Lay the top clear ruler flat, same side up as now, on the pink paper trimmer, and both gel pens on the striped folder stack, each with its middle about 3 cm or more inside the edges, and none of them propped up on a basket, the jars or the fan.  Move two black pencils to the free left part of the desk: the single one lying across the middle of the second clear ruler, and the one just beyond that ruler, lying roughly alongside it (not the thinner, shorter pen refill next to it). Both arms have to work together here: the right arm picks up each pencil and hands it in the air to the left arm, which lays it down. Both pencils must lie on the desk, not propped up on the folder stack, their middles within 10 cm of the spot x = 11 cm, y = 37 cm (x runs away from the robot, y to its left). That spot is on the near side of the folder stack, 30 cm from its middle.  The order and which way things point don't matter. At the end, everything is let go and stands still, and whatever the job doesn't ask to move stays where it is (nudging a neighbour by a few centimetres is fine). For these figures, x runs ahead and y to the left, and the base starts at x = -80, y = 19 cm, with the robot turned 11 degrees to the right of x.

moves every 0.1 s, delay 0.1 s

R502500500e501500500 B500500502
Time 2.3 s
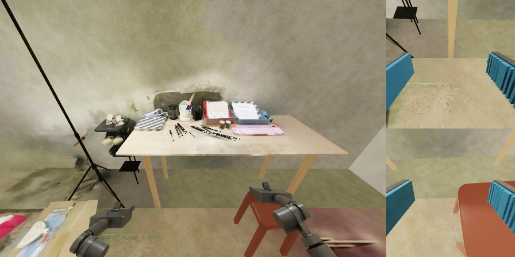C530 R592670370499567574600503498075e598632250 L407687353499567574600499502074e402636232 E500530

R509499500501501499500e506500498 L497500500
R516497501502501499500e511500496 L497500500
R524496501503501498500e516499494
R531494500504502497500e522498492
R536492499505503496500e527496490
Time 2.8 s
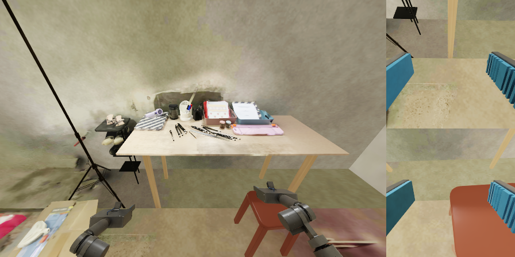C530 R601668370503564577600500496075e605631248 L407686353499567574600499502074e402636232 E500530

R540490498505503496500e530494488
R543488497505501496500e534492487
R546485496506501495500e537488484
R549482493506501494500e541484482
R547480491506499494500e542480481
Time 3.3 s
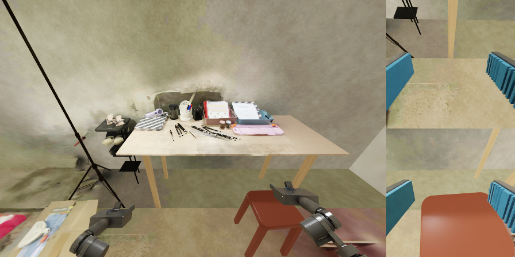C530 R625661368511555583599493492075e623625241 L407686353499567574600499502074e402636232 E500530

R546477490506498495500e543475480
R543475488505497494500e543469480
R539474486504496494500e543463480
R533474484502495495500e540459480
R530473482501494495500e538453480
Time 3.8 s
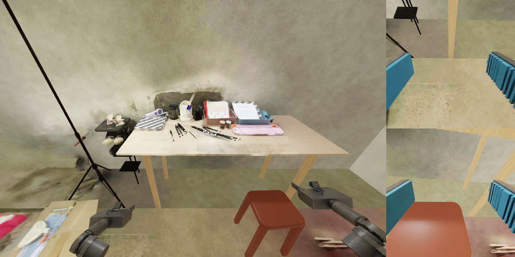C530 R645648361510547588599485497075e645608230 L407686353499567574600499502074e402636232 E500530

R524474481500493496500e534448481
R521475478498492496500e530442483
R516477476497491496500e525438485
R512478474495491497500e520435488
R507480473492491498500e514432492
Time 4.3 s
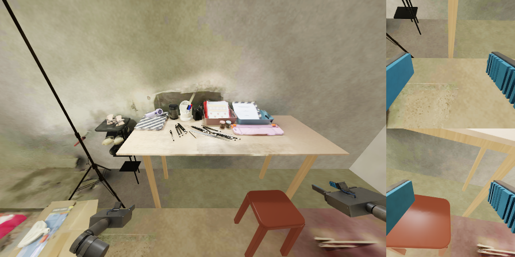C530 R655636349499551586597480513075e660577222 L407686353499567574600499502074e402636232 E500530

R504483471491493499500e507432496
R504481469490493498500e500432498
R500485468488493498500e494431503
R499486466487495499500e488433506
R497487466486497501500e483437509
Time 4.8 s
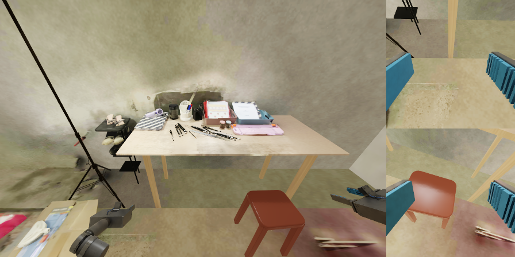C530 R655628332490568573595484527075e659542222 L407687353499567574600499502074e402636232 E500530

R497485467485497500500e478440512
R496485467485498500500e473444514
R495485467485499499500e469448516
R495485469486501499500e466453517
R493486470486502499500e465460518
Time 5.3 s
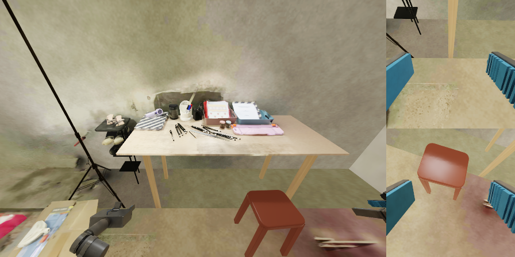C530 R653621314489586551595494531075e645513229 L407687353499567574600499502074e402636232 E500530

R493484473486502499500e463464518
R493484475488502499500e463470519
R491486476489503499500e464475517
R492486480489504498500e465479516
R492487483490504498500e467483515
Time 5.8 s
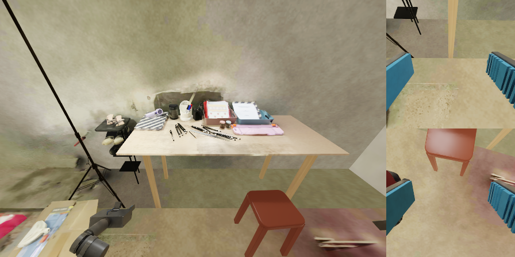C530 R649613300494595531597499523075e627497238 L407687353499567574600499502074e402636232 E500530

R492489485492503499500e471487514
R492490487493503499500e474490512
R493492489494503499500e478493509
R494494492496501499500e483495507
R495496495497501500500e488497505
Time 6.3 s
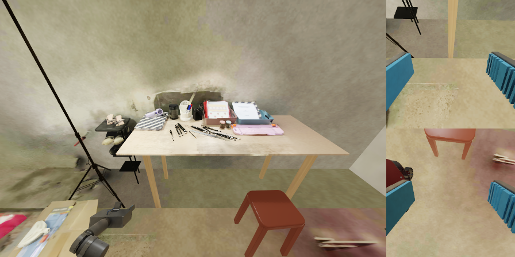C530 R646608293498598519598499518075e614491244 L407687353499567574600499502074e402636232 E500530

R496498497e493499504
R497500499e497499501
R498500500
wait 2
R498500500
hold
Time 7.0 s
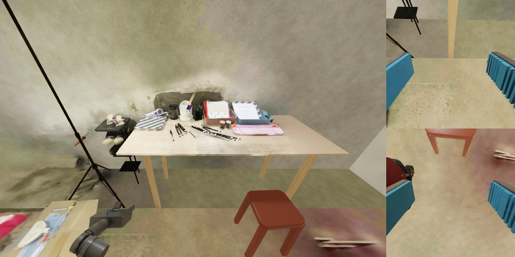C530 R646608292497598517599500516075e612491245 L407687353499567574600499502074e401635232 E500530

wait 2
L499501500e499500500
L495502499499500500500e495500501
L489504497498500500500e489499501
L483506496497499500500e484498501
L477506494496499500500e479497502
L472505493495499500500e474495502
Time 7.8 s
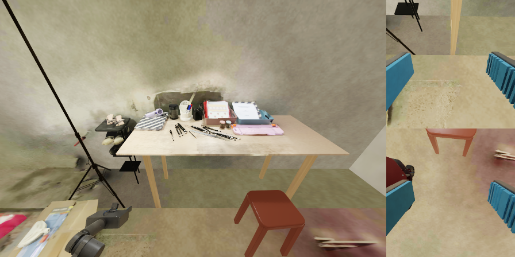C530 R645608292497598517599500516075e612491245 L400689351499570571600499502074e395634232 E500530

L468504493495499500500e470493503
L465502492495499499500e467490503
L461500491494498499500e463487504
L459497491493498500500e461483506
L458492491493498500500e460480507
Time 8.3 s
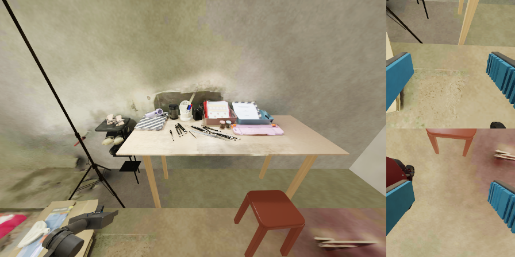C530 R645608292497598517599500516075e612491245 L380690346498578562600499505074e377627234 E500530

L458488491493498499500e460476507
L458483491492499499500e459471508
L460478491492499500500e459467509
L462472492493499500500e461463509
L466468491493499499500e463459509
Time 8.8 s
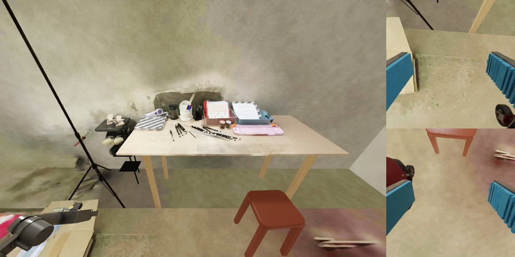C530 R646608292497598517599500516075e612491245 L359680341498586550600498508074e356611239 E500530

L471464491493499499500e467456509
L475461491492500500500e471453510
L479457491492500500500e474449511
L485455490493500500500e478447509
L492455489493501499500e483447508
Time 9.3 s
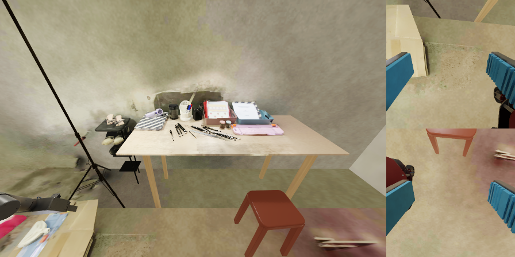C530 R646608292497598517599500516075e612491245 L346658336498593537600498509074e341586244 E500530

L497454488492501499500e488446509
L502453488492501500500e492446509
L506454487493502500500e497447508
L510457485493502500500e501450506
L513459485492502500500e504451507
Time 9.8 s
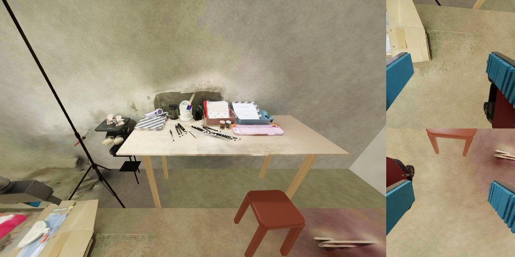C530 R646608292497598517599500516075e612491245 L348634328500597523600498507074e337558248 E500530

L516463485493502500500e507453507
L517465483493502500500e509457504
L517468484493502500500e511462504
L518472485494502501500e512466504
L517476485494501501500e512469503
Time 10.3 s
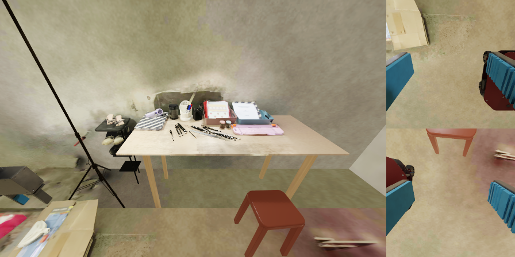C530 R646608292497598517599500516075e612491245 L357616319501600509600499503074e341537250 E500530

L515480486495501500500e512475502
L513483489496501500500e510479501
L511487491496501501500e509484502
L508492493e507489502
L504496496e504494500
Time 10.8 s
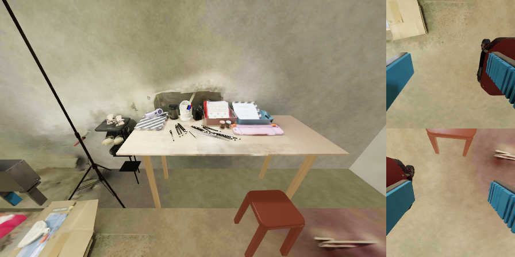C530 R646608292497598517599500516075e612491245 L364608313500600502600500501074e346526251 E500530

L501499499e501498500
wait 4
B505500502
B510499504
B515499505
B518498506
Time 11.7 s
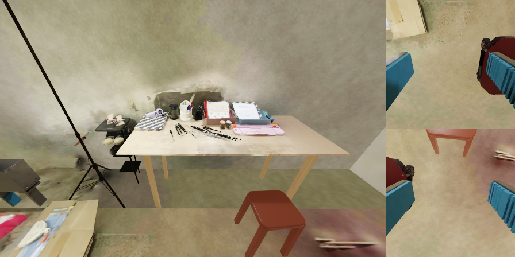C530 R645608295497598517599500517075e612491247 L364607314500600502600500501074e346525252 E500530

B518498506
B518498506
B518498506
B518498506
B518498506
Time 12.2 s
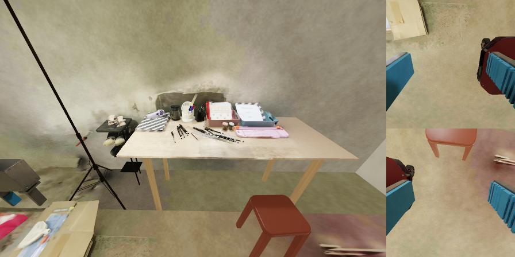C530 R646607293497598517599500517075e613490246 L365607313500600502600500501074e347524251 E500530

B518498506
B518498506
B518498506
B518498506
B518498506
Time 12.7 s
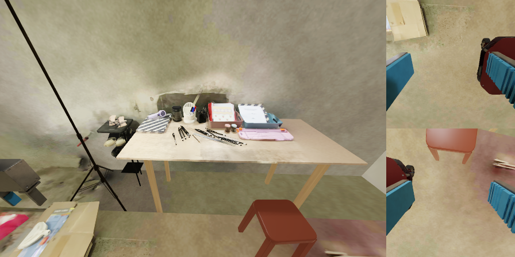C530 R644607295497598517599500517075e610490247 L362607314500600502600500501074e345524252 E500530

B518497506
B518497506
B518497507
B518498507
B518498506
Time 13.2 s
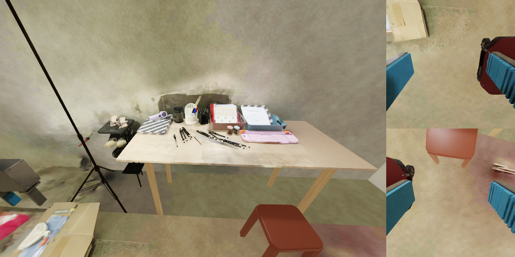C530 R646607295497598517599500517075e613490248 L365607315500600502600500501074e347524253 E500530

B518498506
B518498506
B518498506
B518498506
B518498506
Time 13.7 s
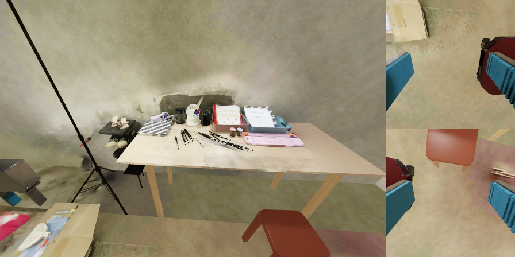C530 R647608296497598517598500518075e613491248 L365608312500600502600500502074e348525250 E500530

B518498506
B518498506
B518498506
B518498506
B518498506
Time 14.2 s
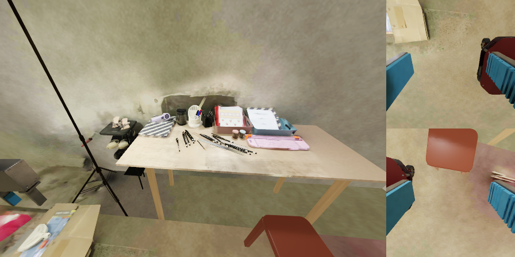C530 R646608299497598517598500518075e613491251 L364608314500600502600500503074e348525252 E500530

B518498506
B518498507
B518498507
B518498506
B518498506
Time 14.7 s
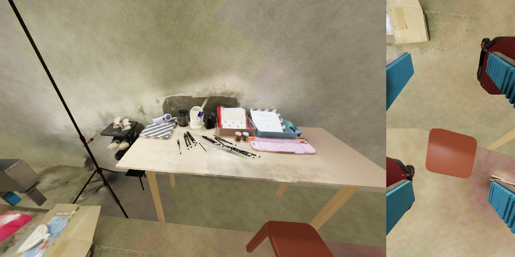C530 R646607296497598517599500517075e612490249 L364607315500600502600500502074e347524253 E500530

B518498506
B518498506
B518498506
B518498506
B518498506
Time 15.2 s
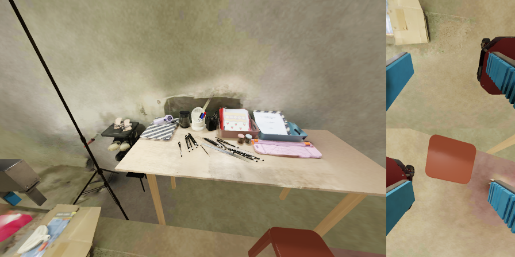C530 R644607293497598517599500516075e610490245 L363607315500600502600500500074e345524253 E500530

B518498507
B518499506
B518499506
B518499506
B518499506
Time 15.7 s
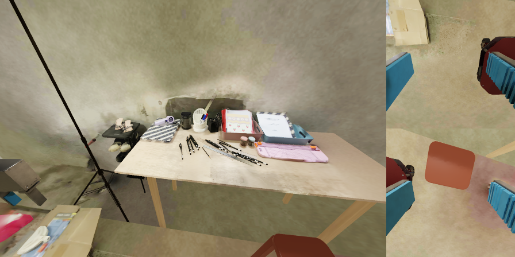C530 R646609295497598517599500517075e613493248 L365609314500600502600500502074e348527252 E500530

B518499506
B518499507
B518499507
B518499506
B518499506
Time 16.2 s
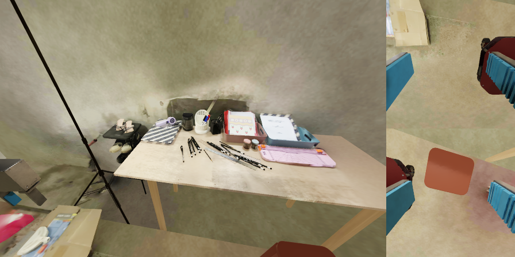C530 R644604297497598517599500517075e611487249 L363604316500600502600500501074e345521254 E500530

B518500506
B518500506
B519500506
B519499506
B519499506
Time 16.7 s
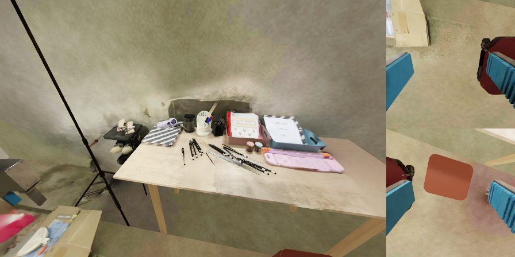C530 R645604293497598517599500517075e612487245 L364604311500600502600500502074e347521249 E500530

B518499506
B518499506
B518500506
B518500507
B518500506
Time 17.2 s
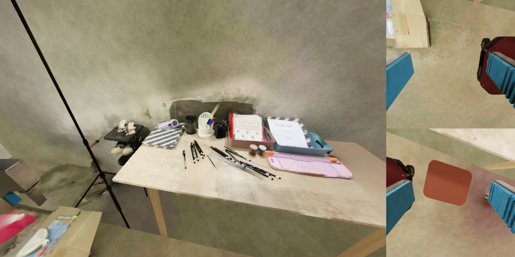C530 R646607294497598517599500517075e612490246 L364607313500600502600500501074e347524251 E500530

B518499506
B518499506
B518499506
B518499506
B518499506
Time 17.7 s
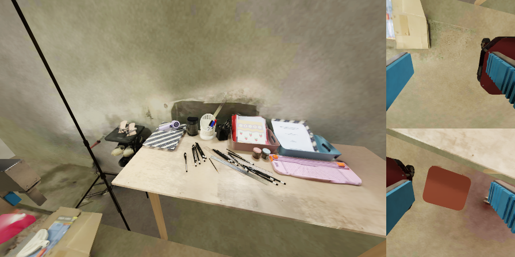C531 R647605291498598517599500515075e613488244 L366605316500600502600500499074e347522255 E500530

B518499506
B518499506
B519500507
B519500506
B519500506
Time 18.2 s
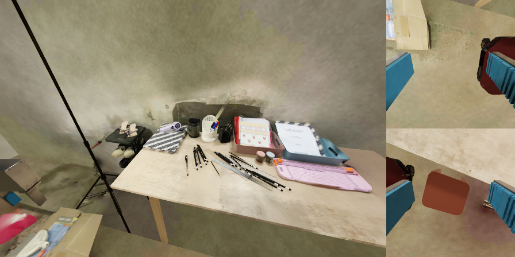C530 R647607296497598517598500518075e614491248 L366607313500600502600500502074e349524251 E500530

B518499506
B518499506
B518499506
B518499506
B518499507
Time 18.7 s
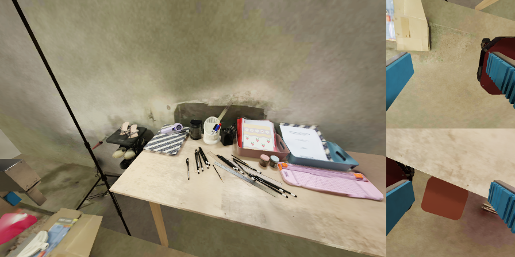C530 R645607294497598517599500517075e611490247 L364606314500600502600500501074e346524252 E500530

B518499507
B518500506
B518500506
B518500506
B518499506
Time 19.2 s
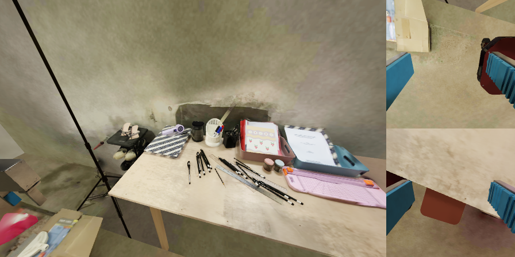C530 R646606294497598517599500516075e613489247 L365606315500600502600500501074e347523253 E500530

B519499506
B519499506
B519499506
B518499506
B518499506
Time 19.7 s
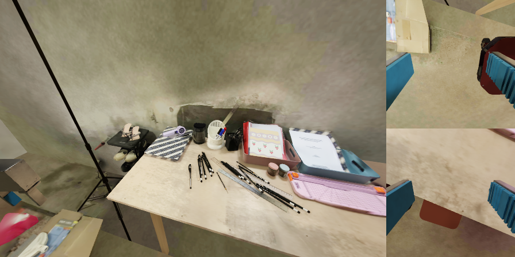C531 R641610297497598517598500518075e608493250 L360610314500600502600500502074e343527252 E500530

B518500506
B518500506
B518500506
B518499507
B518499507
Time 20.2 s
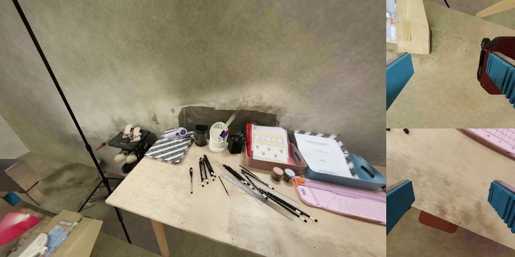C530 R643608293497598517598500518075e610491245 L362608310500600502600500502074e345525248 E500530

B518499506
B519499506
B519499506
B519499506
B518499506
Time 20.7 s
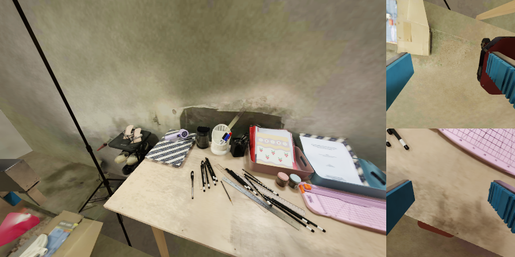C530 R647607296497598517599500517075e613490248 L366607315500600502600500501074e348524253 E500530

B518499506
B518500506
B518500506
B518500506
B518499506
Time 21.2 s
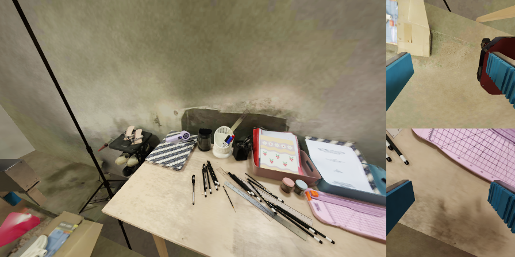C531 R642610295497598517598500517075e609494247 L361610313500600502600500502074e344527251 E500530

B518499506
B518499506
B519499506
B519499506
B519499507
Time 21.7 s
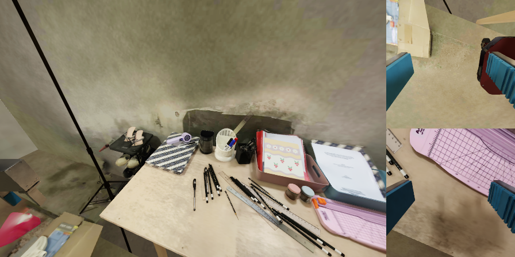C530 R647607295497598517599500517075e613490248 L365607314500600502600500502074e348524252 E500530

B518499506
B518499506
B518499506
B518499506
B518500506
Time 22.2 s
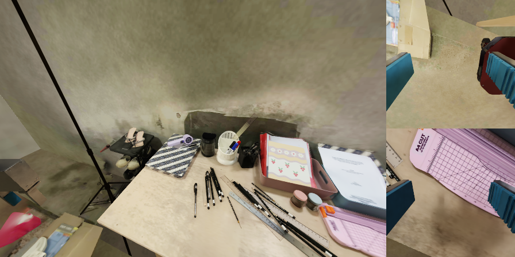C530 R647607293497598517599500517075e613491245 L365607311500600502600500502074e348524250 E500530

B518500507
B518500506
B519499506
B519499506
B519499506
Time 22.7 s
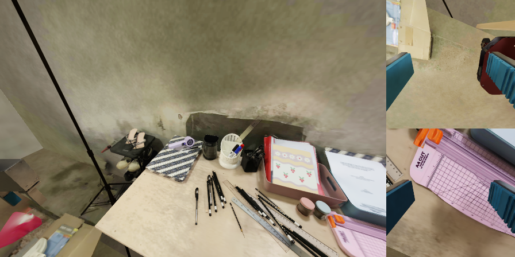C530 R646607297497598517598500518075e613490249 L365607313500600502600500503074e348524251 E500530

B518499506
B518499507
B518499506
B518499506
B518499506
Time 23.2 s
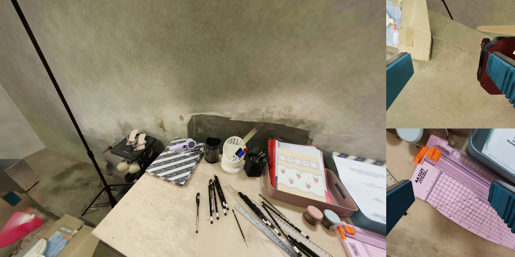C530 R646607293497598517599500516075e612490245 L365607314500600502600500501074e347524252 E500530

B513500504
B509500503
hold
hold
hold
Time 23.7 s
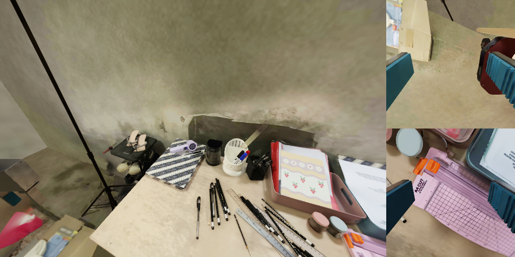C530 R647608292497598517599500516075e613491244 L365607313500600502600500501074e348525251 E496534

hold
E380636
E380636
E425591
E480525
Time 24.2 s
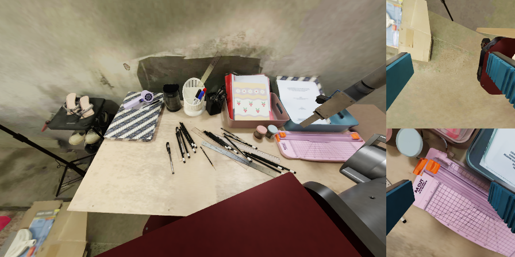C552 R617599336492598515587500549075e601482280 L345599260499600502594500535074e349516196 E479553

hold
hold
R498502499e499500501
R495504497498499499500e498501503
R490506495496498499500e498501506
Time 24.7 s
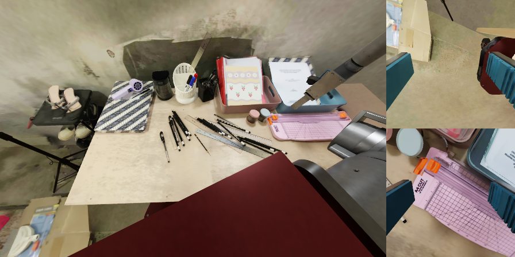C557 R603599343491599514583500555075e591482287 L338598249499600502591500541074e346515185 E476557

R485509493494497499500e497502508
R481511490493496498500e496503511
R479513487492496498500e495503512
R477514485491496497500e495504515
R475515484490495496500e494505517
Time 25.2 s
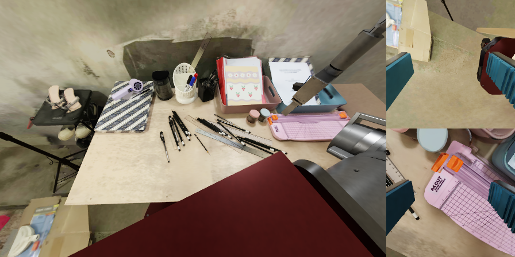C557 R590606336495600497579506561075e589483294 L338598249499600502591500541074e346515185 E476557

R474515483490494496500e494507519
R476515482490494495500e494508519
R476514483491494494500e494508520
R476514484493494494500e493509520
R476513485494494495500e494510520
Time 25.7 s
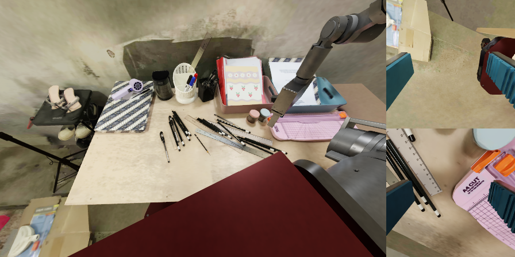C557 R578612328505598482574508566075e586487303 L338598249499600502591500541074e346515185 E476557

R476512488495494495500e495512521
R476511492498495495500e495513521
R475511495500496496500e496513520
R473510498501497497500e496514520
R472509501502497498500e497515520
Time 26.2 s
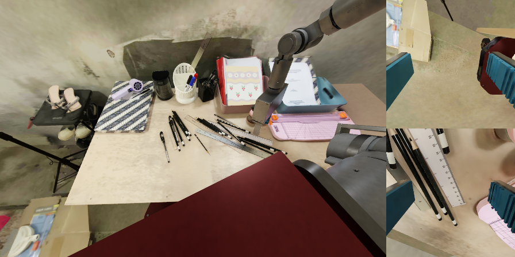C557 R564618325514597480570505572075e584493314 L338598249499600502591500541074e346515185 E476557

R469507505504498500500e498515518
R469506507505499501500e499515517
R469505509505501503500e499515516
R469505510506502504500e499515515
R470503511506503504500e499515514
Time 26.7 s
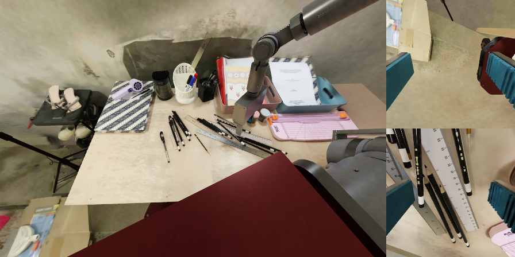C557 R545621329510599490571500570075e583502323 L338598249499600502591500541074e346515185 E476557

R472502512505504504500e499515513
R474501512505504504500e500514511
R477500511505504504500e500512509
R480500510504504504500e501510507
R484500508503503504500e501508506
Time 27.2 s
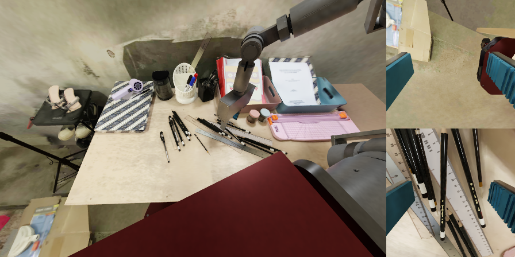C557 R533621335503600498576499565075e583507328 L338598249499600502591500541074e346515185 E476557

R489500506502502503500e501506504
R494500504e500503502
R498500501e500501501
hold
hold
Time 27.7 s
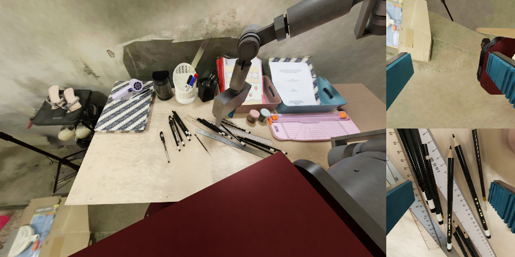C557 R530621337500600500577500563075e583510329 L338598249499600502591500541074e347515185 E476557

hold
hold
R500503500500501500460 L500500500499500500460
R500507499500501500460 L500500500500500500460
R499508499500500500465 L500500500500500500475
R499507500500500500477 L500500500500500500488
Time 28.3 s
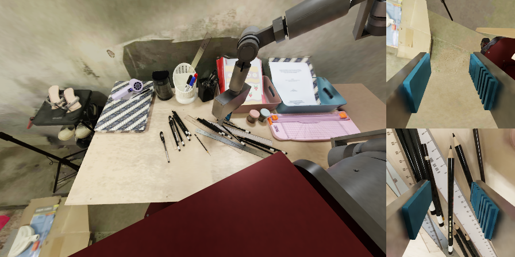C557 R530623337500600500578500563025e583510330 L338598249499600501591500541031e347515186 E476557

R500504500500500500491 L501501500500500499495
R500504499
R499506499
R500505500
R500504500
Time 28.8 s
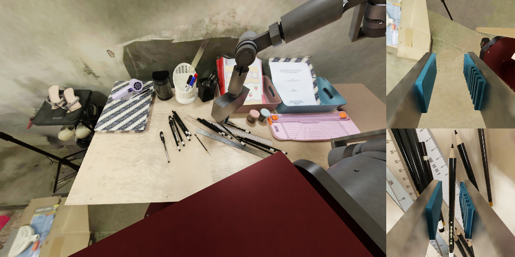C557 R529625337500600500578500563017e581511331 L338598249500600501591500541027e347515186 E476557

R500504500
R500505499
R500504499
R500503500
R500503500
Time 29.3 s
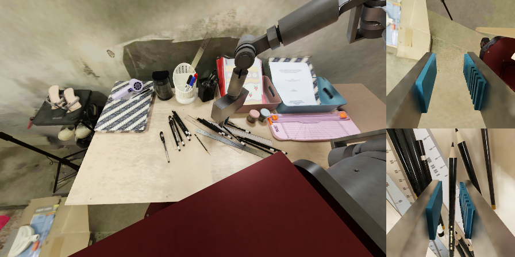C557 R529627336500600500578500563017e581512331 L338598249500600501591500541027e347515186 E476557

R500504500
R500504500
R500503500
R500503500
R500504500
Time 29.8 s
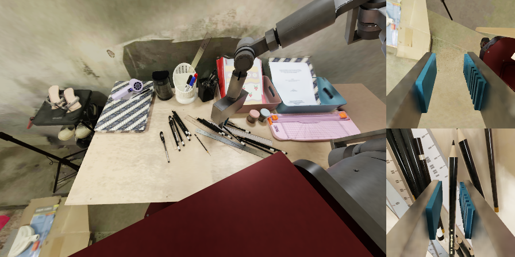C557 R529629336500600500578500563017e580513332 L338598249500600501591500541027e347515186 E476557

R500504500
R500504500
R500503500
hold
hold
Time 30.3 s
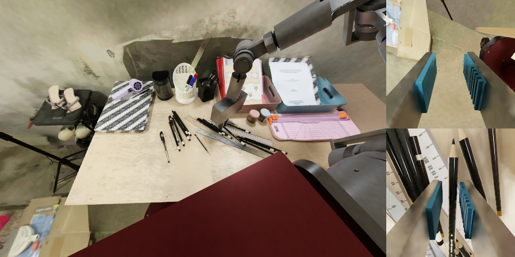C557 R529630336500600500578500563017e580514332 L338598249500600501591500541027e347515186 E476557

hold
hold
R500502500
R500503500
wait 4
R500500500500500500494
R500500500500500500494
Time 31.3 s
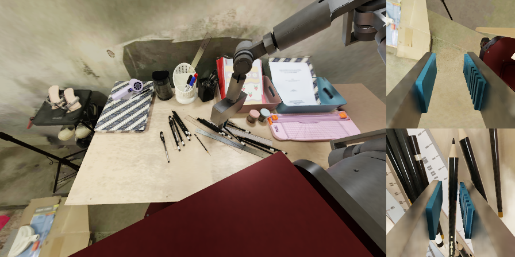C557 R529631336500600500578500563013e579514332 L338598249500600501591500541027e347515186 E476557

R500501500500500500492
R500500500500500500493
R500500500500500500495
R500501500500500500495
R500500500500500500495
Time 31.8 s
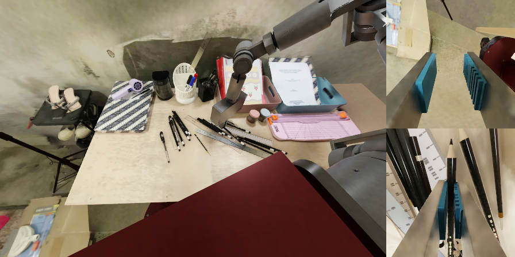C557 R529631336500600500578500563006e580514332 L338598249500600501591500541027e347515186 E476557

R500494500500500500504
R500489500
R500487500
R500486500
R500490500
R500497500
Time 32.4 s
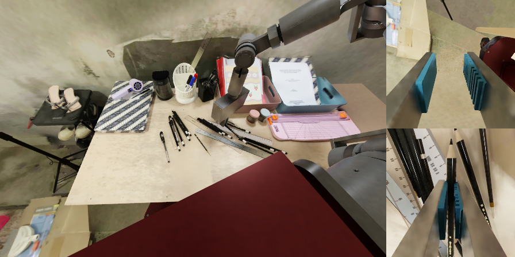C557 R530625336501600500578500563006e581512331 L338598249500600501591500541027e347515186 E476557

R500500500
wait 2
R487500497499500503500e497502501
R456498488495501510500e488507505
R419494477490504518500e479515509
R392486468486507524500e472522512
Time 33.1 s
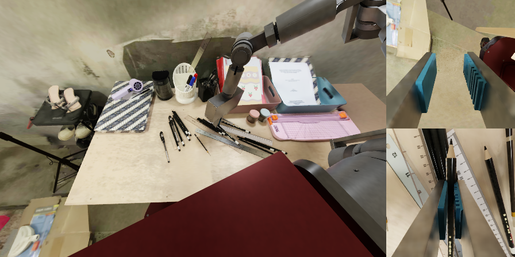C557 R511623332485599493579516560006e576515333 L338598249500600501591500541027e347515186 E476557

R379474464483508528500e469526511
R380463467482510529500e469528509
R396459474481512525500e472528507
R421462483484511519500e478524504
R453476491490507512500e486515502
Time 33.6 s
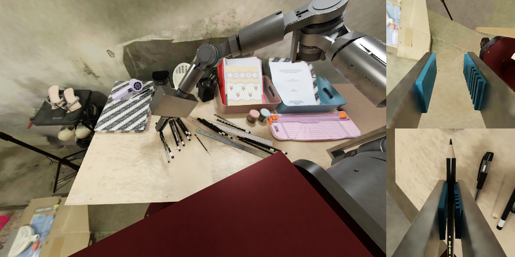C557 R451604317437573472566569531006e563527337 L338598249500600501591500541027e347515186 E476557

R483491496496502505500e495506501
R498499499
hold
hold
hold
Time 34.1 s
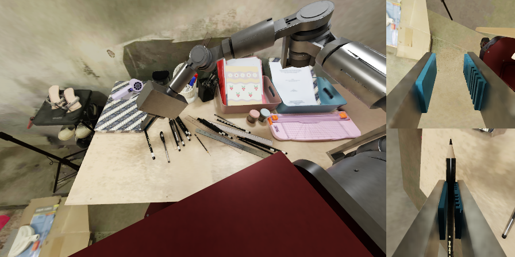C557 R449603317435571472565571528006e560530338 L338598249500600501591500541027e347515186 E476557

L501500504e501498502
L507498517503500501500e502495508
L517497535507500500500e504492514
L528497550510500498500e506489522
L543499562512501496500e508489530
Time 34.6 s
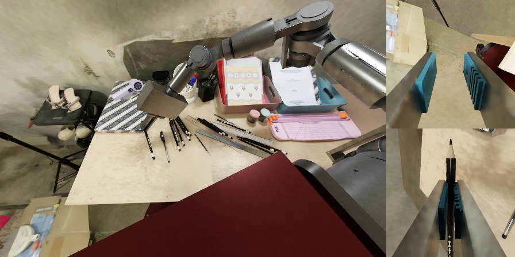C557 R449603317435571472565571528006e560530338 L345597263501599511591495542027e349512193 E476557

L561502569513502493500e509491538
L581504571513504489500e510495544
L600508565511505484500e511501550
L613509554508505480500e512507551
L622507540506505477500e513512550
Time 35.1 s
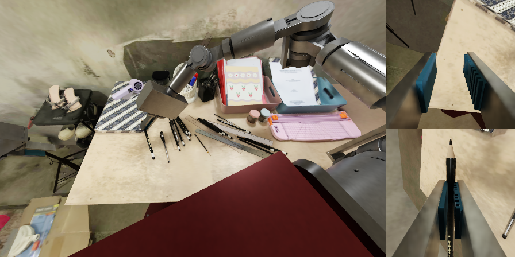C557 R449603316435571472565571528006e560530338 L392599298526591531587464533027e354511215 E476557

L622505523503504476500e513516546
L613498511500503476500e512519540
L594495501498503478500e512519533
L570494495498502482500e508516523
L540495496498501490500e505510513
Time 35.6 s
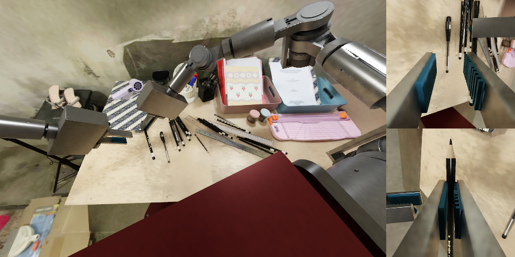C557 R449603316435571472565571528006e560530338 L446598304562572530566431529027e360518234 E476557

L515499498499501497500e503504506
L503500500
hold
hold
hold
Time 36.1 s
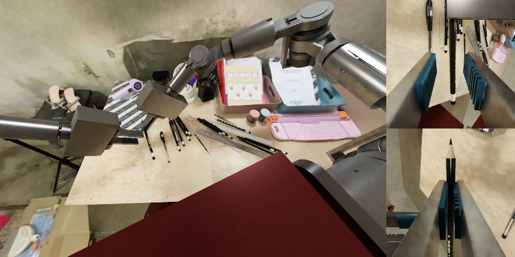C557 R449603316435571472565571528006e560530338 L450598303565571529565429529027e361520237 E476557

hold
hold
hold
hold
hold
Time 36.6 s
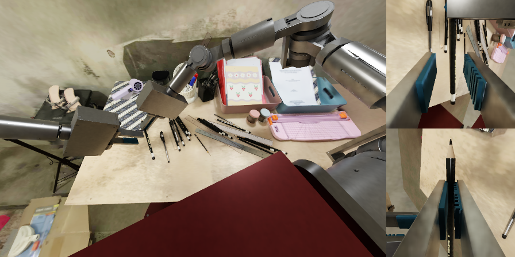C557 R449603316435571472565571528006e560530338 L450598303565571529565429529027e361520237 E476557

hold
hold
L505506503e504502506
L516516508e512506517
L519517508e514507519
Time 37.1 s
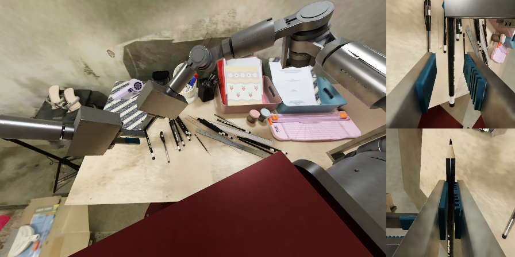C557 R449603316435571472565571528006e560530338 L454601305565571529564429529027e362521239 E476557

L510508503e507504509
L502501500
hold
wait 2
L500501500500500500494
L500500501500500500494
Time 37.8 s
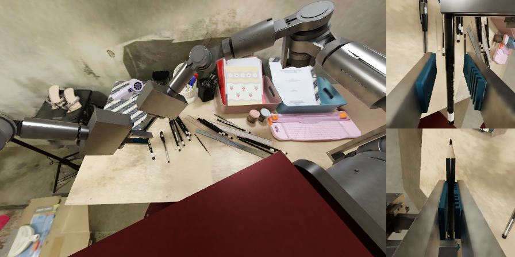C557 R449603316435571472565571528006e560530338 L456603305565571528565429529024e365522243 E476557

L500500501500500500488
L500500500500500500488
L500501499500500500491
L500501500500500500493
L500500500500500500495
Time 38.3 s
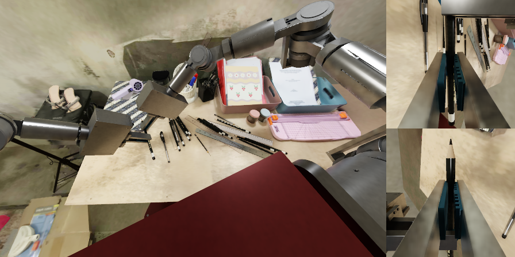C557 R449603316435571472565571528006e560530338 L456603306565571529564429529006e365522243 E476557

L500500500500500500495
L500501500500500500495
L500500500500500500495
L500500500500500500504
hold
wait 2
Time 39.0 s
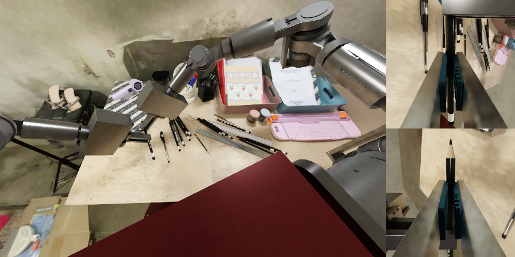C557 R449603316435571472565571528006e560530338 L456603306565571529564429530006e365522243 E476557

R500500500500500500514
R500500500500500500513
hold
hold
hold
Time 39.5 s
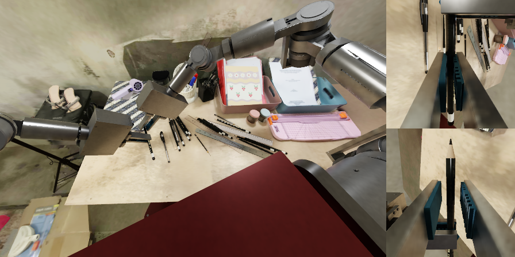C557 R449603316435571472565571528019e561529337 L456603306565571529564429529006e365522243 E476557

hold
R504496502
R508492503
R509491504
R506493503e504488496
R502497501e500490496
hold
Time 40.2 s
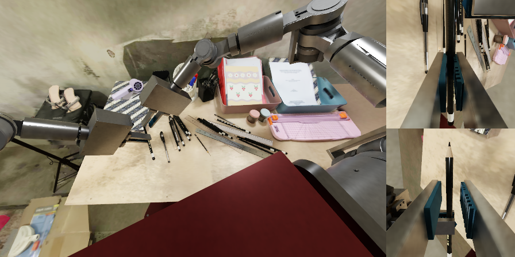C557 R452599318435571472565571528019e563526337 L456603306565571529564429529006e366522243 E476557

hold
hold
L495510496498501504500e504497502
L479532487492502515500e516490509
L455552479486503528500e529483514
L432555474483503537500e539480517
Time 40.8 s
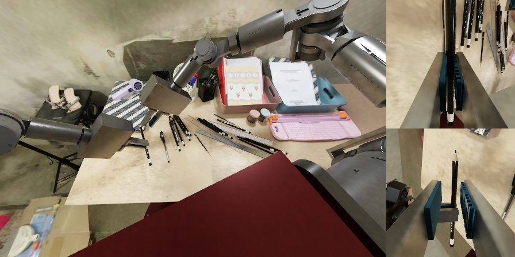C557 R452599318435571472565571528019e563525337 L442618299541590514583456536006e373518246 E476557

L418541476484500539500e541481515
L422521482487498534500e536485511
L447508490492498523500e525491507
L481502497498499509500e509497502
L497500499
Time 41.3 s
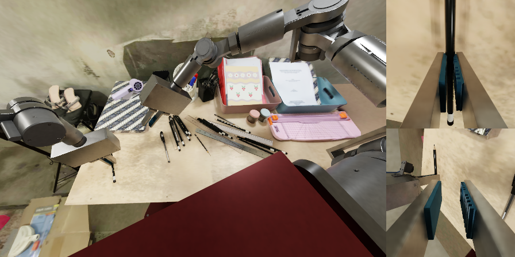C557 R452599318435571472565571528019e563525337 L415627293500600500591500542006e386512251 E476557

hold
hold
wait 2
L500503500
L500504501
L500504500
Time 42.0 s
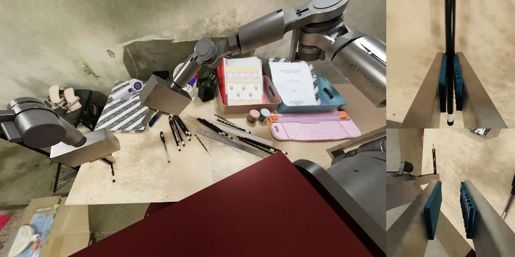C557 R452599318435571472565571528019e563525337 L415627293500600500591500541006e386512251 E476557

L500504500
L500503500
L500503500
L500504500
L500504500
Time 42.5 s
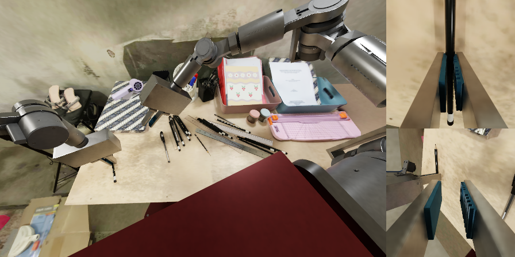C557 R452599318435571472565571528019e563525337 L415629293500600500591500542006e387513252 E476557

L500504500
L500504500
L500503500
L500503499
L500503499
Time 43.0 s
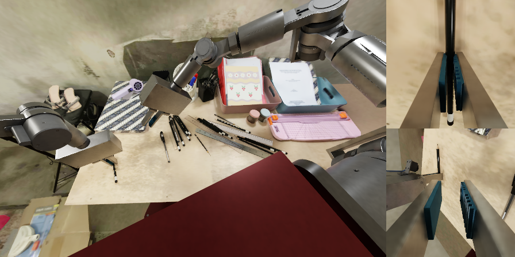C557 R452599318435571472565571528019e563525337 L415631293500600500591500542006e387514252 E476557

hold
hold
hold
hold
L500500500500500500519
L500500500500500500519
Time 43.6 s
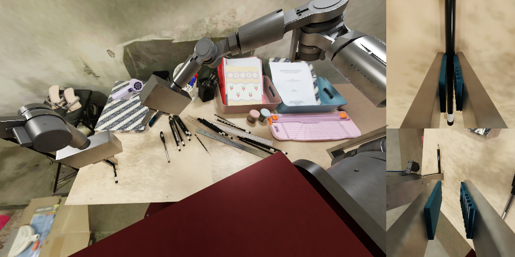C557 R452599318435571472565571528019e563525337 L415631293500600500591500541018e387514252 E476557

L500500500500500500506
hold
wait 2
L500494500
L500488500
L500487501
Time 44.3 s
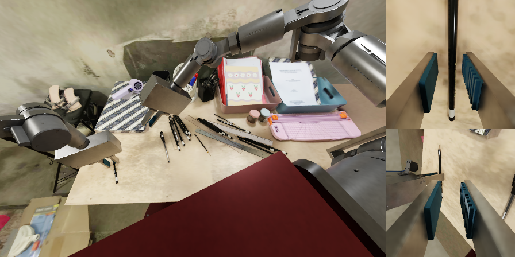C557 R452599318435571472565571528019e563525337 L414629292499600500591501541024e387513252 E476557

L500489500
L500494500
hold
hold
hold
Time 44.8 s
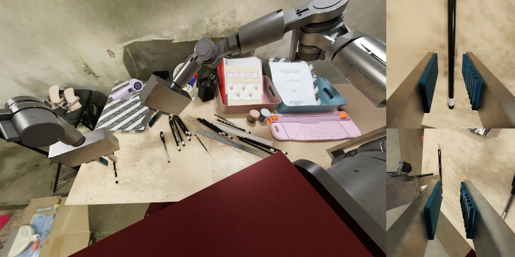C557 R452599318435571472565571528019e564524336 L414626293499600500591500542024e386511250 E476557

R509507502503498498500e501497499
R532523510512491493500e507490497
R563540520521483486500e513484495
R590548530525478480500e519479493
R609546539525475476500e522477491
R618537543522475474500e523478489
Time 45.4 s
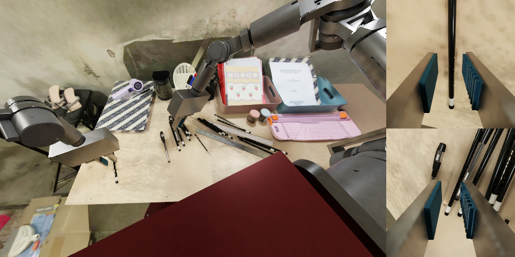C557 R490620330467593485563533570019e570517334 L414626293499600500591501542024e386511250 E476557

R614524540518478474500e522481489
R593512532513484479500e518485491
R557505519507490487500e512492494
R522501507502496495500e504497498
R504500502
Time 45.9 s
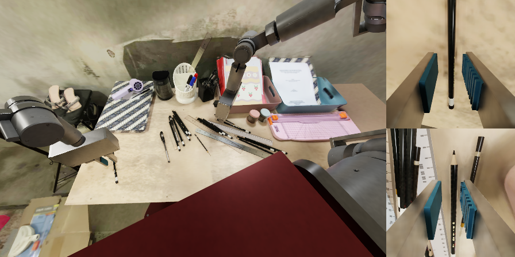C557 R530626343500600500546500589019e578510330 L415626293499600500591501541024e386511250 E476557

hold
hold
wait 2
R500503500
R501505500
R501504500500501500500
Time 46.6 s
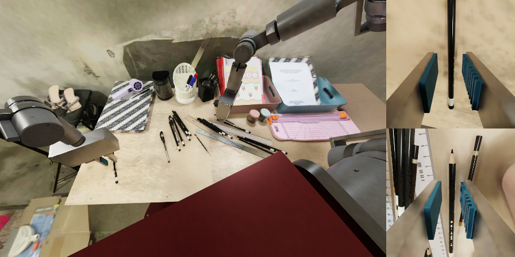C557 R530627343500600500546500589019e578510330 L414626293499600500591501542024e386511250 E476557

R501504500
R500503500
R500503500
R500503500
R500503500
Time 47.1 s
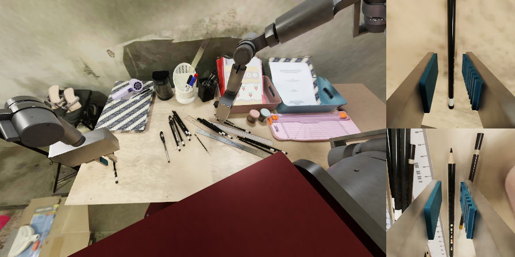C557 R530628343500600500547500588019e578511330 L414626293499600500591501542024e386511250 E476557

R500504500
R500504500
R500503500
R500504500
R500504500
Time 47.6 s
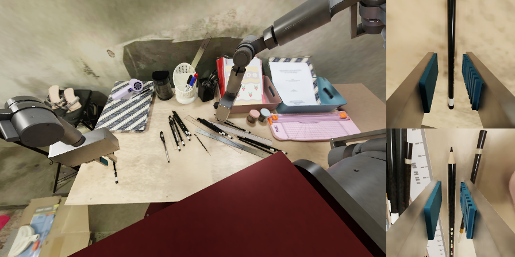C557 R530630343500600500547500588019e578512331 L414626293499600500591501542024e386511250 E476557

R500504500
R500503500
hold
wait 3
R500500500500501500494
R500500500500501500494
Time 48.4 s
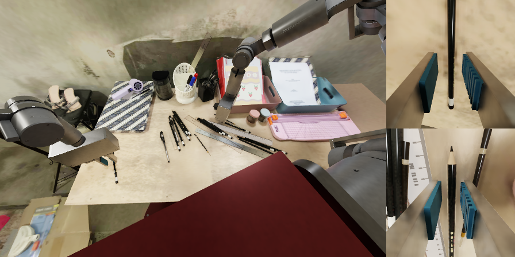C557 R530631343500600500548500588016e577512331 L414626293499600500591501542024e386511250 E476557

R500500500500500500491
R500500501500499500492
R500501501500500500495
R500500500500500500495
R500500500500500500495
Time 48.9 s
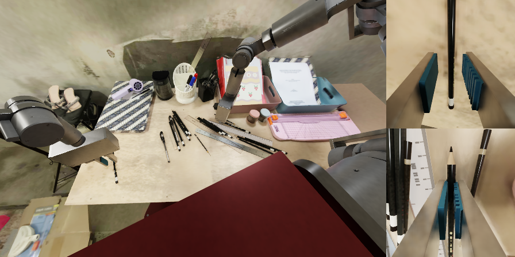C557 R530631343500600500547500588006e578511331 L414626293499600500591501542024e386511250 E476557

R500501500500500500495
R500500500500500500504
R500494500
R500489500
R500487500
R499486500
R499490500
R500496500
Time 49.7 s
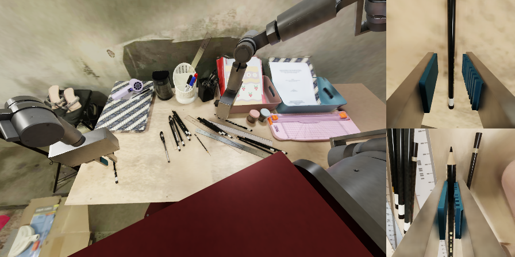C557 R530625343500600500547500588006e579510330 L414626293499600500591501542024e386511250 E476557

hold
hold
hold
R488500496499502503500e497502501
R454500487495507510500e489508505
R416495474490514518500e480516510
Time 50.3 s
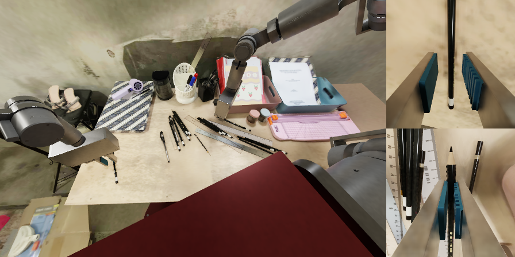C557 R522625341493600497552506586006e576511330 L415626293499600500591500541024e386511250 E476557

R389486462485520524500e474521512
R376475454479523527500e470526512
R380464455474525525500e471529510
R397458461473523521500e473528508
R423462471477519516500e480523505
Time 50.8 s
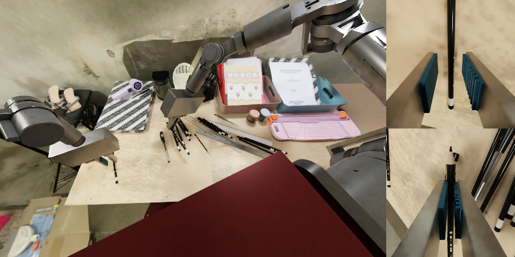C557 R460609320444579475566560544006e564522335 L414626293499600500591500542024e386511250 E476557

R456477485485512509500e488515503
R484491494495504503500e495505501
R498499498
hold
hold
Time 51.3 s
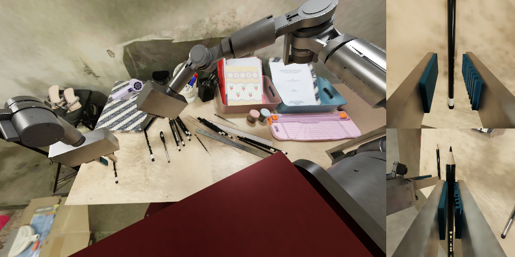C557 R449603317436571472565570528006e559527337 L414626293499600500591500542024e384512250 E476557

hold
L512500501501501495500e491504498
L540494505505502482500e473513494
L566479512510502469500e454522486
L574457518515501462500e445531479
L561439521518498462500e445535472
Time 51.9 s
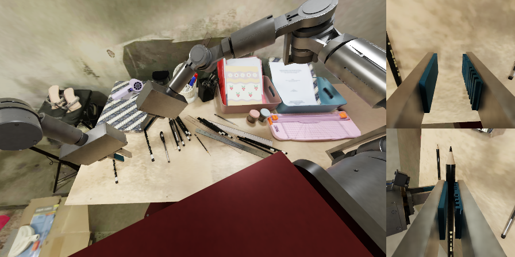C557 R449603317436571472565570528006e559527337 L439616297539591513583459536024e372519245 E476557

L538437520516496468500e455532472
L518455513511497480500e473522480
L505482505504499493500e491509492
L501498501
hold
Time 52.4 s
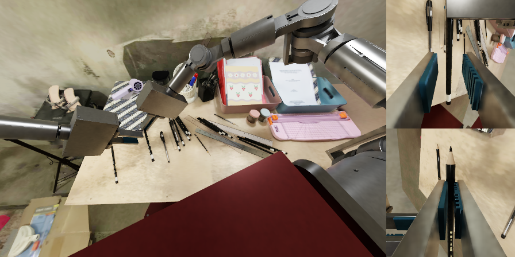C557 R449603317436571472565570528006e559527337 L450597303565571529565429529024e357529237 E476557

hold
hold
L505506503e503502505
L514518507e510505514
L516520506e511506516
L508510502e505504507
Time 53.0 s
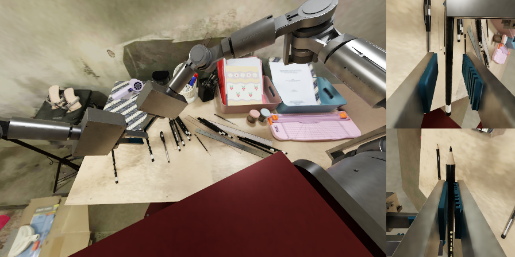C557 R449603317436571472565570528006e559527337 L454603305565571528565430530024e359530240 E476557

L502502500
hold
hold
hold
hold
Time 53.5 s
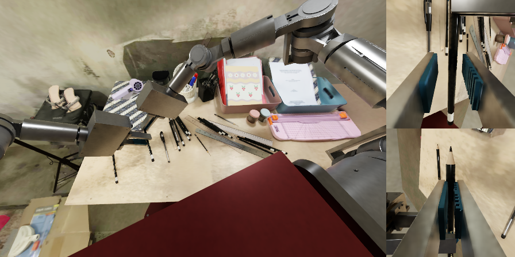C557 R449603317436571472565570528006e559527337 L455604305564571528565430530024e360531242 E476557

hold
L500500500500500500494
L500500500500500500494
L500501500500500500488
L500501500500500500489
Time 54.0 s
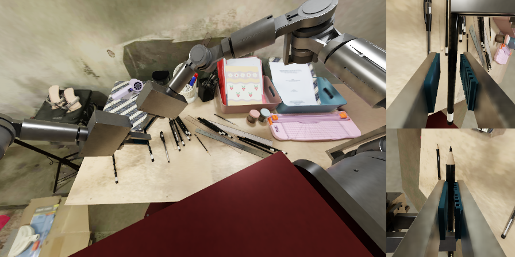C557 R449603317436571472565570528006e559527337 L455604305564571528565430530012e360531242 E476557

L500500500500500500493
L500500500500500500494
L500500500500500500495
L500500500500499500495
L500501500500499500495
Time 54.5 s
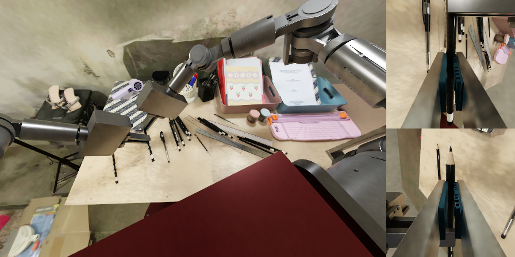C557 R449603317435571472565570529006e559527337 L455603305565571529565429529006e360531242 E476557

L500500501500500500504
hold
hold
hold
R500500500500500500534
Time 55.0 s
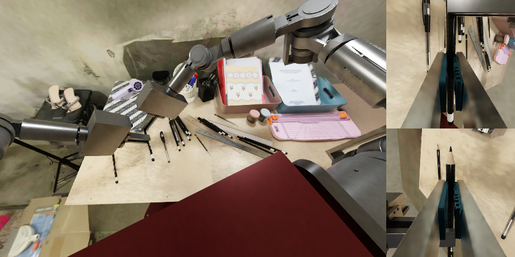C557 R449603317435571472565570529006e559527337 L455603305564571529565429529006e360531242 E476557

R500500500500500500534
R500500500500499500514
hold
hold
hold
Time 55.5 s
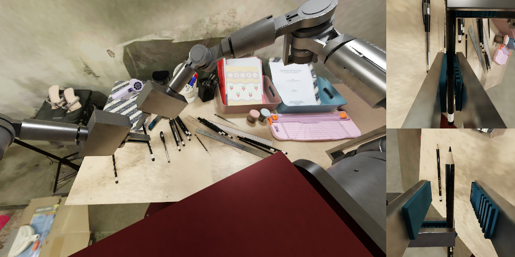C557 R449603317436571472565570529039e560527337 L455603305564571529564429529005e360531242 E476557

R504496502
R507492503
R509491504
R506493503
R502497501
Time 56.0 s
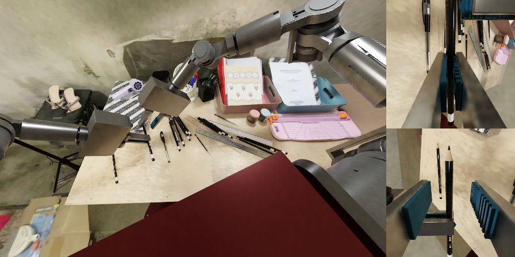C557 R452600318436571472565570528039e562526337 L455603305564571529565429529005e360531242 E476557

Re500495498
hold
hold
hold
hold
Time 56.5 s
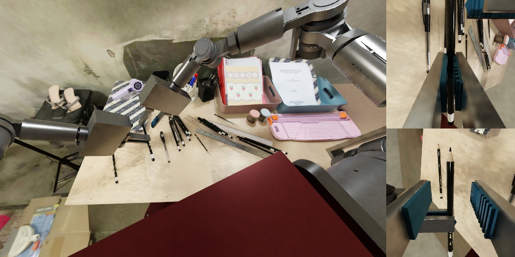C557 R452599318436571471565570528039e562524336 L455603305564571529565429529005e361530243 E476557

L498506498498500502500e503499502
L491521495494501509500e511494509
L480537492490502518500e523488517
L468544489487502526500e533483521
L458541487486502530500e541481522
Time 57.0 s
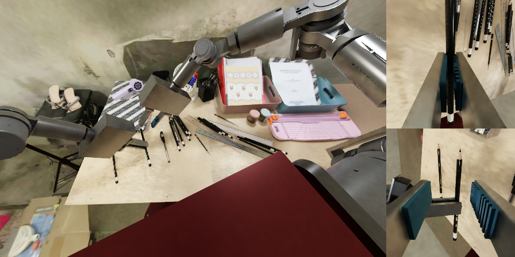C557 R452599318436571471565570529039e562524336 L447617302545588516580452536005e369526248 E476557

L451532488487501531500e543482520
L451521490489500529500e541485516
L460510493492499523500e533489511
L475503496496499514500e520494505
L491500499499500505500e507498502
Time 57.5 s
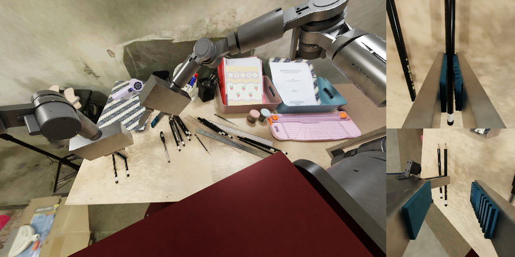C557 R452599318436571471565570529039e562524336 L425627298501600500591499541005e386520255 E476557

hold
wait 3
L500502500
L500504500
L500504500
L500504500
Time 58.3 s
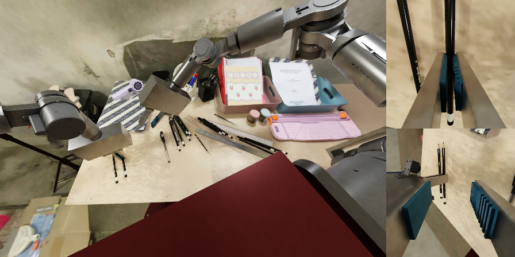C557 R452599318436571471565570529039e562524336 L424628298500600500591500541005e388519256 E476557

L500504500
L500504500
L500503500
L500503500
L500504500
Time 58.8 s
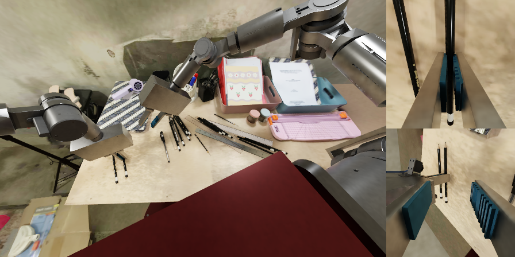C557 R452599318436571471565570529039e562524336 L424629298500600500591500541005e388520256 E476557

L500504500
L500504500
L500504500
L500502500
hold
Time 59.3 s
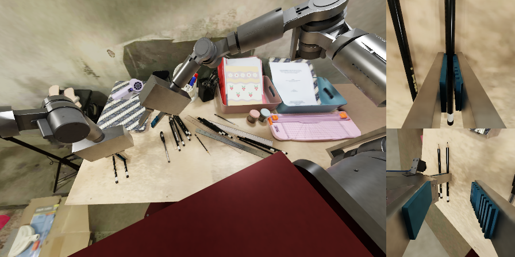C557 R452599318436571471565570529039e562524336 L424631298500600500591500541005e388521257 E476557

hold
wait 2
L500501500500499500519
L500501500500499500519
L500500500500500500507
hold
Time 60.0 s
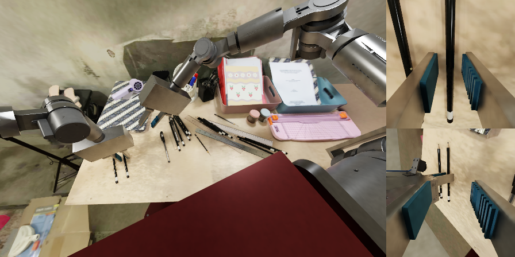C557 R452599318436571471565570529039e562524336 L424631298500600500591500542024e388521256 E476557

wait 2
L500494500
L500488500
L500487500
L500487500
L500488500
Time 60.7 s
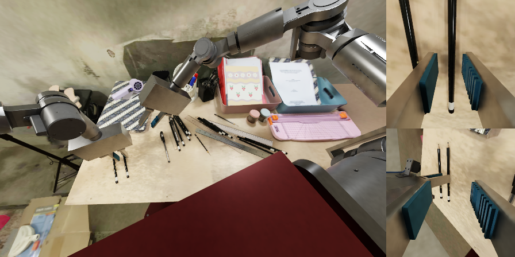C557 R452599318436571471565570529039e562524336 L424626298500600500591500541024e388519255 E476557

L500494500
hold
hold
hold
R506512503503497497500e496500499
R525540514512489488500e484496494
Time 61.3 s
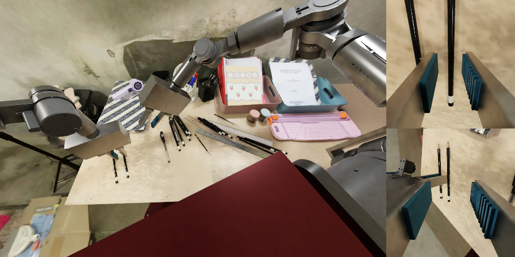C557 R453601318437572471566569531039e559523335 L424624298500600500591500541024e388518255 E476557

R549563531521481476500e471492488
R569564548526476468500e463490483
R576545561526475467500e463490480
R567520560522481470500e470492481
R543503540514489480500e481496487
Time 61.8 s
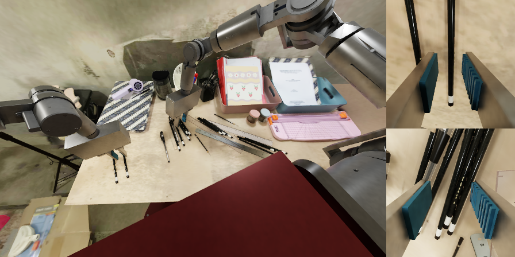C557 R487627344494600496565507576039e547520329 L424624298500600500591500541024e388518255 E476557

R515499516505495493500e493498495
R502500503
hold
hold
hold
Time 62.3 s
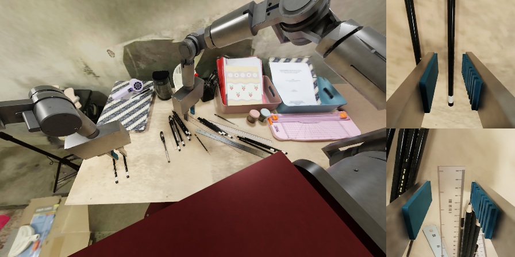C557 R491626348500600500561500579039e543519326 L424624298500600500591500541024e388518255 E476557

R500502500
R500504499
R501505499
R501505500
R500503500
R500502500
R500503500
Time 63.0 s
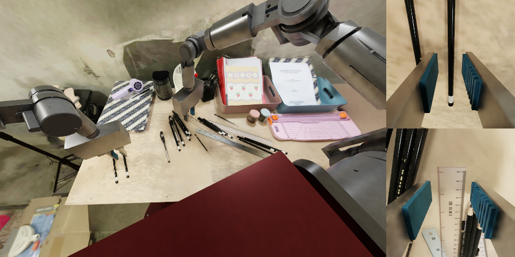C557 R491628348500600500561500579039e542520326 L424624298500600500591500541024e388518255 E476557

R500504500
R500504500
R501504500
R501504500
R500504500
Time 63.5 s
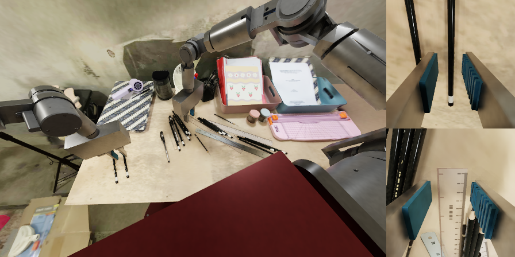C557 R490630348500600500561500579039e542521327 L424624298500600500591500541024e388518255 E476557

R500504500
R500504500
R500503500
hold
hold
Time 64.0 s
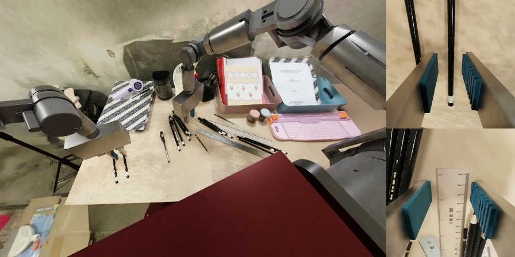C557 R490631348500600500561500579039e542522327 L424624298500600500591500541024e388518255 E476557

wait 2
R500500500500501500494
R500500500500501500494
R500500500500500500488
R500500500500500500488
R500500500500500500488
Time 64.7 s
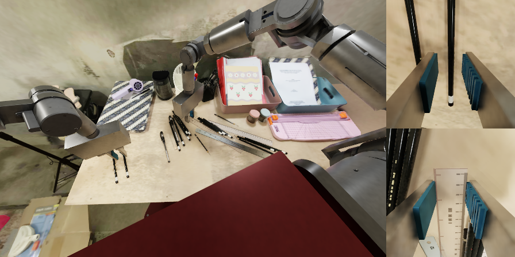C557 R491631348500600500562500579029e542522327 L424624298500600500591500541024e388518255 E476557

R500501500500500500494
R500501500500501500494
R500494500500500500494
R500488500500500500504
R500487500
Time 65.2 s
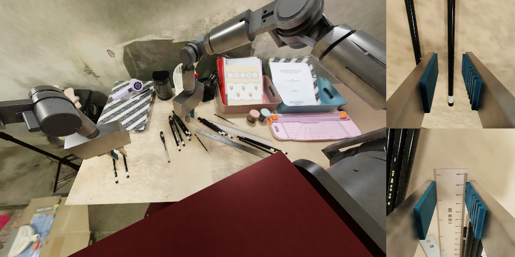C557 R491629348500600500562500579028e542521327 L424624298500600500591500541024e388518255 E476557

R500487500
R500486500
R500488500
R500495500
hold
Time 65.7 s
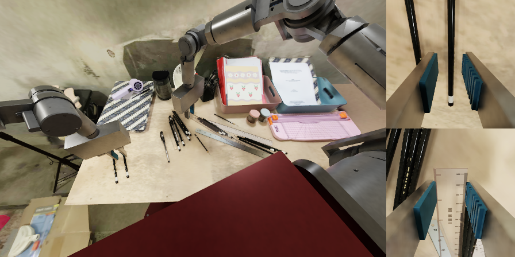C557 R491623348500600500562499579028e543517325 L424624298500600500591500541024e388518255 E476557

hold
hold
R505497501500499500500e503496499
R518488504501496499500e512485497
R533478506502494498500e523473494
R544470504502493499500e533465490
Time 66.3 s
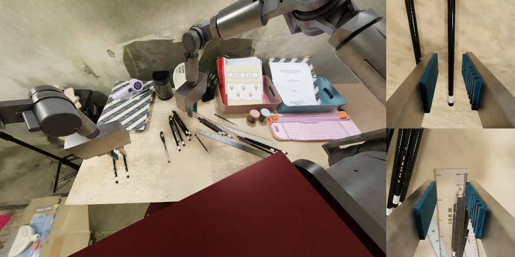C557 R498618349502600501557498582028e549510323 L424624298500600500591500541024e388518255 E476557

R550468498501492500500e540462485
R550468494500493500500e542464481
R544474488499494501500e539471480
R533480486499495502500e533477482
R519488490e521487488
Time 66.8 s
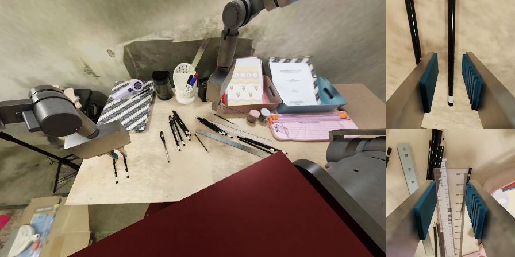C557 R523604344501600501545499589028e566495316 L424624298500600500591500541024e388518255 E476557

R506496497e508496495
R501499500
hold
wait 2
R508500505e506500500
R531496516503498498500e520497496
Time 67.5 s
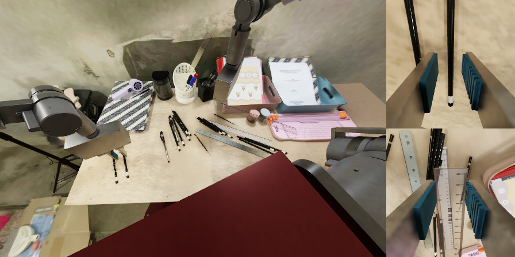C557 R527602345501600501544498590028e577491312 L424624298500600500591500541024e388518255 E476557

R560492525506496496500e536493490
R584491527506495495500e550492484
R600494520505495495500e561496478
R605502506503493495500e569503473
R599512489500490497500e571512471
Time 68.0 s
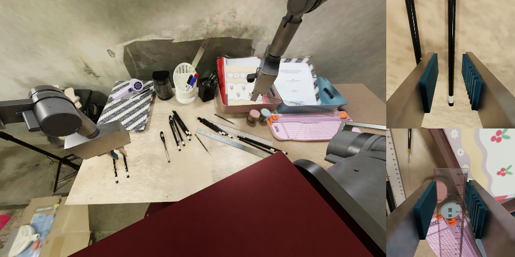C557 R571600353510599510533488594028e598492304 L424624298500600500591500541024e388518255 E476557

R585524475496488500500e569521470
R564534465494487503500e563529472
R542539461494485505500e554534475
R523538463494485505500e542534481
R510529472496488505500e529528487
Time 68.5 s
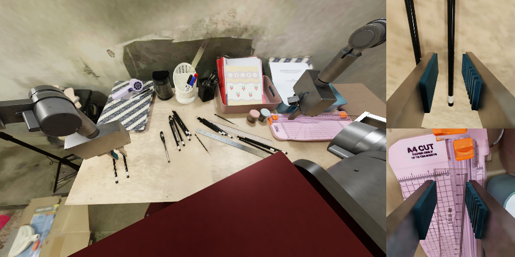C557 R602618335504600502507498600028e628503291 L424624298500600500591500541024e388518255 E476557

R503518483498493504500e517518492
R500507494499498502500e506507497
hold
hold
hold
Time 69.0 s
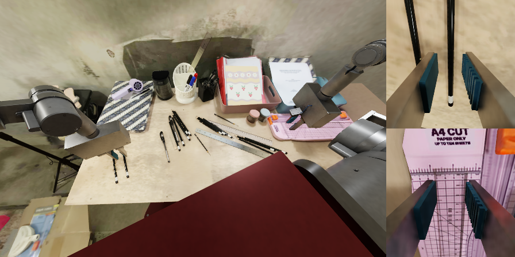C557 R603622331500600500500500600028e634509288 L424624298500600500591500541024e388518255 E476557

hold
R500502499
R500504498
R500504498
R500504499
R500503499
R500503498
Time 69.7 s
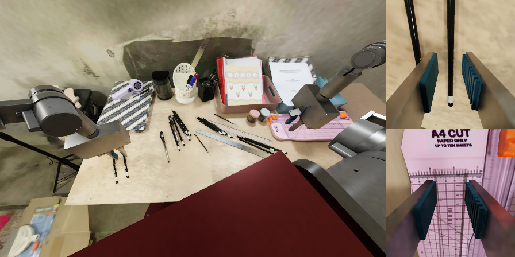C557 R602623330500600500500500600028e634509288 L424624298500600500591500541024e388518255 E476557

R500504498
R500504499
R500503500
R500503500
R500504500
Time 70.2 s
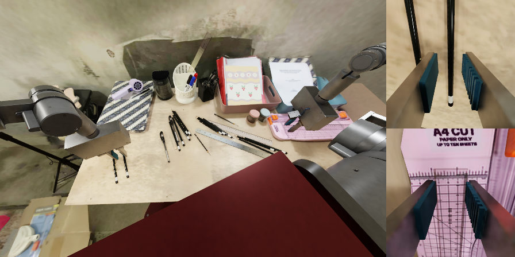C557 R603625330500600500500500600028e634510289 L424624298500600500591500541024e388518255 E476557

R500504500
R500503500
hold
hold
hold
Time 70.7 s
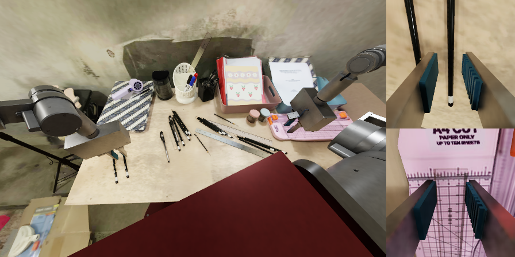C557 R603626329500600500500500600028e634510290 L424624298500600500591500541024e388518255 E476557

hold
R500500500500500500515
R500500500500500500515
R500501500500500500505
hold
hold
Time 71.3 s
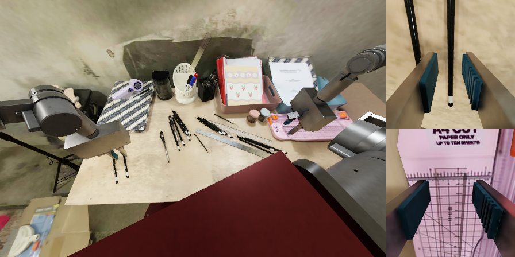C557 R603626329500600500500500600043e634510289 L424624298500600500591500541024e388518255 E476557

hold
R500494500
R500488500
R500486500
R500486501
R500487501
R500487500
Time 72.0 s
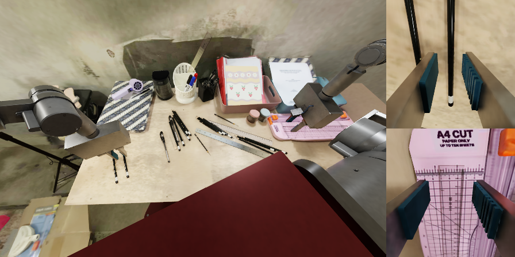C557 R603620329500600500500500600043e635509286 L424624298500600500591500541024e388518255 E476557

R500487500
R500487501
R500492500
hold
hold
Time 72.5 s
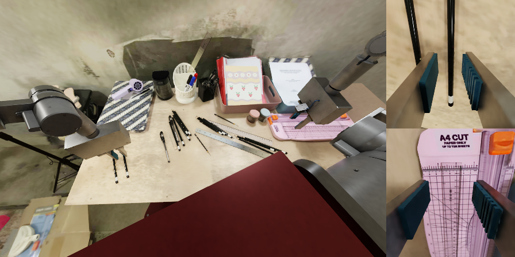C557 R603615329500600500500500600043e635507282 L424624298500600500591500541024e388518256 E476557

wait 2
B500498494
B500497488
B499495483
B499493481
B499493481
B500492481
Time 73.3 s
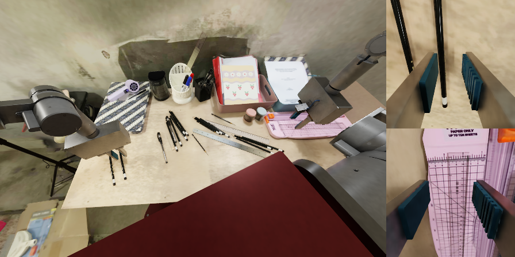C558 R608616326500600500500500600043e639509279 L428626295500600500591500541024e392519252 E476557

B500493481
B500492480
B500493480
B500493480
B500493480
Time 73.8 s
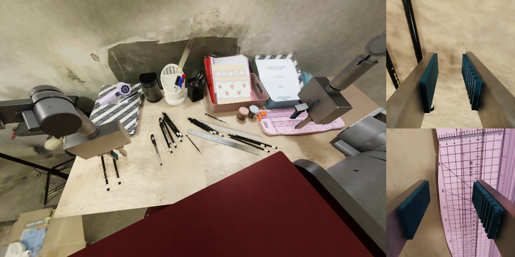C558 R610616328500600500501500600043e641509281 L430626298500600500591500541024e394520255 E476557

B500492480
B500492481
B500492481
B500493480
B499493480
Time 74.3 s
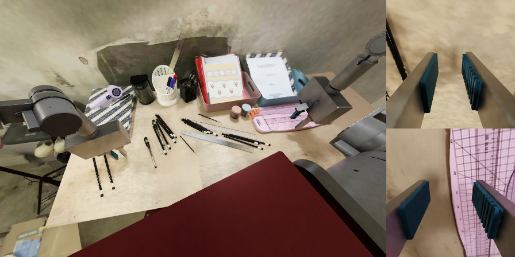C557 R609613332500600500500500600043e641506285 L430623299500600500591500542024e394516256 E476557

B499493480
B499493480
B500493481
B500493481
B500492480
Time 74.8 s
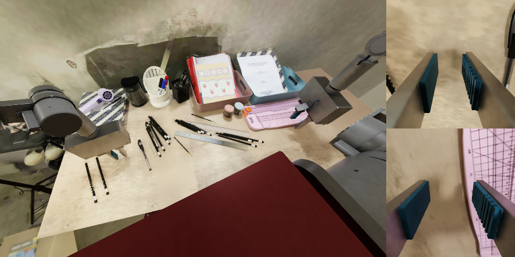C558 R605613330500600500500500600043e637506283 L426623298500600500591500541024e390516255 E476557

B500492480
B500492480
B500493480
B500493480
B500493481
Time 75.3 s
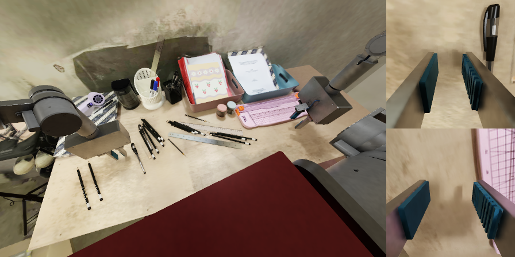C557 R609616330500600500500500600043e640509284 L430626299500600500591500541024e394520256 E476557

B500493481
B500493481
B500493480
B500492480
B500492480
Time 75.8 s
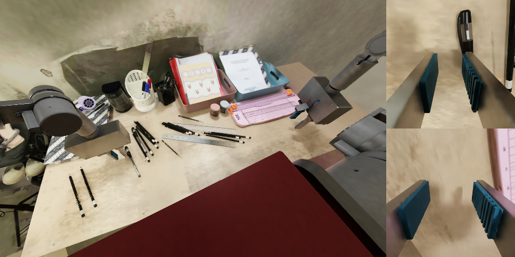C558 R612613326500600500501500600043e643506279 L432623296500600500592500540024e396517254 E476557

B500492480
B500493480
B500493481
B500493481
B500493480
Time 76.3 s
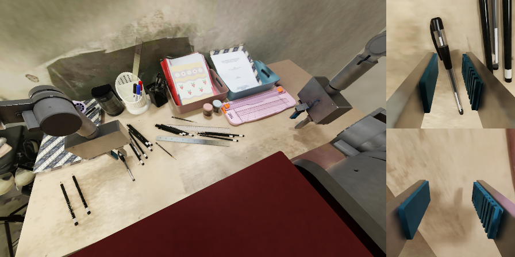C557 R609614330500600500500500600043e640506284 L429623298500600500591500542024e394517255 E476557

B500493480
B500493480
B500493480
B500493481
B499493481
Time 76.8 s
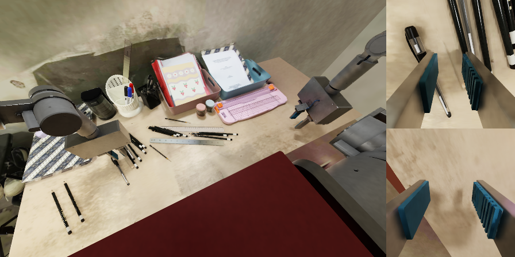C557 R611614329500600500500500600043e642507283 L431624298500600500591500541024e395517255 E476557

B499492480
B500494486
B500496492
hold
hold
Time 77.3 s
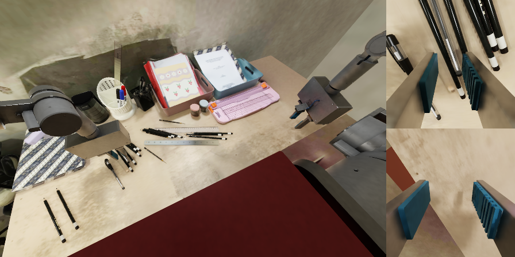C558 R609616330500600500499500600043e641509284 L430626296500600500590500543024e395519252 E476557

hold
hold
L498501497500498500500e500497498
L490503489500491501500e498489493
L482504479500483501500e496480487
L480504473501479500500e496476483
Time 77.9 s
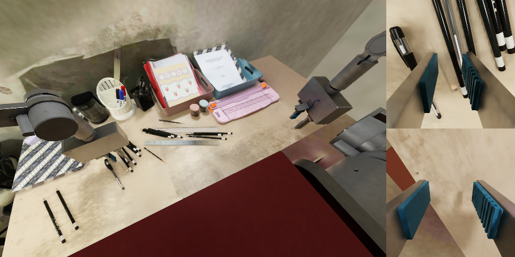C558 R609616330500600500498500600043e641509284 L427627291499600500584501555024e394516250 E476557

L482503473500480500500e496479483
L489501482500487499500e498487489
L496500493500495499500e499494495
hold
hold
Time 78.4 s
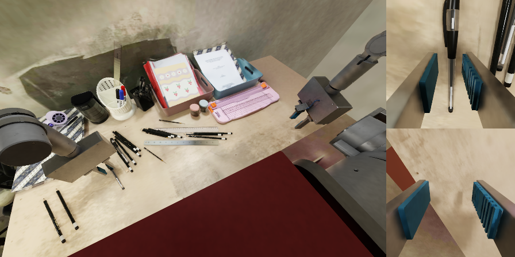C558 R609616330500600500498500600043e641509284 L422628283501600500571500571024e393509245 E476557

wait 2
L500502500
L501505499
L502505499
L502504500
L501503500
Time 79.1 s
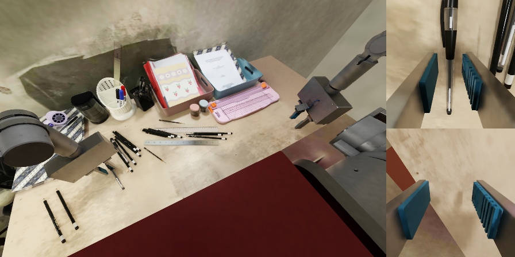C558 R609616330500600500498500600043e641509284 L422629283501600500571500571024e394509245 E476557

L500503499
L500503500
L500504500
L500504500
L500504500
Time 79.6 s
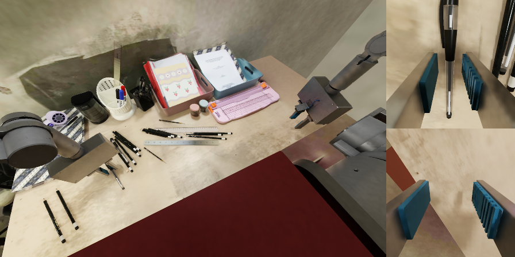C558 R609616330500600500498500600043e641509284 L422631283501600500570500571024e394510246 E476557

L500504500
L500504500
L500503500
L500503500
L500503500
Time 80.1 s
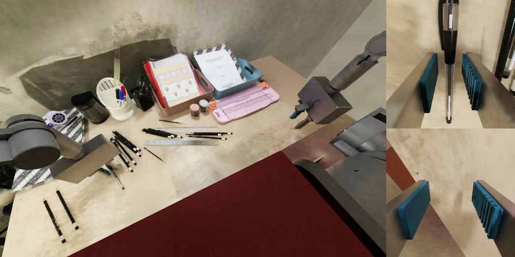C558 R609616330500600500498500600043e641509284 L422632283501600500570500571024e395511247 E476557

L500502500
hold
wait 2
L500501500500501500495
L500501500500501500495
L500500500500500500490
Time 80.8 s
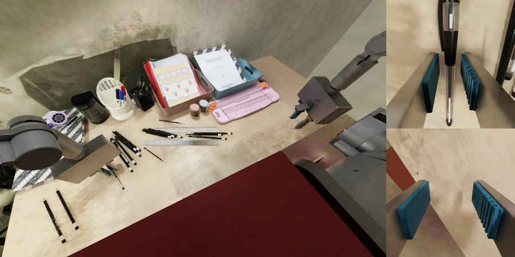C558 R609616330500600500498500600043e641509284 L422633283501600500571500571020e395511247 E476557

L500500500500500500490
L500501500500500500493
L500501500500500500494
L500500500500500500495
L500500500500500500495
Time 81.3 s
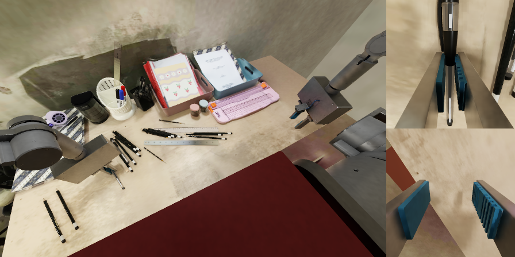C558 R609616330500600500498500600043e641509284 L422633283501600500571500571008e395511247 E476557

L500500500500500500495
L500500500500500500505
L500494500
L500488500
L500487500
L500487500
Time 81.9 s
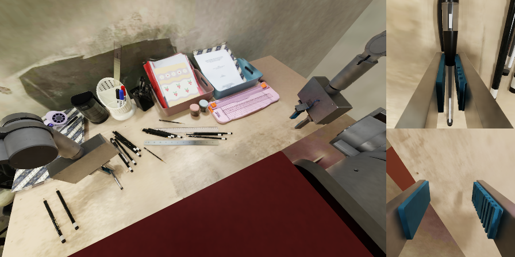C558 R609616330500600500498500600043e641509284 L422629282500600500571500571009e394509245 E476557

L500486500
L500486500
L500492500
hold
hold
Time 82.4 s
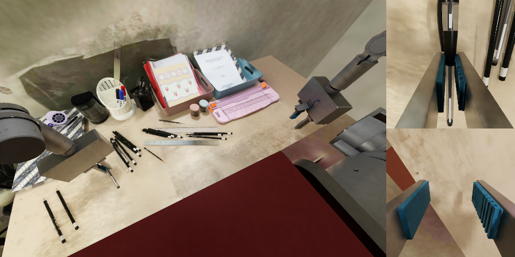C558 R609616330500600500498500600043e641509284 L422624282500600500571500571009e392508243 E476557

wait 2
L497499506501501500500e497503500
L488495519502503499500e485510500
L473490533504504498500e471519498
L453488540505504498500e460527494
L432491535503502499500e455534490
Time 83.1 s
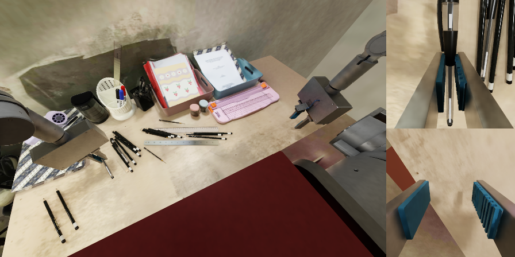C558 R609616330500600500498500600043e641509284 L410620295503600505575494565009e382515241 E476557

L415497522501498500500e456538486
L406504505498496501500e459538482
L411510488496495502500e467535481
L427512478495494501500e474527482
L456508483496496500500e486517489
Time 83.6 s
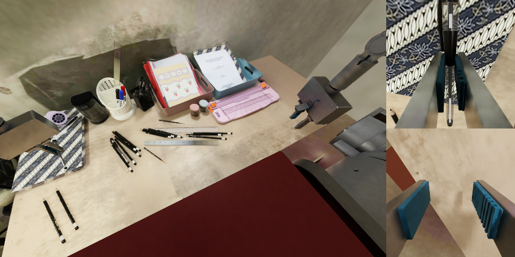C558 R609616330500600500498500600043e641509284 L363622294500600500571500570009e363531233 E476557

L484503493e494506495
L497501499
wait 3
L501502499
L500503500
L500504500
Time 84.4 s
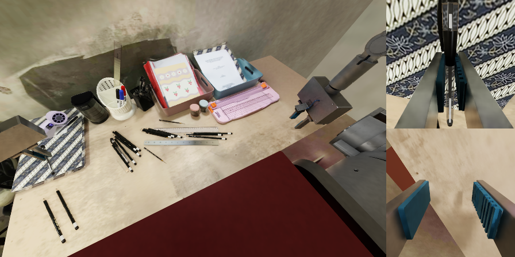C558 R609616330500600500498500600043e641509284 L361623293500600499571500571009e361534232 E476557

L500504500
L499504500
L500504500
L500503500
L500503500
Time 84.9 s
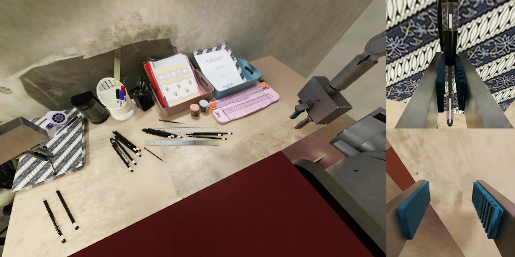C558 R609616330500600500498500600043e641509284 L361625293501600500571500571009e361535232 E476557

L500504500
L500504500
L500504500
L500503500
hold
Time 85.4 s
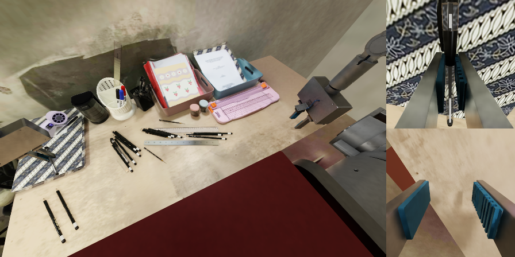C558 R609616330500600500498500600043e641509284 L361627293501600500571500571009e361536232 E476557

hold
hold
hold
L500501500500500500516
L500501500500500500516
L500500500500500500505
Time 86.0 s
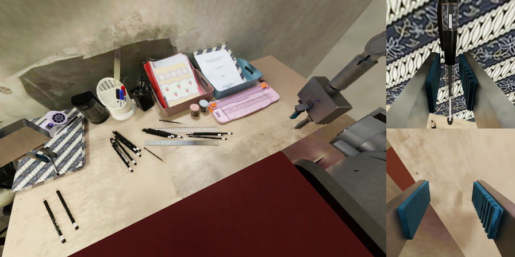C558 R609616330500600500498500600043e641509284 L361627293501600500571500571024e361536232 E476557

hold
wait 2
L500494500
L500488500
L500486500
L500489500
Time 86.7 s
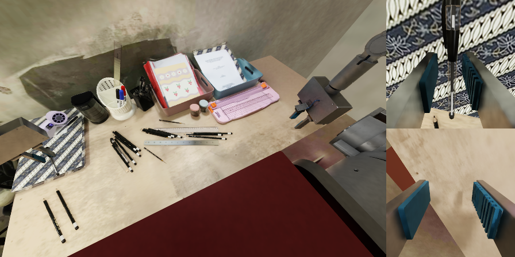C558 R609616330500600500498500600043e641509284 L360623293500600499571501571024e361535232 E476557

L500495500
hold
hold
hold
L512501508502501499500e504497504
L542504527505502496500e515491515
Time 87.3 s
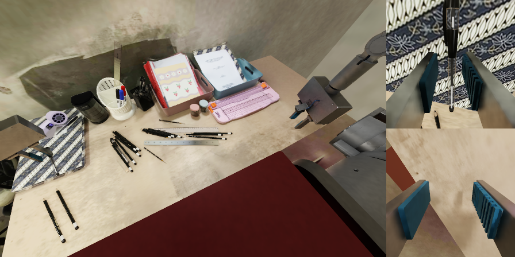C558 R609616330500600500498500600043e641509284 L362622294501600500571499570024e364532234 E476557

L575507542508503493500e529485528
L594509544509502491500e540480533
L593511536508500491500e544481531
L577510526506498492500e539486524
L547507513503498495500e526492515
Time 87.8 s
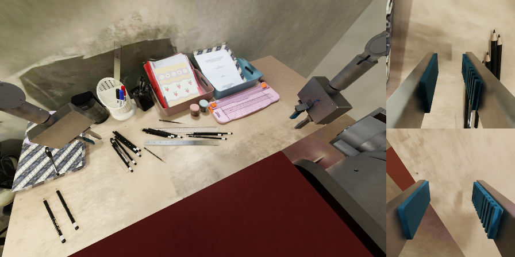C558 R609616330500600500498500600043e641509284 L407627315516598515570478568024e378525246 E476557

L517503504e510497505
L502501501
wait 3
L500502500
L499504500
L499505500
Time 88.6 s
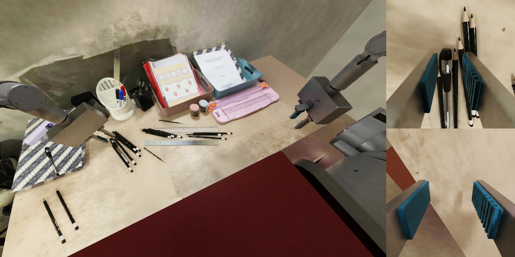C558 R609616330500600500498500600043e641509284 L411628316518597516569476569024e383524249 E476557

L499505500
L499503500
L499502500
L500503500
L500504500
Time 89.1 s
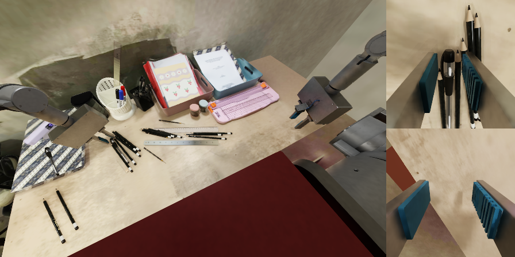C558 R609616330500600500498500600043e641509284 L410630316518597517569476569024e383525249 E476557

L500504500
L500504500
L500503500
L500503500
L500504500
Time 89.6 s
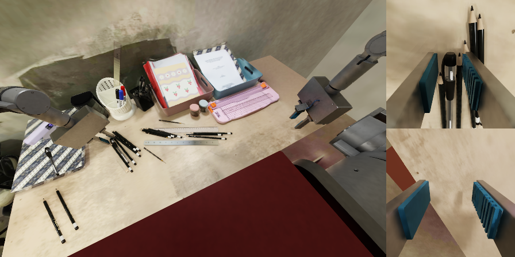C558 R609616330500600500498500600043e641509284 L410631316518597517568476569024e383526249 E476557

L500504500
L500503500
L500502500
hold
hold
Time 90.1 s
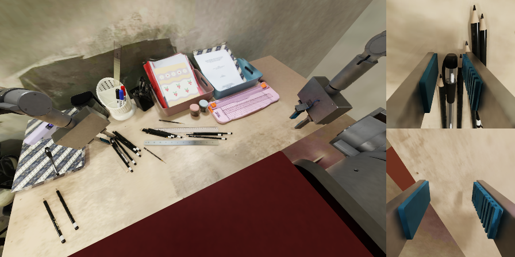C558 R609616330500600500498500600043e641509284 L410632316518597517568475569024e383526250 E476557

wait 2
L499501500500501501495
L499501500500501501495
L500501500500500500490
L500501500501500500490
L500501501501500500492
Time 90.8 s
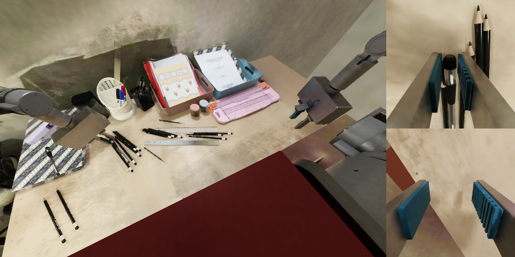C558 R609616330500600500498500600043e641509284 L410632316517597517569476568011e383526250 E476557

L500500501500500500494
L501500500500500500495
L500500500500500500495
L500500500500500500495
L500495500500500500505
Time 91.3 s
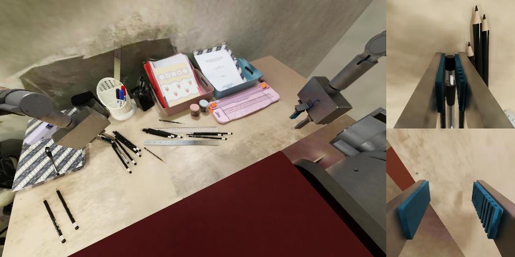C558 R609616330500600500498500600043e641509284 L410632316517597517569476568009e383526250 E476557

L500488500
L500486500
L500486501
L500486500
L500486500
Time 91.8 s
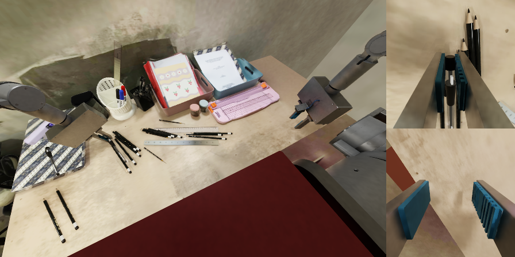C558 R609616330500600500498500600043e641509284 L410626316517597517569476568009e383523248 E476557

L500493500
hold
hold
hold
L494499501e499502500
L478497504499500503500e497505500
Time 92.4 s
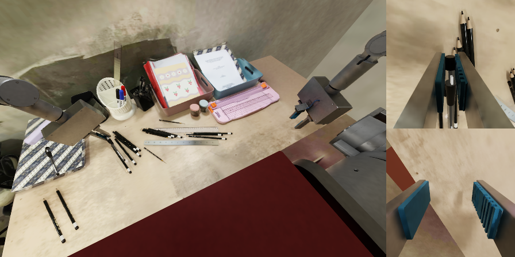C558 R609616330500600500498500600043e641509284 L408623317516597517570477568009e382523248 E476557

L460494505497500505500e495509501
L446492503496500506500e494511501
L439491497495500507500e493512501
L439490491494499506500e492513501
L445490488494498504500e493512501
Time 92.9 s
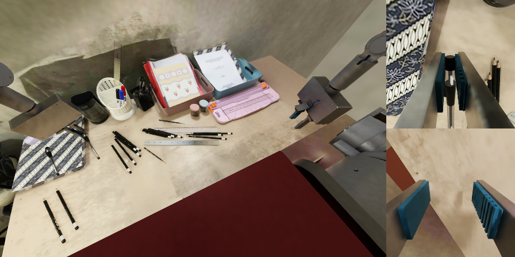C558 R609616330500600500498500600043e641509284 L381619316506599509571489569009e380527248 E476557

L458492486494499503500e495510501
L476496490496499501500e497506500
L492500495e499502500
hold
hold
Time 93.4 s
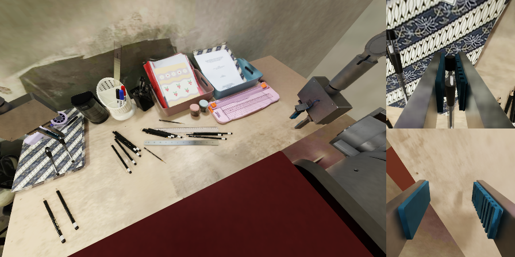C558 R609616330500600500498500600043e641509284 L369617312504600503571495571009e378531249 E476557

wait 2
L493504500500500501500e500504502
L478512499498500502500e503514507
L470518497497500503500e506524512
L476515496498500503500e504519508
L491508497e502509503
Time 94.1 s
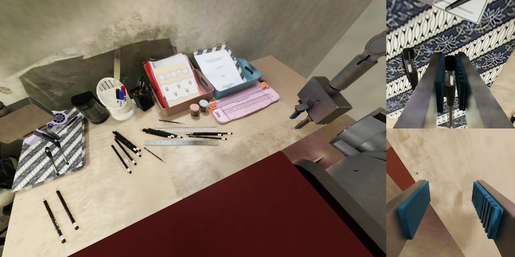C558 R609616330500600500498500600043e641509284 L358622310499600500571500571009e379536251 E476557

L499502499
hold
hold
hold
hold
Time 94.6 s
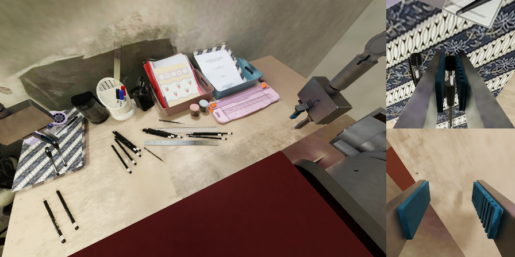C558 R609616330500600500498500600043e641509284 L358623310499600500571501570009e380538251 E476557

L500502500
L500504500
L500504500
L500504500
L500504500
L500504500
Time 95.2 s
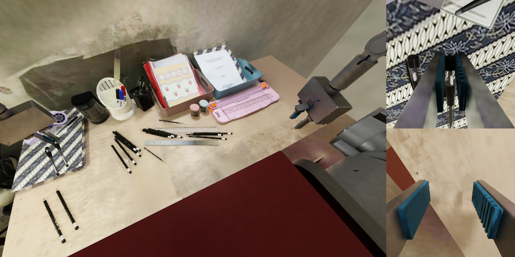C558 R609616330500600500498500600043e641509284 L358624310500600500571500570009e379538252 E476557

L500503500
L500503500
L500504500
L500504500
L500504500
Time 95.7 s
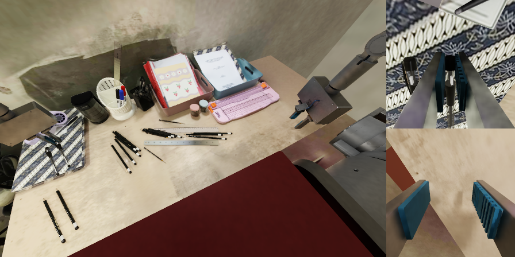C558 R609616330500600500498500600043e641509284 L358626310500600500571500570009e379539252 E476557

L500503500
hold
hold
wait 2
L500501500500500500515
L500501500500500500515
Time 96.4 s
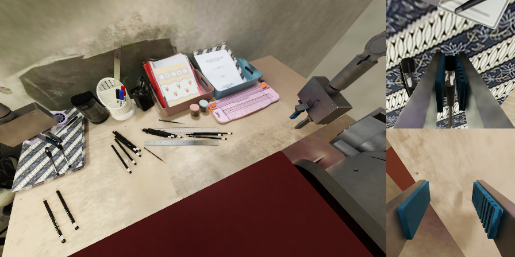C558 R609616330500600500498500600043e641509284 L358627310500600500571500570021e379539252 E476557

L500500500500500500505
hold
hold
hold
L500494500
L500488500
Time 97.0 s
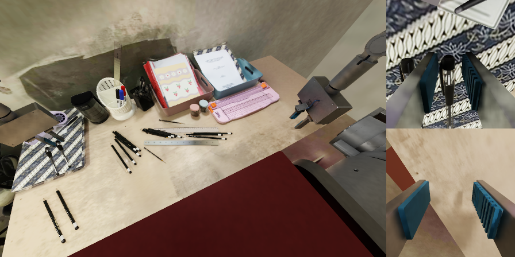C558 R609616330500600500498500600043e641509284 L358626310500600500571500570024e379539252 E476557

L500487500
L500487500
L500486500
L500487500
L500488500
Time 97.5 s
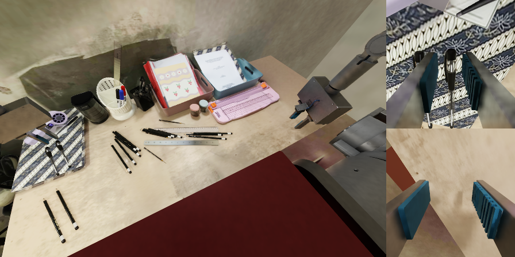C558 R609616330500600500498500600043e641509284 L358619310499600500571501571024e380536252 E476557

L500487500
L500486500
L500486500
L500486500
L501488500
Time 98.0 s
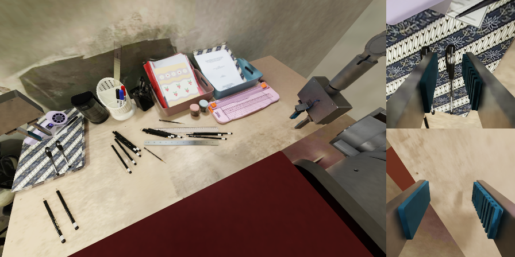C558 R609616330500600500498500600043e641509284 L358611310499600500571501571024e381534252 E476557

L501494500
hold
hold
hold
hold
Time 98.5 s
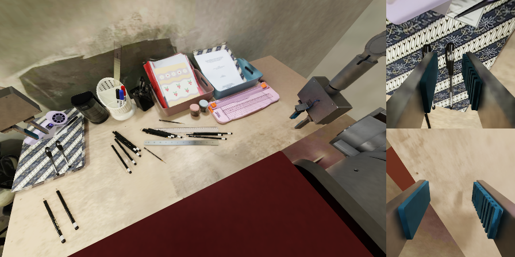C558 R609616330500600500498500600043e641509284 L358610310499600500571501571024e382534252 E476557

hold
hold
hold
hold
hold
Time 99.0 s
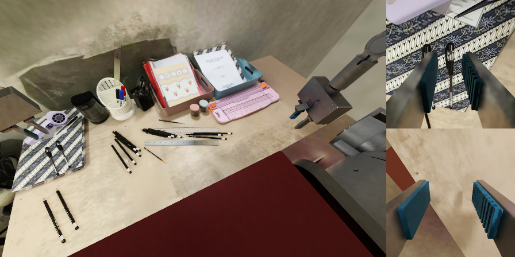C558 R609616330500600500498500600043e641509284 L358610310499600500571501571024e382534252 E476557

hold
hold
hold
hold
hold
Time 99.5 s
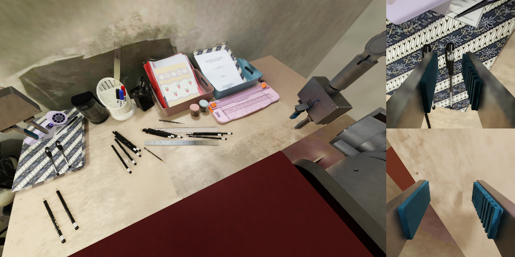C558 R609616330500600500498500600043e641509284 L358610310499600500571501571024e382534252 E476557

done
